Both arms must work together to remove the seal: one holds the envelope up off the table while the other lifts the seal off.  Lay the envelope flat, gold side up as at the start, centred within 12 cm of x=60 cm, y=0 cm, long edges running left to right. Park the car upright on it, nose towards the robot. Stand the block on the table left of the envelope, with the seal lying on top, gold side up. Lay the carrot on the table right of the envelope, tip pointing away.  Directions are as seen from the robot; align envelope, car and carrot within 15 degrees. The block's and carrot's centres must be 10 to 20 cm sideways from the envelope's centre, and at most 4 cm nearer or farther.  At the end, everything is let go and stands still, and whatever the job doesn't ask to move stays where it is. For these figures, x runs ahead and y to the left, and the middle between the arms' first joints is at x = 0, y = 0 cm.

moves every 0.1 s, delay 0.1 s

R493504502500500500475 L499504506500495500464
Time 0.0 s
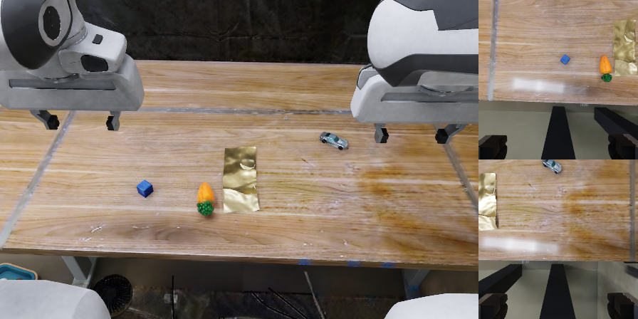C546 R567606359501600499600499498079e564521245 L441605364499600501600501500078e440520249

R487509503500499500475 L497509512500489500466
R469521507500498500490 L495518525500479500482
R457530511500498500511 L493523534499472499500
R447537514500498500500 L493526538499470499505
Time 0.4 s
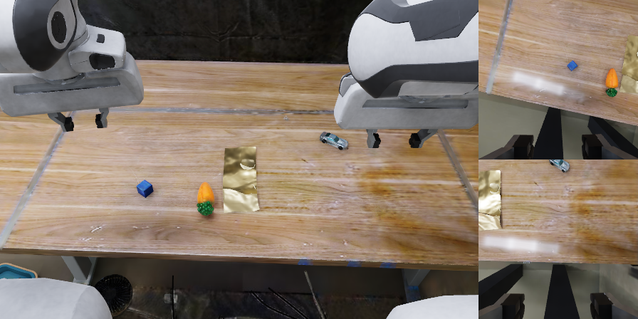C546 R556613361501600498600499501053e564519252 L439611372499600501596501528042e441517260

R446538514501498501500 L493525538500469499500
R445537514501498501500 L493524536500469500500
R444537514500498500500 L493524535500469500500
R444537515500497500500 L494518528500477500500
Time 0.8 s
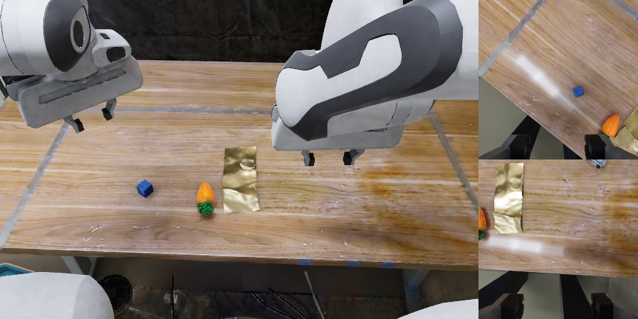C546 R534629367501600499600499504053e561515271 L436622387500600500572500569042e442514280

R444538516 L497512520500486500500
R446537515501498500500 L499503508500493500500
R445537515500497500500 L499500503
R445537515500497500500
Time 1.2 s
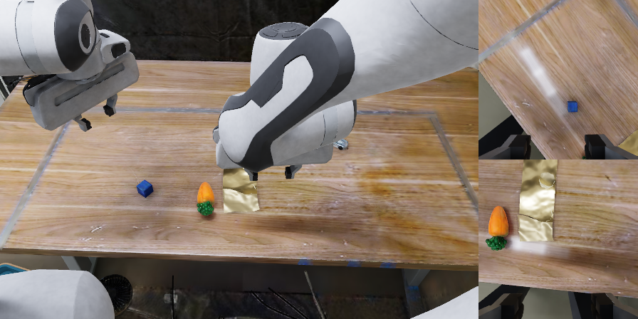C546 R511645372500600499600500509053e554518296 L435625392500600500563500578042e441514289

R445538516500497500500
R447535514
R451532513501498500500
R468522510
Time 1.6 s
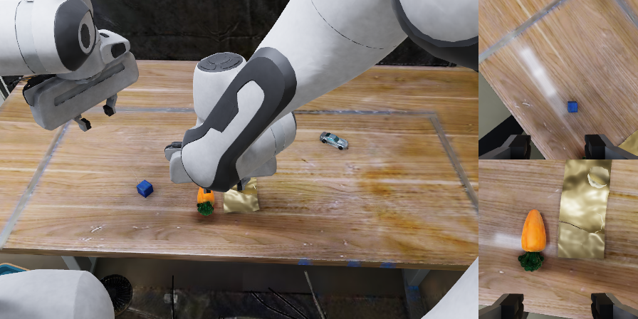C546 R489659378500600499599500512053e547526316 L435625392500600500563500578042e441514289

R480515507
R494505504
R497501502
hold
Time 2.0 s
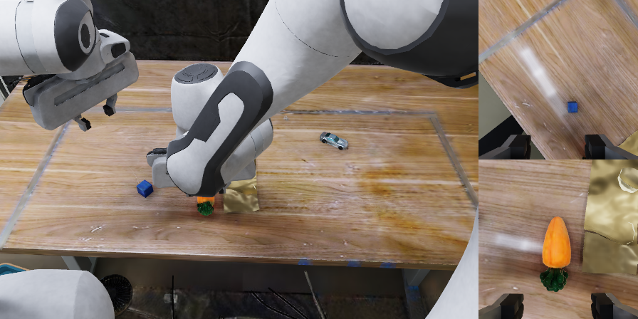C546 R484663379500600500599500513053e543530322 L435625392500600500563500578042e441514289

hold
hold
R499506505
R498512510500501500500
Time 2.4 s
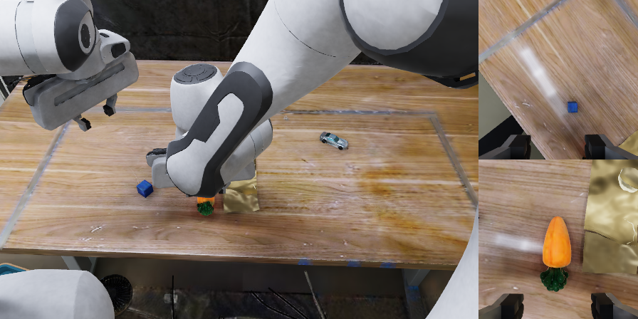C546 R484663380500600500599500513053e542532323 L435625392500600500563500578042e441514289

R495524519500503500500
R494531523500504500500
R495531516
R497526507
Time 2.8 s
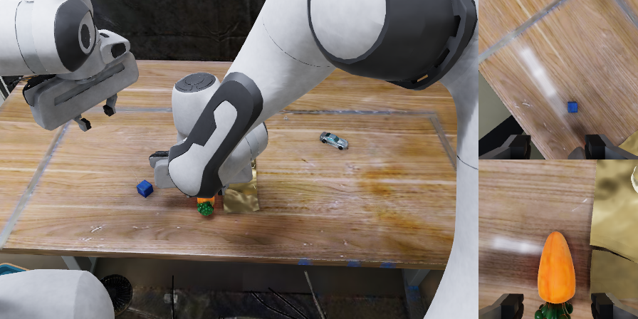C546 R483675387501600499600499509053e539538330 L435625392500600500563500578042e441514289

R499514500500500500495
R499509501500500500495
R499503502501500500494
R499502501501500500494
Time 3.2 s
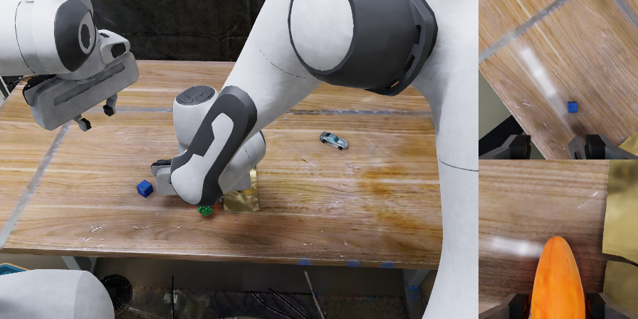C546 R483679387501600500600499509045e537542333 L435625392500600500563500578042e441514289

R499500500500501501494
R500500500500500501494
R500500500500500501494
R499500499500500500495
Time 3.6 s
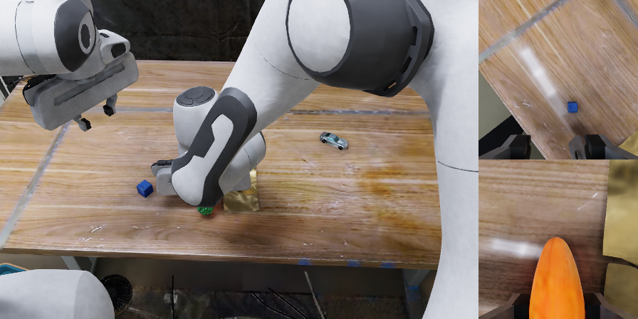C546 R483679387500600500600500509037e536543333 L435625392500600500563500578042e441514289

R499499500500500500495
R500499500500500500494
R500500500500500500495
R500500500500500500495
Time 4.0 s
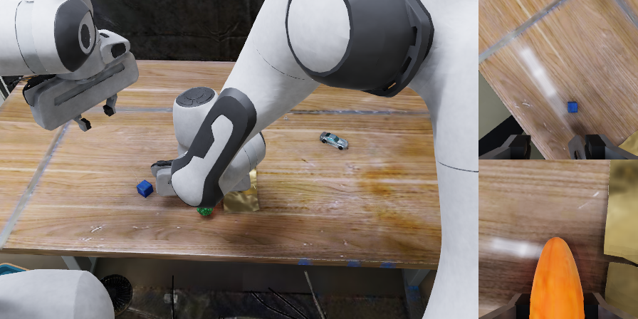C546 R483679387501600500600499508035e536543333 L435625392500600500563500578042e441514289

R500499500500500500507
R500492500
R500485500
R508469503
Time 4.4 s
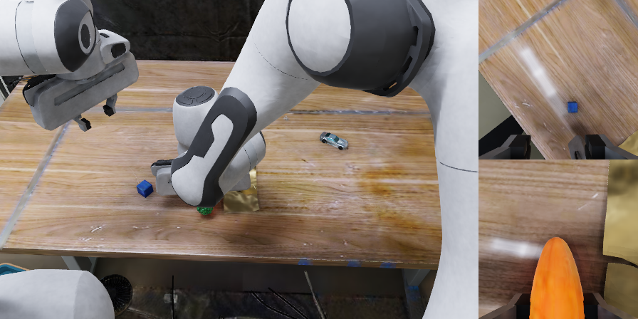C546 R482677387501600501600499508035e538540331 L435625392500600500563500578042e441514289

R516460505
R538472513499502501500
R553490518499503501500
R562504522499503501500
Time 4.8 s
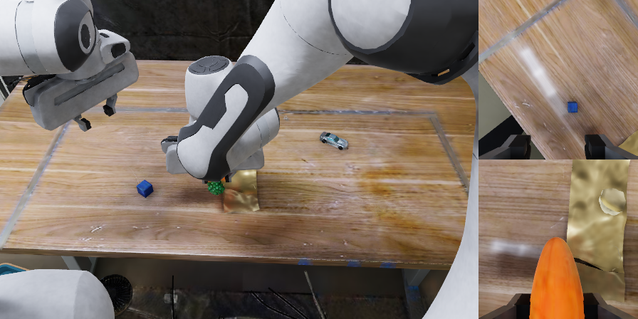C546 R496666392501600500600499506035e545534327 L435625392500600500563500578042e441514289

R559502524500503501500
R555497522500503501500
R556497521
R557499521500502501500
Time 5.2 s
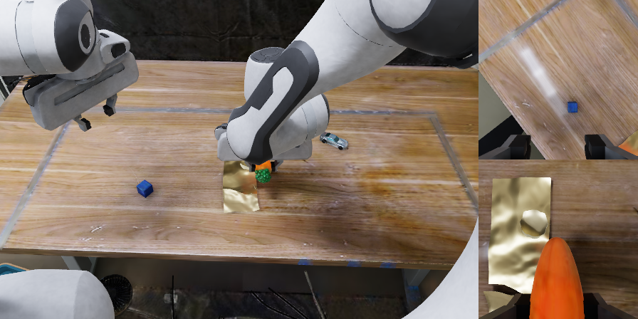C546 R521667402501600500600499502035e555533329 L435625392500600500563500578042e441514289

R556500522500503501500
R542507518 L504507500
R531515514500501500500 L507515500
R512525507 L515534499
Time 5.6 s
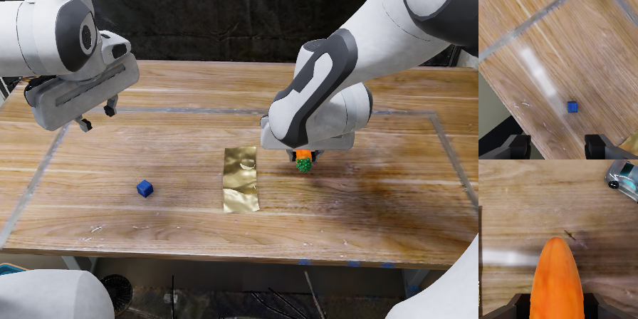C546 R541669409500600499600500498035e561535332 L436627392500600500563500578042e441515292

R503528503 L521547499
R498521501 L527558499
R499513501 L528560501
R501504502 L525556501
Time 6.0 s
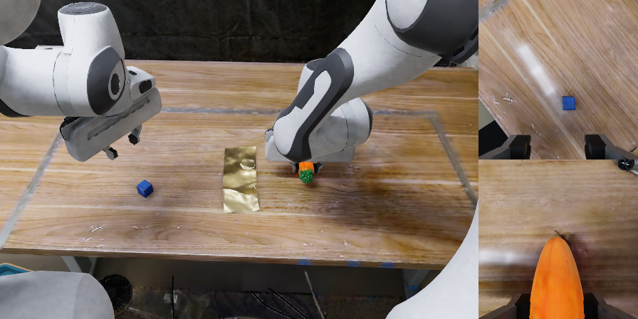C546 R542678409500600500600500498035e562540337 L446649391500600500563500578042e440519306

R500503501 L523552501
R499502501500500501520 L515534501
R499501502500500501520 L509521501
R500500501500500500514 L501505501
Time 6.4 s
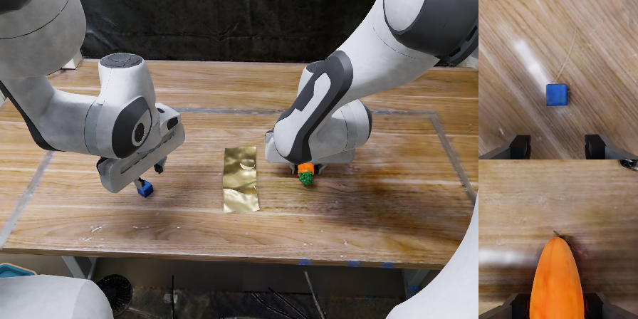C546 R542679409500600500600500498055e561541338 L454666391501600500563500578042e440525321

hold
hold
hold
hold
hold
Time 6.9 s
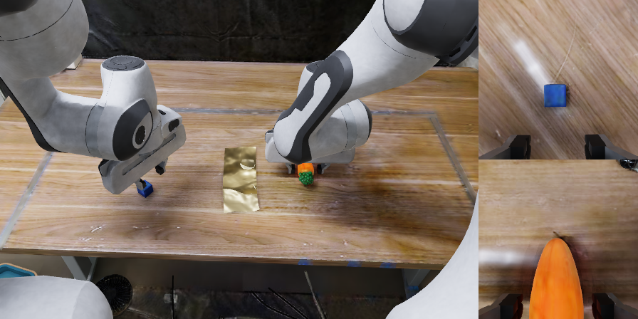C546 R542679409501600500600499498055e561541338 L454666391500600500563500578042e440526322

R500492501 L495504503
R500484501 L491509506
R500462500 L484520511
R500447498 L481527514499499500500
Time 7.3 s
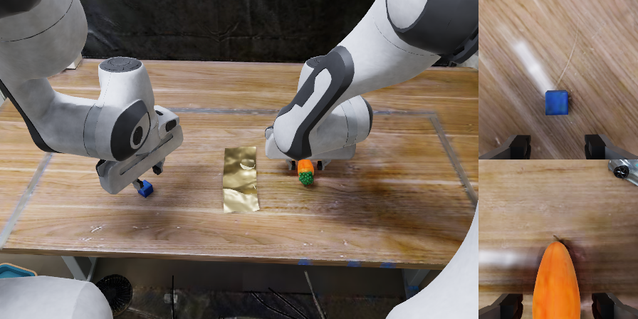C546 R542673410501600500600499498055e563537334 L450669393500600500563500578042e439528326

R506444497504492510495 L487527510
R506469497504491511495 L496514505
R513478497506489515500 L503511500
R505486499504491510500 L501506499
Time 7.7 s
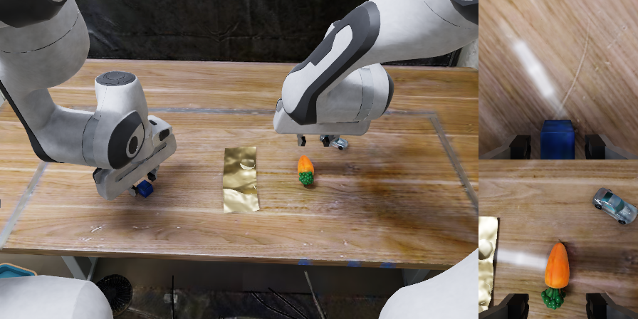C546 R545657410489599505599511510047e568528323 L447677396500600499562501578042e438533333

R505480500506489515500 L499508500501500500495
R509487497506487514500 L499504501501500500495
R512488499508485519500 L500504501500500500494
R511487499508486516500 L500504500500500500494
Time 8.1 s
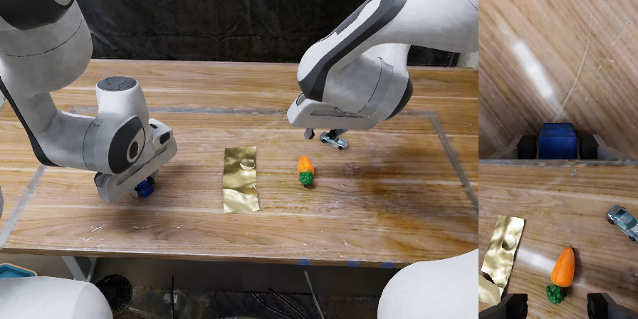C546 R548650410467594510591529530047e576526319 L447679396500600500562500578034e438534335

R509484499509484519500 L500503500500500500494
R506486500508487516500 L500501500500500500494
R514481500510482523500 L500501500500500500494
R517477500514475528500 L500501500500500500495
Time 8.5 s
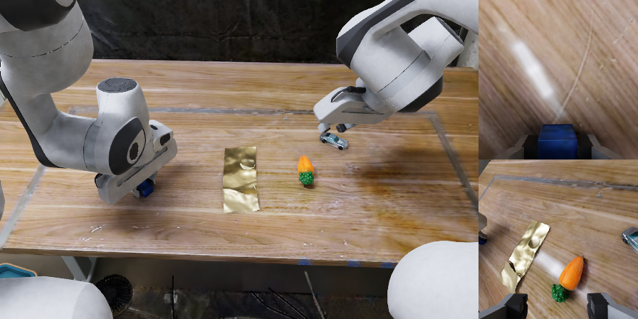C546 R552644409443581510572544554047e589528315 L447680396500600500562500578025e438535335

R522471500516472534500 L500501500500500500494
R524475500514474531500 L500501500500500500507
R516478500513475527500
R509484502509483518500
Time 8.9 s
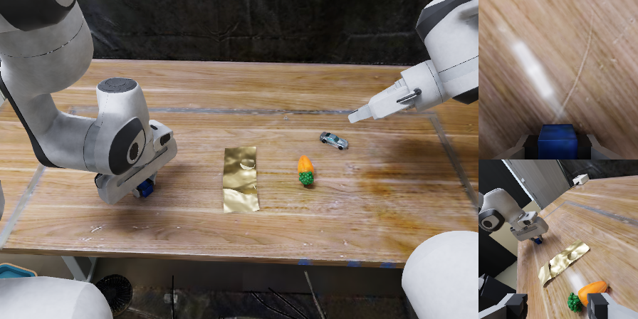C546 R560634409412547495522550583047e606536314 L447680396500600500562500578025e438535335

R508488501505490511500
R503495499503496504500
R500497500
hold
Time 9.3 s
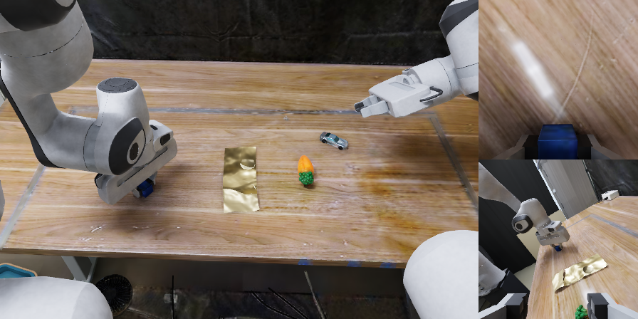C546 R563631409408538490510548587047e613542316 L447680396500600500562500578025e438535335

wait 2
L500494500
L500487500
L509476509
L517469517
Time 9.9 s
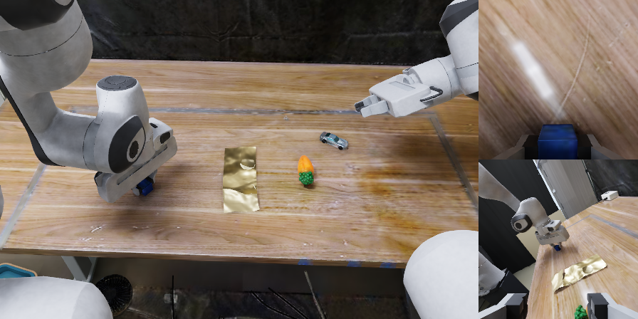C546 R563631409408538490510548587047e613542316 L448676397500600501562500578025e439534334

L527482527
L530499530
L520517521
L508523510
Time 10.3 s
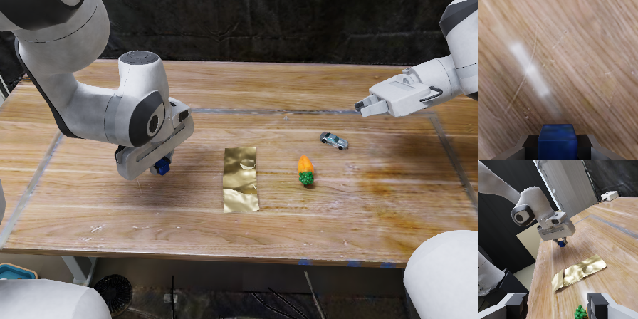C546 R563631409408538490510548587047e613542316 L459674408500600500562500578025e442535335

L498515501
L499508501
L502502501
L500501501
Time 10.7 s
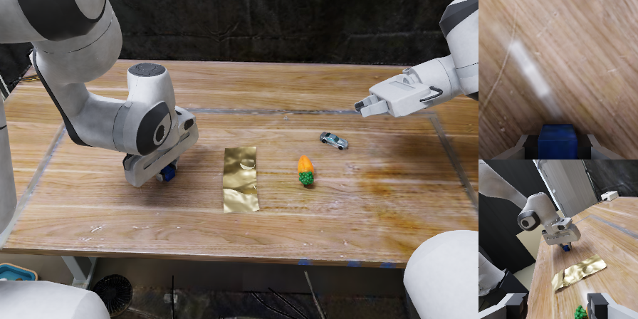C546 R563631409408538490510548587047e613542316 L459680408500600500562500578025e443539339

L500500500500500500519
L500500500500500500519
L500500500500500500513
L500498501
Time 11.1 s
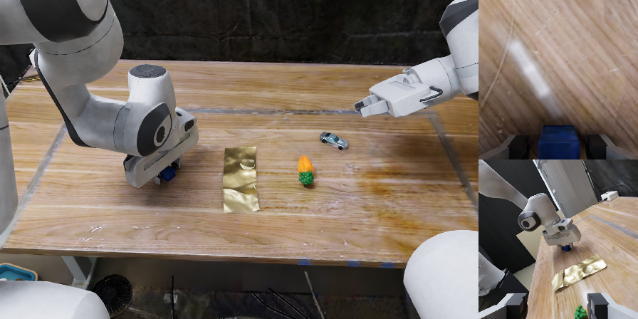C546 R563631409408538490510548587047e613542316 L459681408500600500562500578044e443540340

L500498500
hold
hold
hold
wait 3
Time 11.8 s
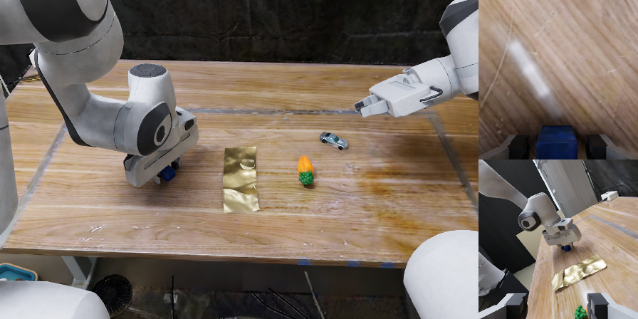C546 R563631409408538490510548587047e613542316 L459680408500600500562500578044e443539340

hold
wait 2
L500493500
L500487500
L503470499500499500500
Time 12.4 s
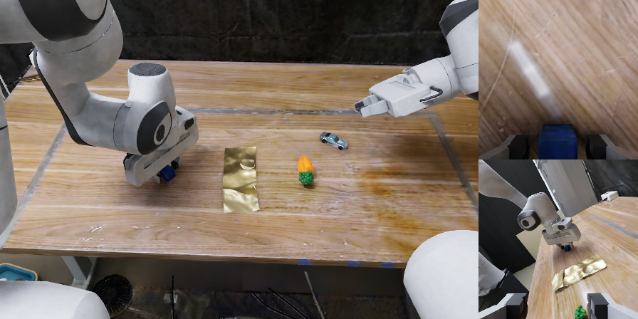C546 R563631409408538490510548587047e613542316 L459678408500600500562500578044e443537337

L506459497500497500500
L527467488500489500530
L547484480500482500530
L562503475501480499518
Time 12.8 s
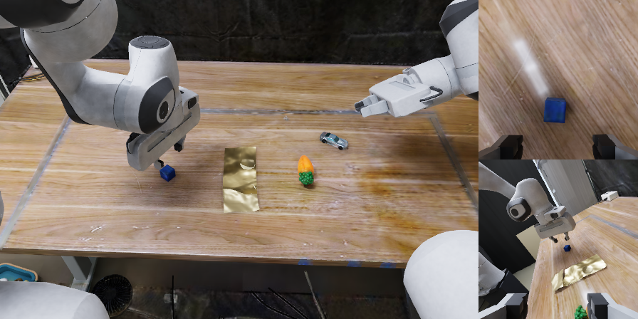C546 R563631409408538490510548587047e613542316 L469665404499600500550500587073e447530329

L557505478502479499500
L550503480502479500500
L553502479502479500500
L552501480502481500500
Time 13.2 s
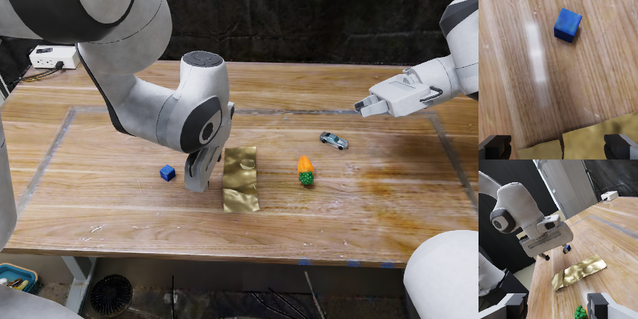C546 R563631409408538490510548587047e613542316 L493666394500600502520498598073e457530325

L544502483502483500500
L526503491501488500500
L517503496501493500500
L506502500
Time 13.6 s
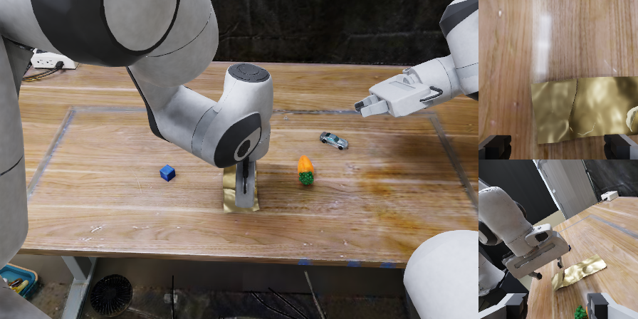C546 R563631409408538490510548587047e613542316 L506667388499600504502496600073e465530322

L502501501
hold
hold
hold
hold
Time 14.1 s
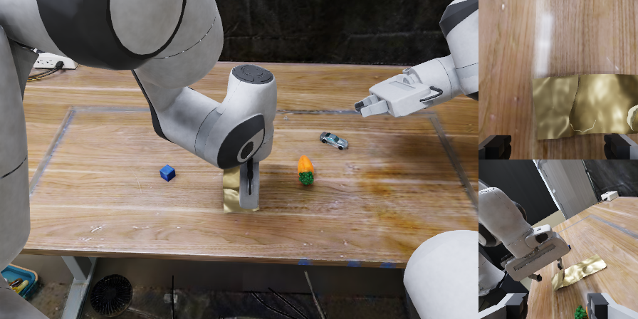C546 R563631409408538490510548587047e613542316 L507667388499600504501496600073e465530322

hold
hold
L494506500
L488512499
L479522499
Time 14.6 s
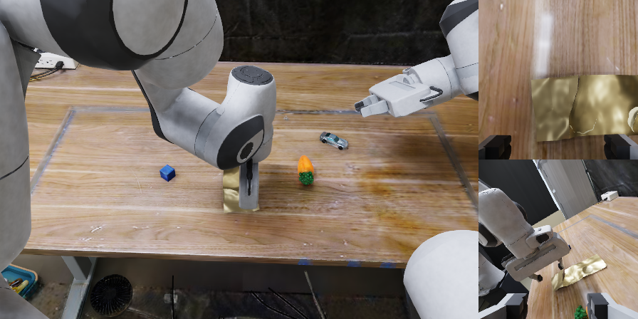C546 R563631409408538490510548587047e613542316 L505669388499600504501496600073e466532324

L475527498
L484524499
L495519499
L503510500
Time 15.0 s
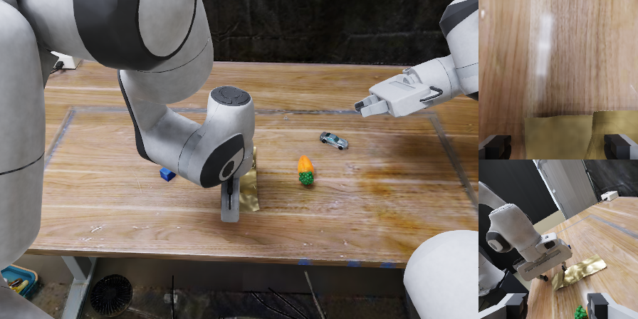C546 R563631409408538490510548587047e613542316 L498679388499600504501496600073e466536329

L501507500
L499504501
L500503500
L500502500
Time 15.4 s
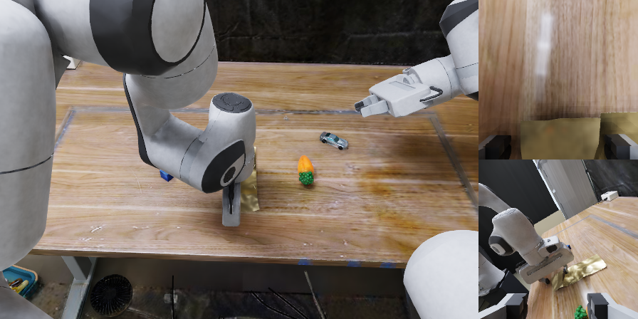C546 R563631409408538490510548587047e613542316 L498681388499600504501496600073e467537331

L500503500
L500502500500500499495
L500502501500500499495
L500502502500500499495
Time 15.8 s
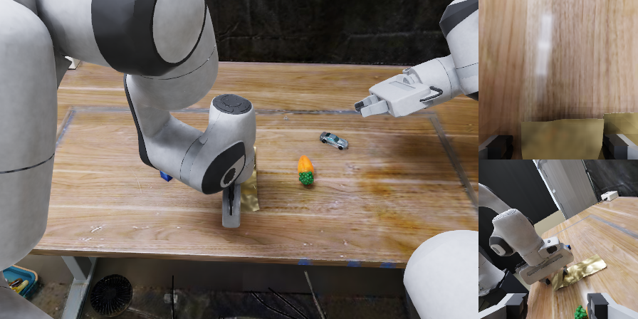C546 R563631409408538490510548587047e613542316 L498682387499600504502496600064e467538331

L500500502500500499495
L500500501500500499495
L500500500500500500495
L500500500500500500495
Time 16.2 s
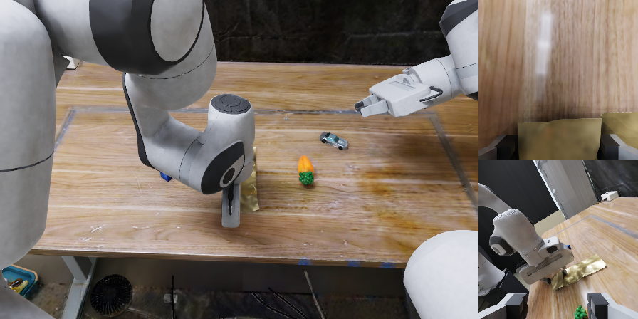C546 R563631409408538490510548587047e613542316 L498682388500600504502496600059e467538331

L500500499500500500495
L500500500500500500495
L500500500500500500508
hold
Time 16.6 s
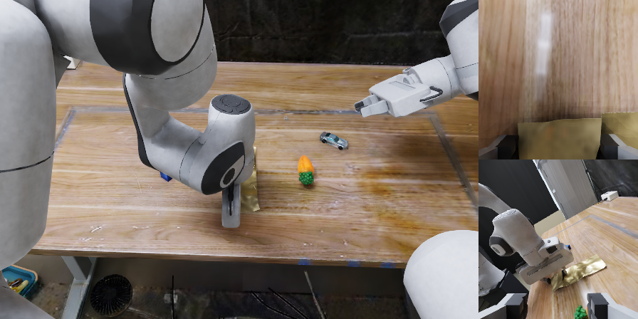C546 R563631409408538490510548587047e613542316 L498682388500600504502496600058e467537331

L499492500
L499484500
L499463504501511500500
L499449506502523499500
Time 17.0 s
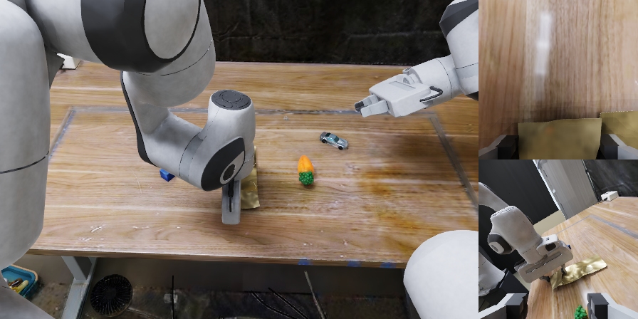C546 R563631409408538490510548587047e613542316 L498675389500600505509495599058e464534327

L498442511503534498500
L497445512504541498500
L501454514506539495500
L503474507504522496500
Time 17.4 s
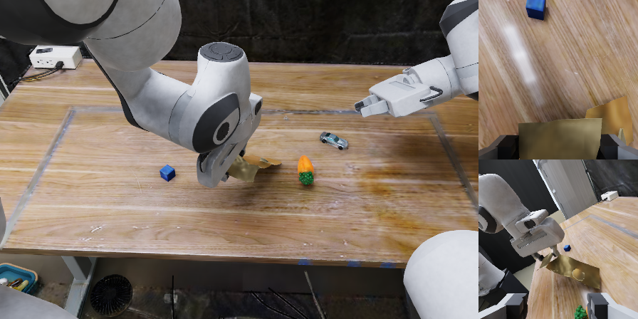C546 R563631409408538490510548587047e613542316 L499652395508599511559486579058e454525318

L503478507504520495500
L503484505503518496500
L504477511505517491500
L503485508504515493500
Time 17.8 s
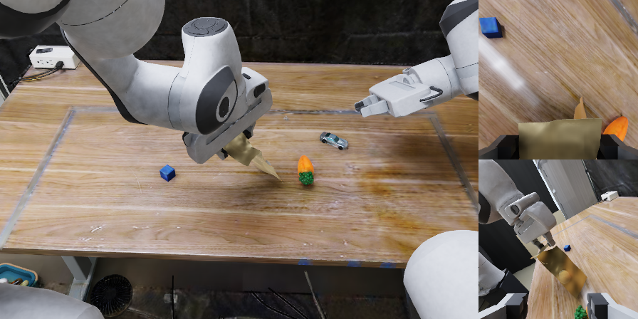C546 R563631409408538490510548587047e613542316 L500644398519597513577477560058e450522314

L507484511506517490500
L505486509505515493500
L507485511506513488500
L507490508505511488500
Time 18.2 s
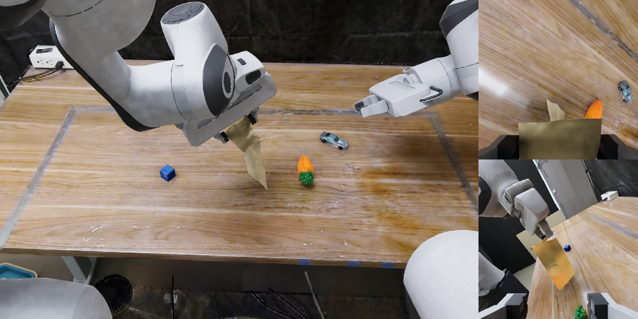C546 R563631409408538490510548587047e613542316 L503638403533593516584463541058e447522314

L509489510506513484500
L508491510506512487500
L510489511507511482500
L512489509507511478500
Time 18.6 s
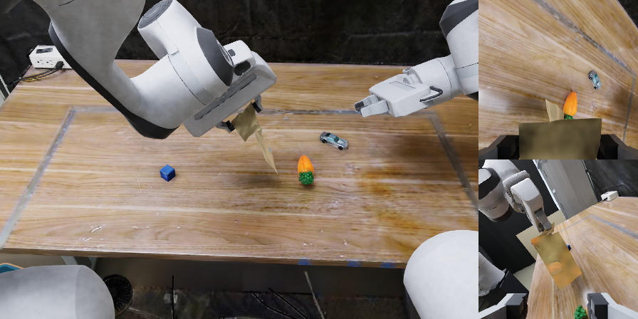C546 R563631409408538490510548587047e613542316 L506634407554582516579443522058e442523317

L513491509507510473500
L510493510507508473500
R494502499 L511495508506507474500
R488505499 L512494506505506474500
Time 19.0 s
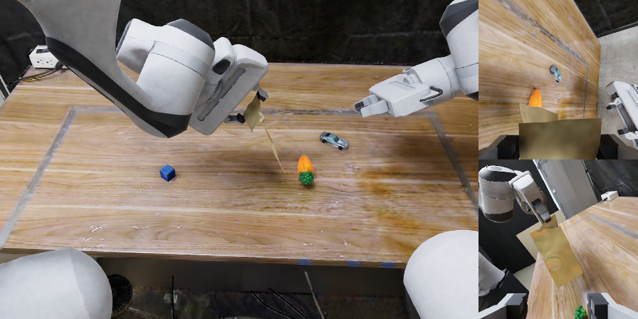C546 R562631409408538490510548587047e612542316 L511631410583554513554416507058e433528325

R472511497 L511493507505506473500
R462515496 L510494507505505473500
R456517495 L510495507505505473500
R458517496 L511495507506505474500
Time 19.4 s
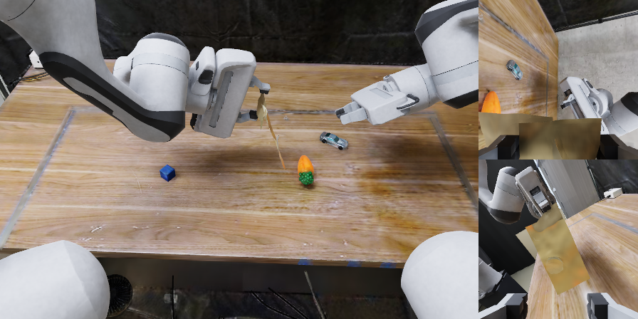C546 R548637407408538490510548587047e610542319 L515629413598518508518402499058e422538335

R472512498 L508495506504504480500
R482508499 L505497505503503486500
R495502501 L502496501502502493500
L501497500
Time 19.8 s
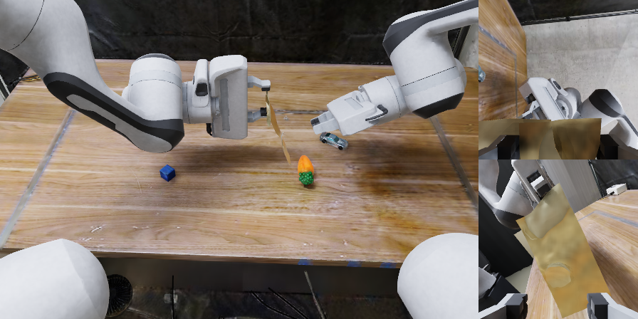C546 R540640406408538490511548587047e609543322 L518628414600495504495400494058e415548342

hold
L500498500
L500498500
L500498500
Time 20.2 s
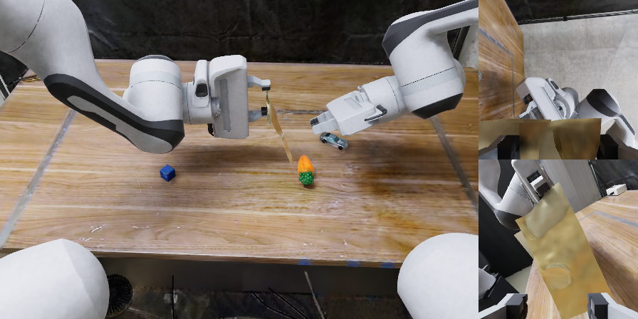C546 R539640406408538490511548587047e609544322 L518628414600495504495400494058e415549343

hold
hold
hold
hold
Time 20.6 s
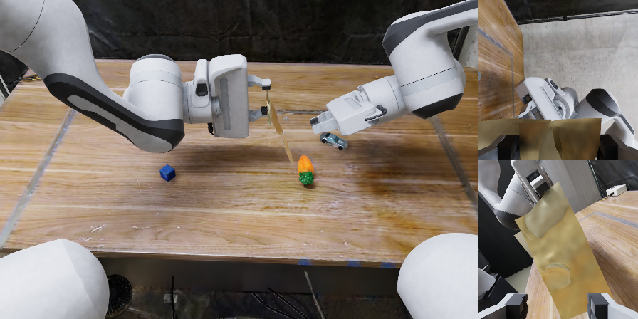C546 R539640406408538490510548587047e609544323 L518627414600495504495400494058e415549343

hold
R493503499
R487506498
R475511496499501501500
R469513496498502502500
R473512497
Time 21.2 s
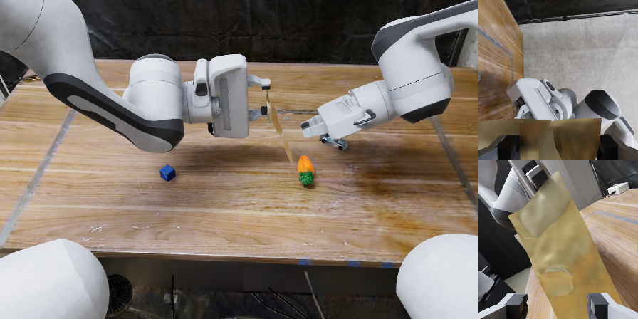C546 R531644405407537490510550586047e609546325 L518627414600495504495400494058e415549343

R481509499
R490504500
R493503499
R494503499
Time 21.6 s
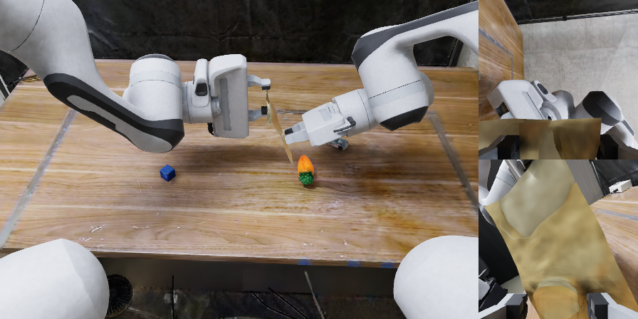C546 R525646404407536490511550586047e608548328 L518627414600495504495400494058e415549343

R495502500
R497501500500500500495
R498500500500500500495
R499500500500500500495
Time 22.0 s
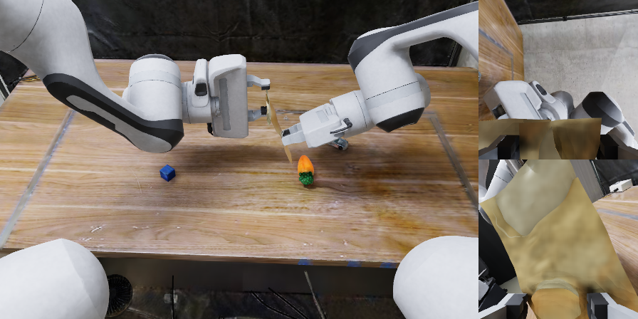C546 R524647404407536490511550586037e608548328 L518627414600495504495400494058e415549343

R499500500500500500495
R499501500500500500495
R499501500500500500495
R499501500500500500495
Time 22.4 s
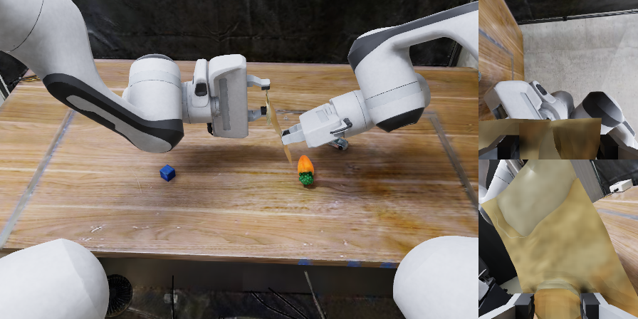C546 R524647404407536490511550586036e608548328 L518627414600495504495400494059e415549343

R499501500500500500495
R496502500500500500495
R493503500500500500508
R491503499
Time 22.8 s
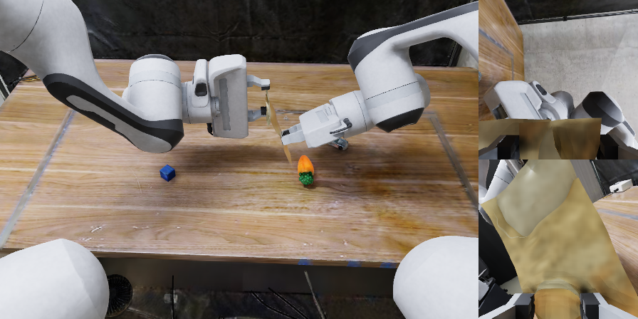C546 R524647404407536491511550586036e608549329 L517628415600495504496400494059e415549343

R491503499 L502498499
R497500499 L503498499
R504498500 L503498499
R511495501 L503498499
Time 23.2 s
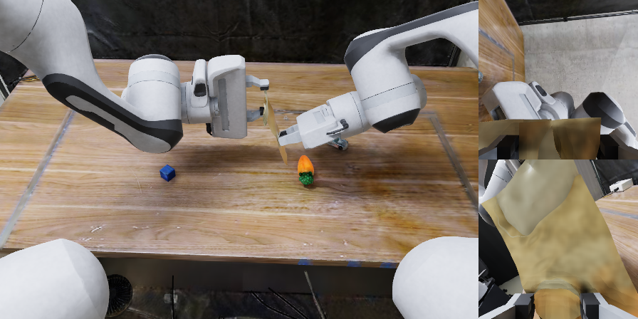C546 R523647404407536491511550586036e607548329 L518628415600495504496400494059e415549343

R516494502 L502499499
R527490504
R535487505 L497502499
R533488504 L498501499
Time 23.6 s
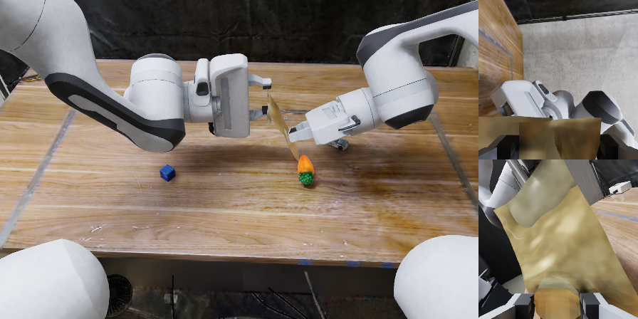C546 R532644406407536491511549586036e608546326 L518627414600495504495400495059e415549343

R523491501
R507497499 L499500502
R502499500 L499500502
L499500502
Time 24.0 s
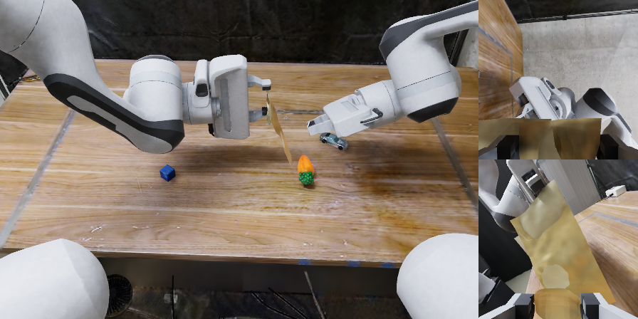C546 R537641406407536491511550586036e609545323 L518627414600495504495400494059e415549343

hold
R502500499
R502500499
hold
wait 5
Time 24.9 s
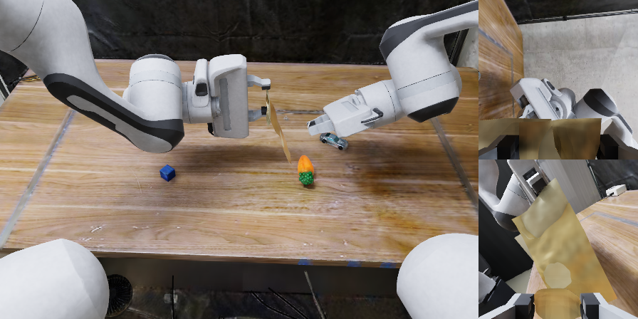C546 R538642406407536490511550586036e609545323 L518627414600495504495400494059e416549343

hold
L502507501500500503500
L504515501500500506500
L509529502499500511500
L511539504499501514500
L505536504499501511500
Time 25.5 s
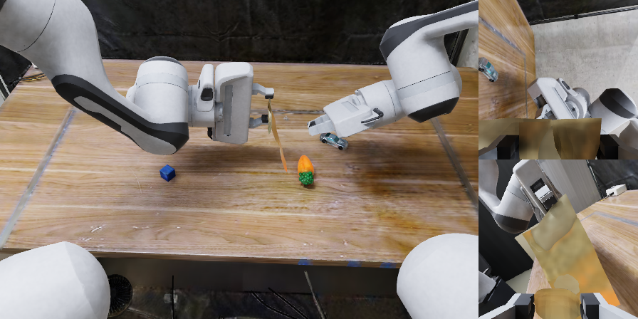C546 R538642406407536490511550586036e609545323 L521638415599510504510401494059e418550345

L497526503499500505500
L475516501500499503500
L462511500500500505500
L452508499499501511500
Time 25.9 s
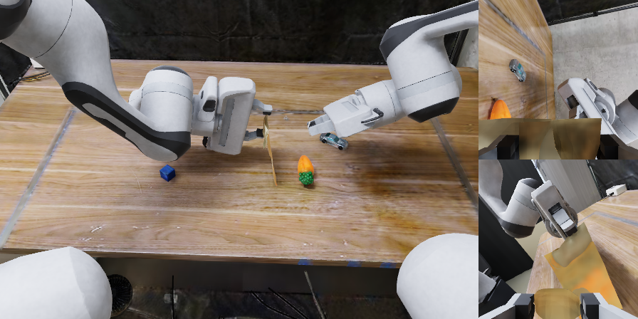C546 R538641406407536490511550586036e609545323 L513646416598518504518402495059e421550345

L450510499499501516500
L453512498499500521500
L455516498498500524500
R499501500501501495500 L458521497497500527500
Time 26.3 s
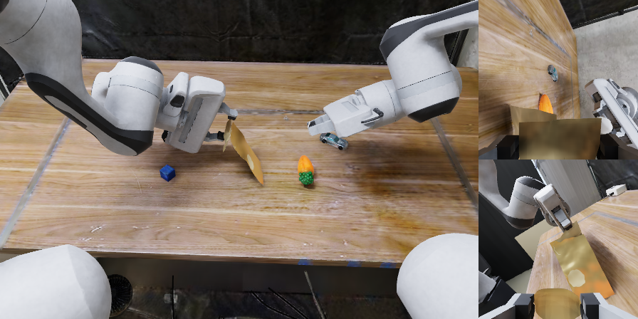C546 R538641406407536490511550586036e608543323 L492651416589546504546411495059e422542339

R499503500501501490500 L461522499498501528500
R497505499501501484500 L471523499498501527500
R495506500501501481500 L478523498498500527500
R496508500501502479500 L487523499498500527500
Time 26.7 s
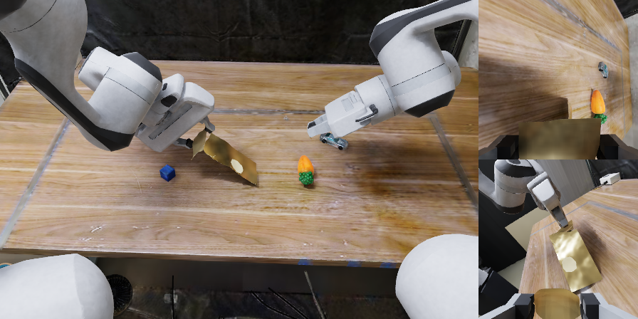C546 R537643406416554492522545587036e601538321 L479660417564576503577436496059e431537337

R497508499501502480500 L492524498498500527500
R498508499501502480500 L497525499498500527500
R499509500501502480500 L497526499498500527500
R499508500501502480500 L499527499498499527500
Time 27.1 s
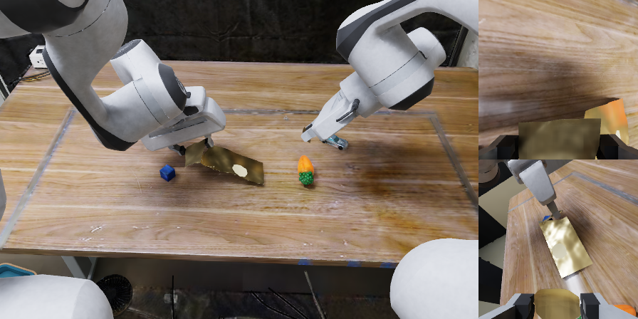C546 R537646405435576495536536586036e588530320 L477670416531595501595469497059e445538338

R498507500501502480500 L499526500498499526500
R498507500501502479500 L499520501499500518500
R498508500501502479500 L498514501499500510500
R498508500501502479500 L495509501499499503500
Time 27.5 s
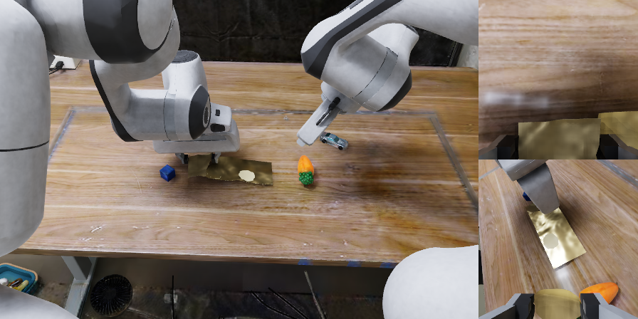C546 R536648405460592498547523585036e577527319 L478678416505600500600495497059e459542339

R500507501501502480500 L495507501
R500506501501502480500 L501507500
R499506501501502479500 L500506500
R499506501501502482500 L499504500500500500514
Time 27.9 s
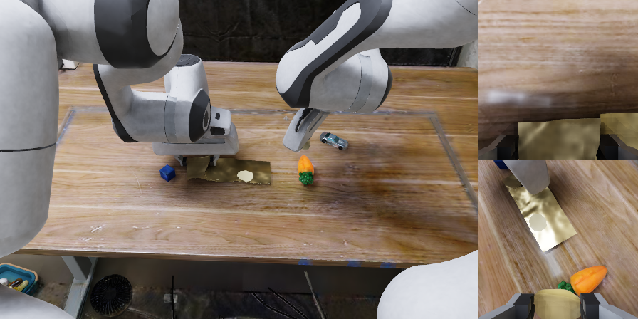C546 R535651404488599499553507584036e569526319 L477680416504600500600496498059e460544340

R499504502501502486500 L499503500500500500511
R501502502501501494500 L500502499500500500507
R501501502 L500502499
hold
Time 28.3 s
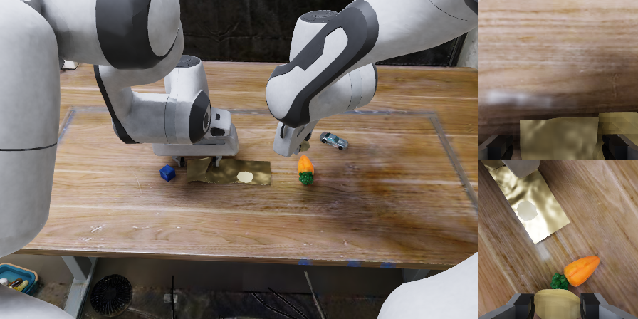C546 R535652405500600500555500583036e565526320 L477680416504600500600496497068e460544341

L499502499
L499502499
hold
hold
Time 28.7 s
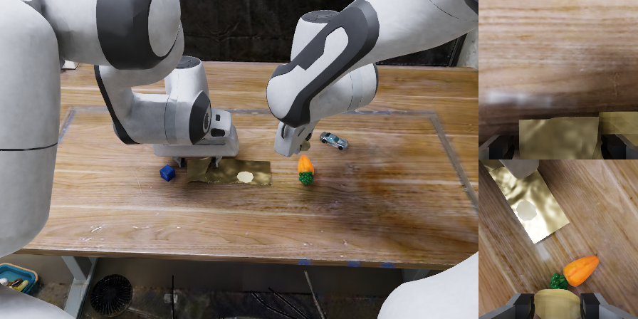C546 R535652405500600500555500583036e565526320 L477681416504600500600496497068e460544341

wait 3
L500493500
L500486500
L497467499
L493454497
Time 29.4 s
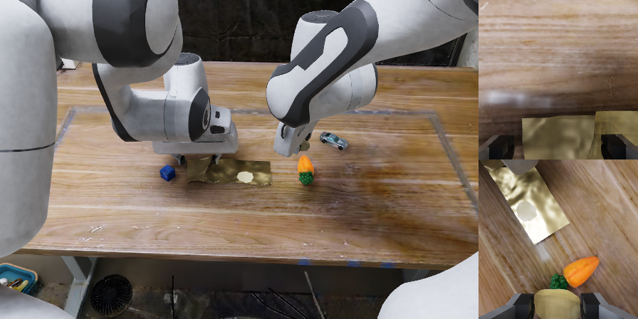C546 R535652405500600500555500583036e565526320 L477676416505600500600495498068e458540338

R492501500 L472457490499497501500
R485502500 L453470483499494501500
R465505499 L439485480499493501500
R452507499 L441486481500494501500
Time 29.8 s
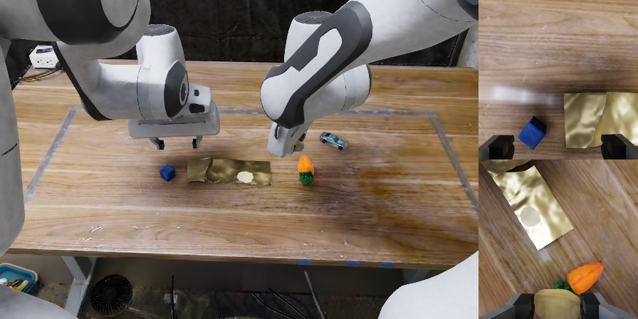C546 R529653405499600500555500583036e562527322 L459662411504600500600496505068e451531328

R440509499 L445484483500494501500
R438510500 L445484481500494501500
R438510501 L442484481500494501500
R437510500 L442484481500494501500
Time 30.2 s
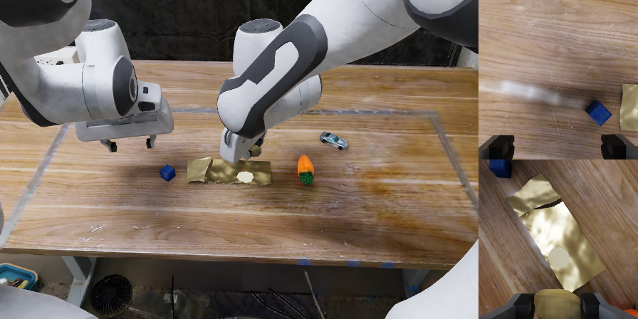C546 R502657404499600500555501584036e554533328 L435656405502600500599497515068e443525321

R437509500 L444484482499494501500
R438509501 L444485482499494501500
R443509502 L443485482499494501500
R447508502 L443485482500494501500
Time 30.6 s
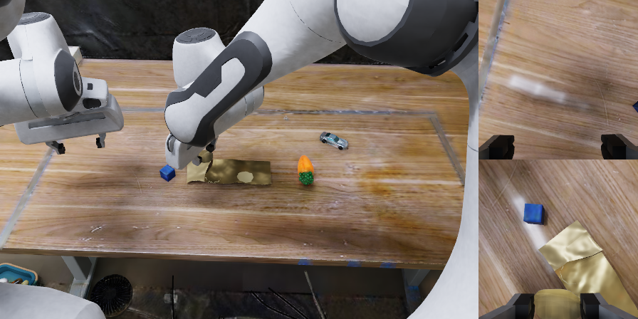C546 R476661403499600500555501584036e544541334 L411650398501600500597499525068e436522314

R464505502 L449486483499495501500
R478502502 L454487485499496501500
R494500502 L470491491499497500500
R499500502 L481494495
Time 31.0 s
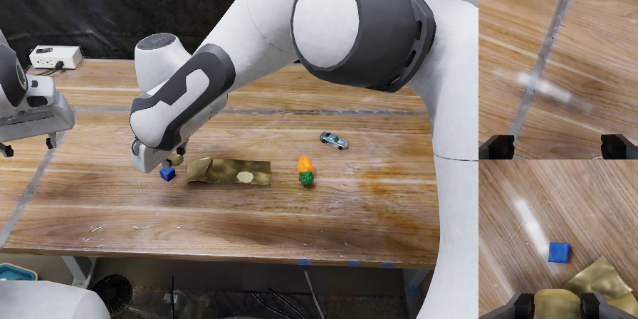C546 R465663404500600500555500583036e537546337 L391645392500600500595500531068e432520310

L495497498
L499499500
hold
hold
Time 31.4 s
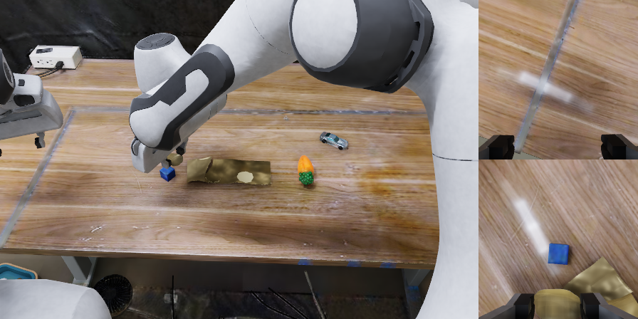C546 R465663404500600500555500583036e537547337 L390644392500600500595500531068e431520310

hold
hold
R495504503
R490510507
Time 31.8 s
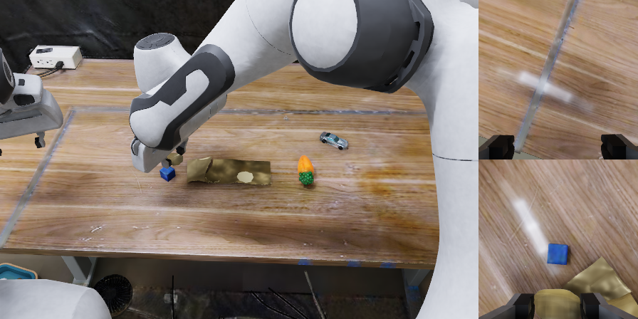C546 R464663404500600500555500583036e536549338 L390644392500600500595500531068e431520310

R483519511
R480524514
R487521510
R495517505
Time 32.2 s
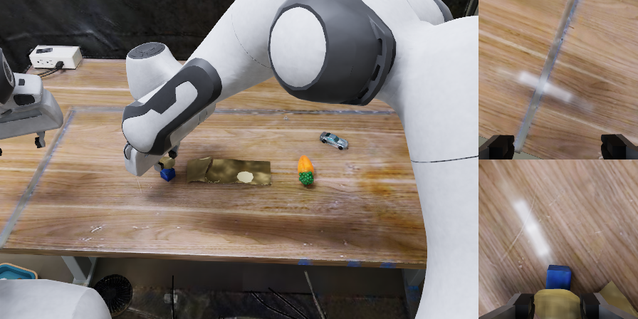C546 R458672409500600500555500583036e533555341 L390644392500600500595500531068e431520310

R501509501
R500507501
R499505500
R499504501
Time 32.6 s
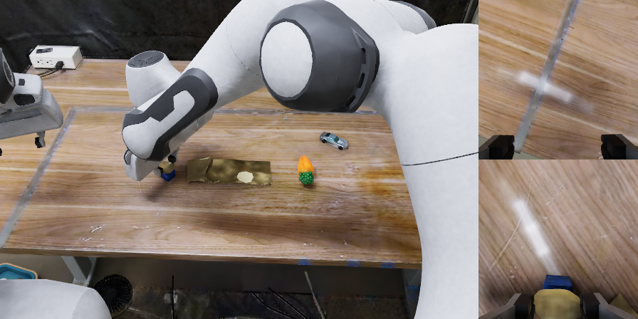C546 R458675409500600500555500583036e531559343 L390644392500600500595500531068e431520310

R499502501500500500514
R500500501500500500513
R500500500500500499509
hold
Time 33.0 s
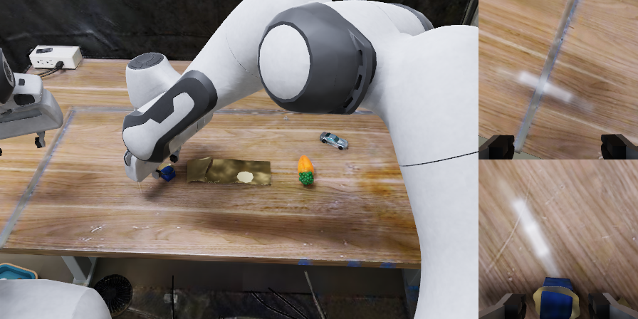C546 R458676409500600500555500583049e531560343 L390644392500600500595500531068e431520310

hold
hold
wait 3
R500493500
R500485500
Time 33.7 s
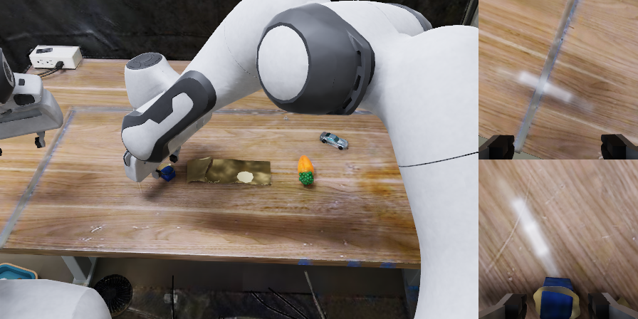C546 R458675409501600500555499583049e531558342 L390644392500600500595500531068e431520310

R514474503
R528469504
R551481510
R561495511
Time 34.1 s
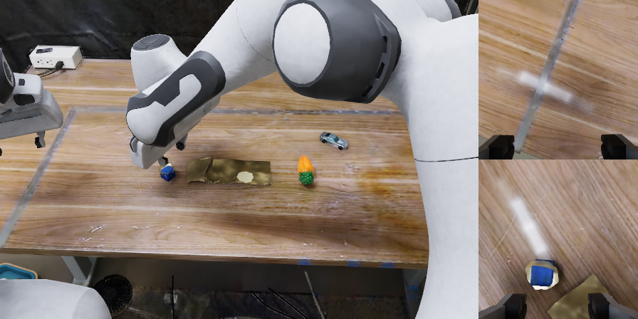C546 R468665412502600500555499583049e537551340 L390644392500600500595500531068e431520310

R564504512
R563502513
R561497513
R562498512
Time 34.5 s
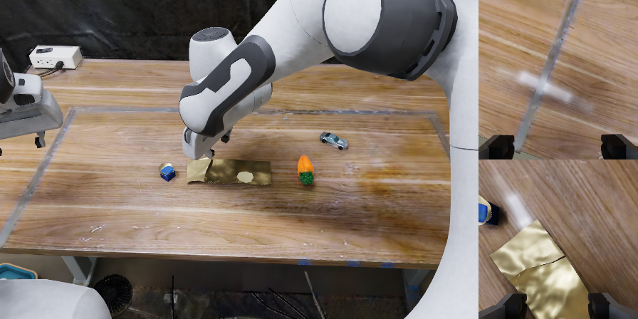C546 R495666418502600500556499583049e549546340 L390644392500600500595500531068e431520310

R562500512
R562500513
R561499513
R561499513
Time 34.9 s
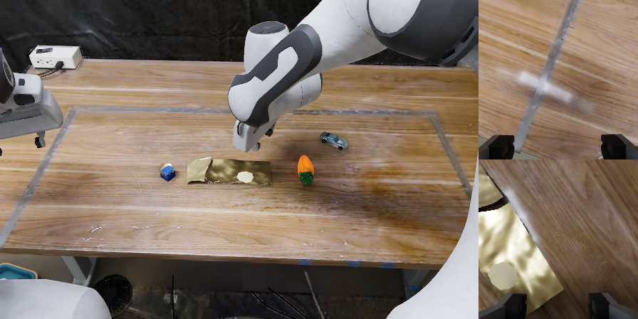C546 R522666424501600500556499583049e560543340 L390644392500600500595500531068e431520310

R561499513
R561499513
R561499513
R560500514
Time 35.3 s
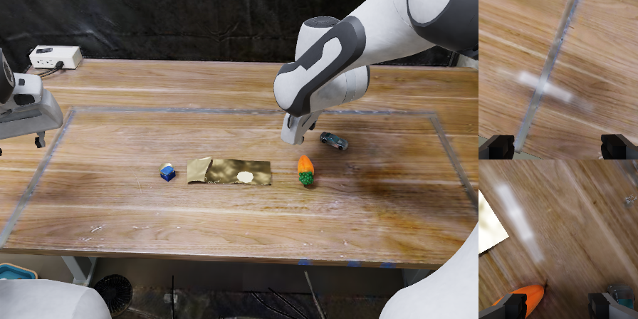C546 R549666429501600500556499583049e570543339 L390644392500600500595500531068e431520310

R555501514
R551501513
R534500509
R521499505
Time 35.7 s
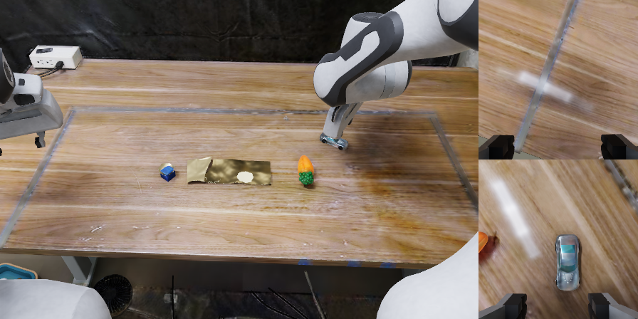C546 R570666434501600500556499583049e577544340 L390644392500600500595500531068e431520310

R504500502
hold
hold
hold
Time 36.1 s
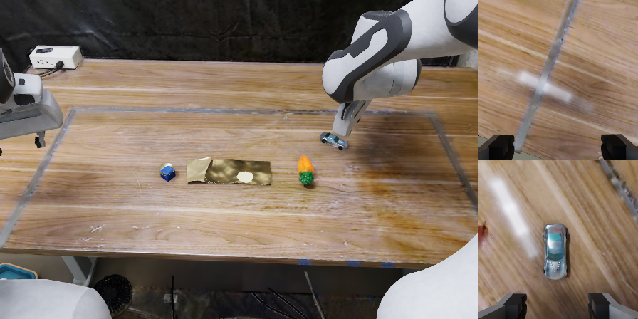C546 R572666434501600500555500583049e579545340 L390644392500600500595500531068e431520310

hold
R495506502500500501500
R491511505
R483522510500499501500
R480527513
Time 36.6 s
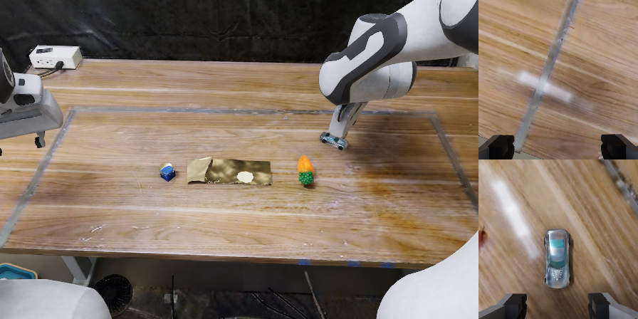C546 R568670436499600499555501584049e578548343 L390644392500600500595500531068e431520310

R487528509
R497524504
R503514501501499500495
R502509501501499500495
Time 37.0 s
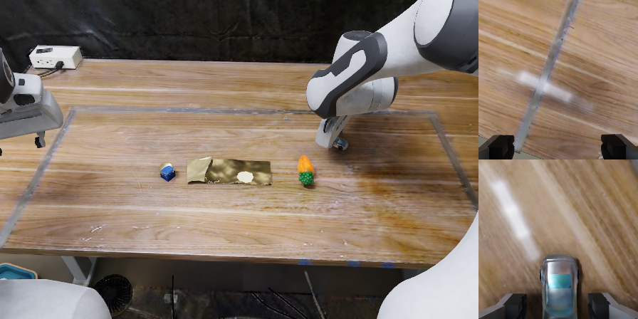C546 R564680438499600499554501584045e576555348 L390644392500600500595500531068e431520310

R500504501500500500494
R500501500500500500494
R500499501500500499495
R500499500500500499494
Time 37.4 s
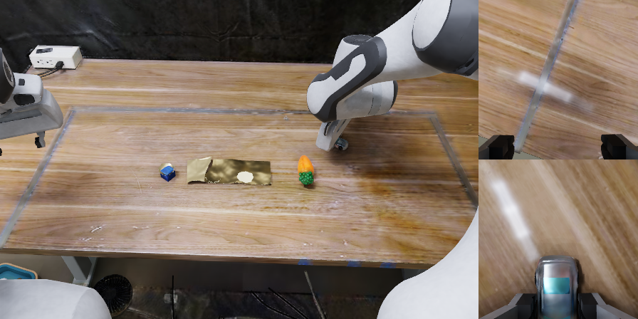C546 R564681438499600500554501584030e577556348 L390644392500600500595500531068e431520310

R500500500500500499494
R501500499500500500494
R501500499500500500494
R501500499500500500495
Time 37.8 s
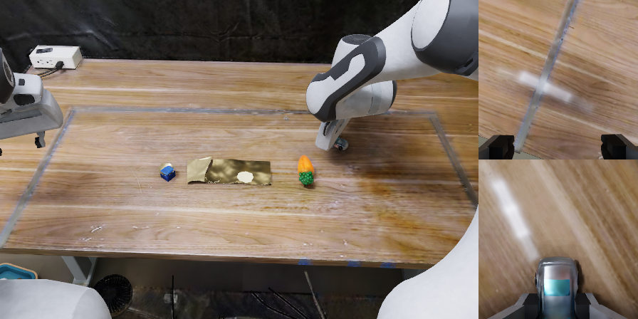C546 R564681439499600499554501584024e576556348 L390644392500600500595500531068e431520310

R501500499500500500495
R501500499500500500507
hold
hold
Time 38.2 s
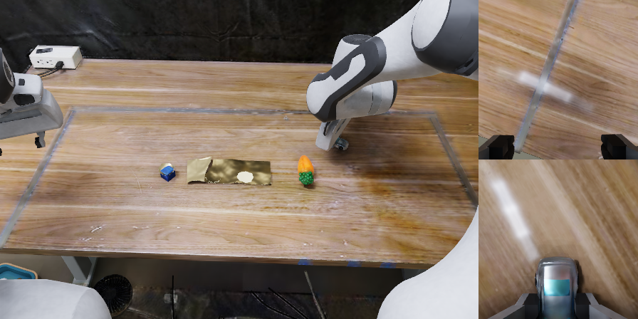C546 R564681438499600499554501584024e577556348 L390644392500600500595500531068e431520310

hold
R500492500
R500484500
R498463499500501500500
R496449498500502500500
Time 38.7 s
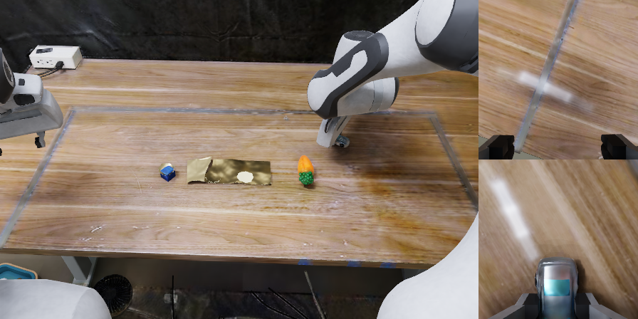C546 R564675439500600500554500584024e576552345 L390644392500600500595500531068e431520310

R473458488500512500500
R453476479500521500500
R436498472500524500500
R439501474500525500500
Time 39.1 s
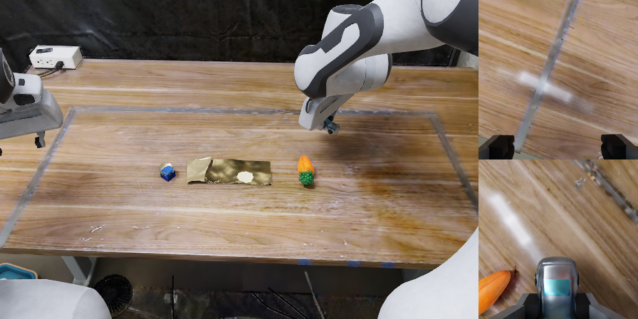C546 R547663431499600500574501568024e569542339 L390644392500600500595500531068e431520310

R444500476500526499500
R443500476501526499500
R440500475501526499500
R440500474500526500500
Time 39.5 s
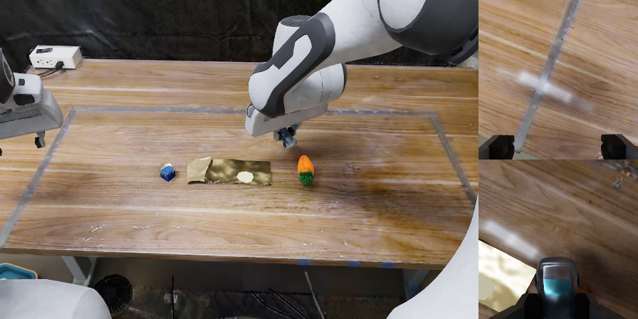C546 R522664420500600500594500535024e556539336 L390644392500600500595500531068e431520310

R444501477500525500500
R445502478501524500500
R459512484501518499500
R473521490500512499500
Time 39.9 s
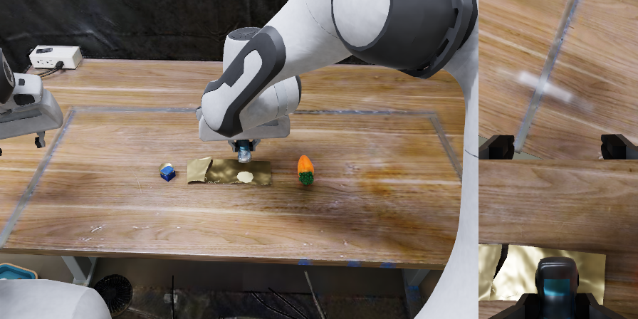C546 R499665411500600500600500503024e545540334 L390644392500600500595500531069e431520310

R491531500500506500500
R498533504
R500522504
R499512503
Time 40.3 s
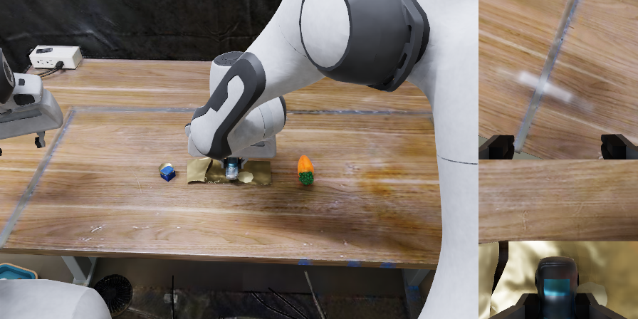C546 R498678410500600499600500497024e541545338 L390644392500600500595500531069e431520310

R498503502
R499503502
R499503502501500500521
R499501503501500500521
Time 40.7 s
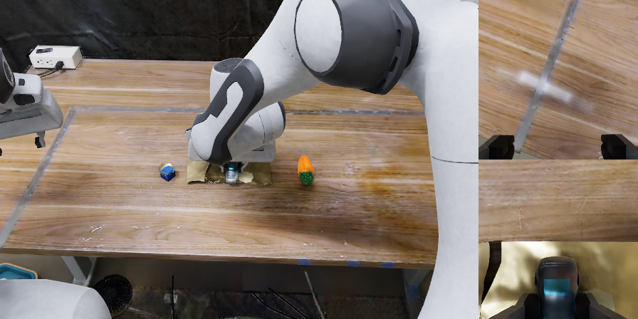C546 R498679410500600500600500498030e540547339 L390644392500600500595500531069e431520310

R499500502500500500515
hold
hold
hold
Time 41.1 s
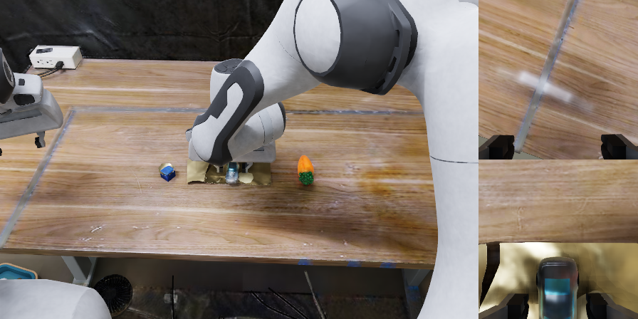C546 R498679410500600500600500498045e540547339 L390644392500600500595500531069e431520310

hold
hold
hold
hold
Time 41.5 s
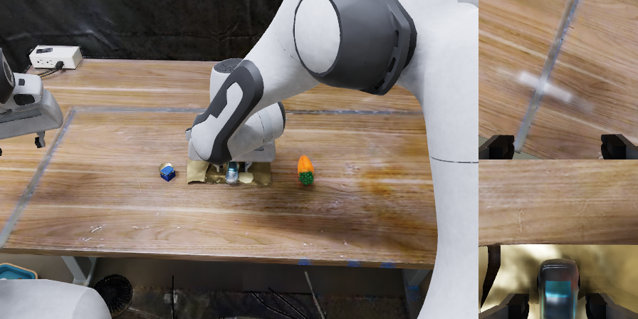C546 R497679411500600500600500498045e540547339 L390644392500600500595500531069e431520310

hold
R500493500
R500487500
R503469499
R506456496
R523451491
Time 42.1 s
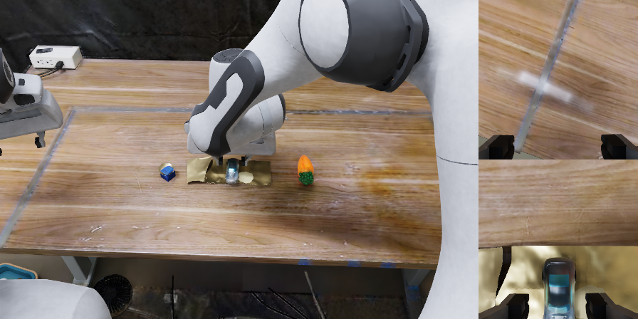C546 R498669411500600500600500498045e543541334 L390644392500600500595500531069e431520310

R538455488
R549462486
R548462485
R541465485
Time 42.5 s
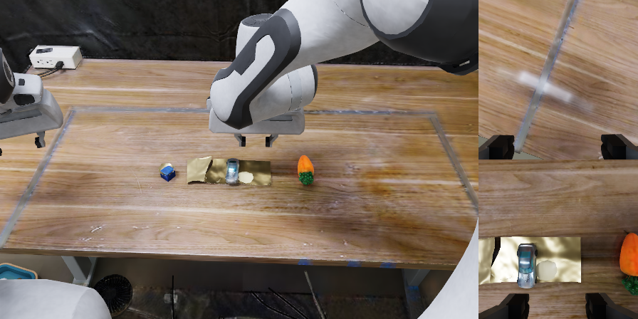C546 R515651406500600500600500498045e551529322 L390644392500600500595500531069e431520310

R537469487
R525481491
R516488494
R505496497
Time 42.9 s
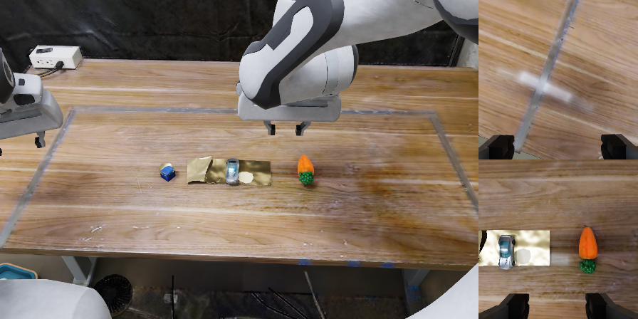C546 R526642403500600500600500498045e556522312 L390644392500600500595500531069e431520310

R502499498
R502500499
hold
hold
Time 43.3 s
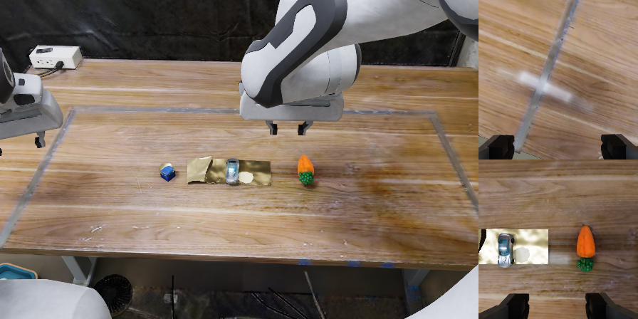C546 R527642403500600499600500498045e556522312 L390644392500600500595500531069e431520310

hold
hold
hold
hold
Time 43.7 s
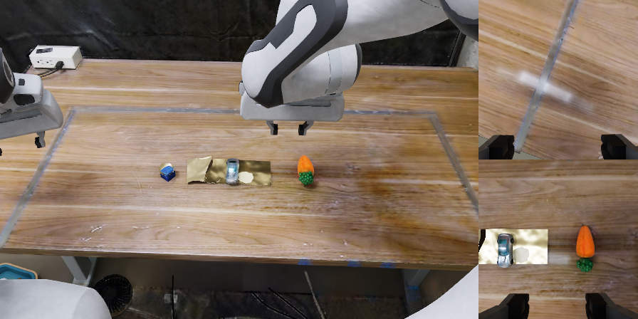C546 R527642402500600499600500498045e556522312 L390644392500600500595500531069e431520310

hold
hold
hold
hold
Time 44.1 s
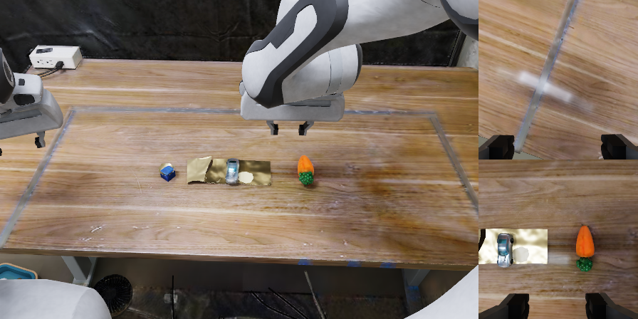C546 R527642402500600500600500498045e557522311 L390644392500600500595500531069e431520310

hold
hold
hold
hold
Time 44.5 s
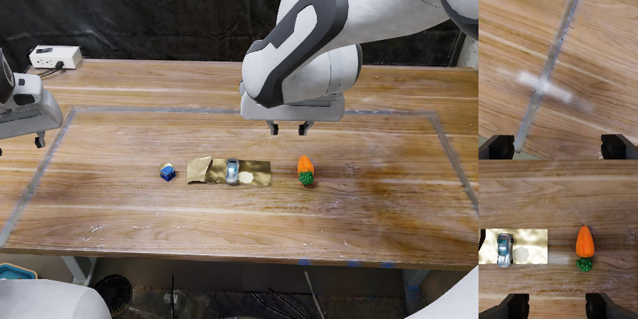C546 R527642402500600500600500498045e557522311 L390644392500600500595500531069e431520310

done
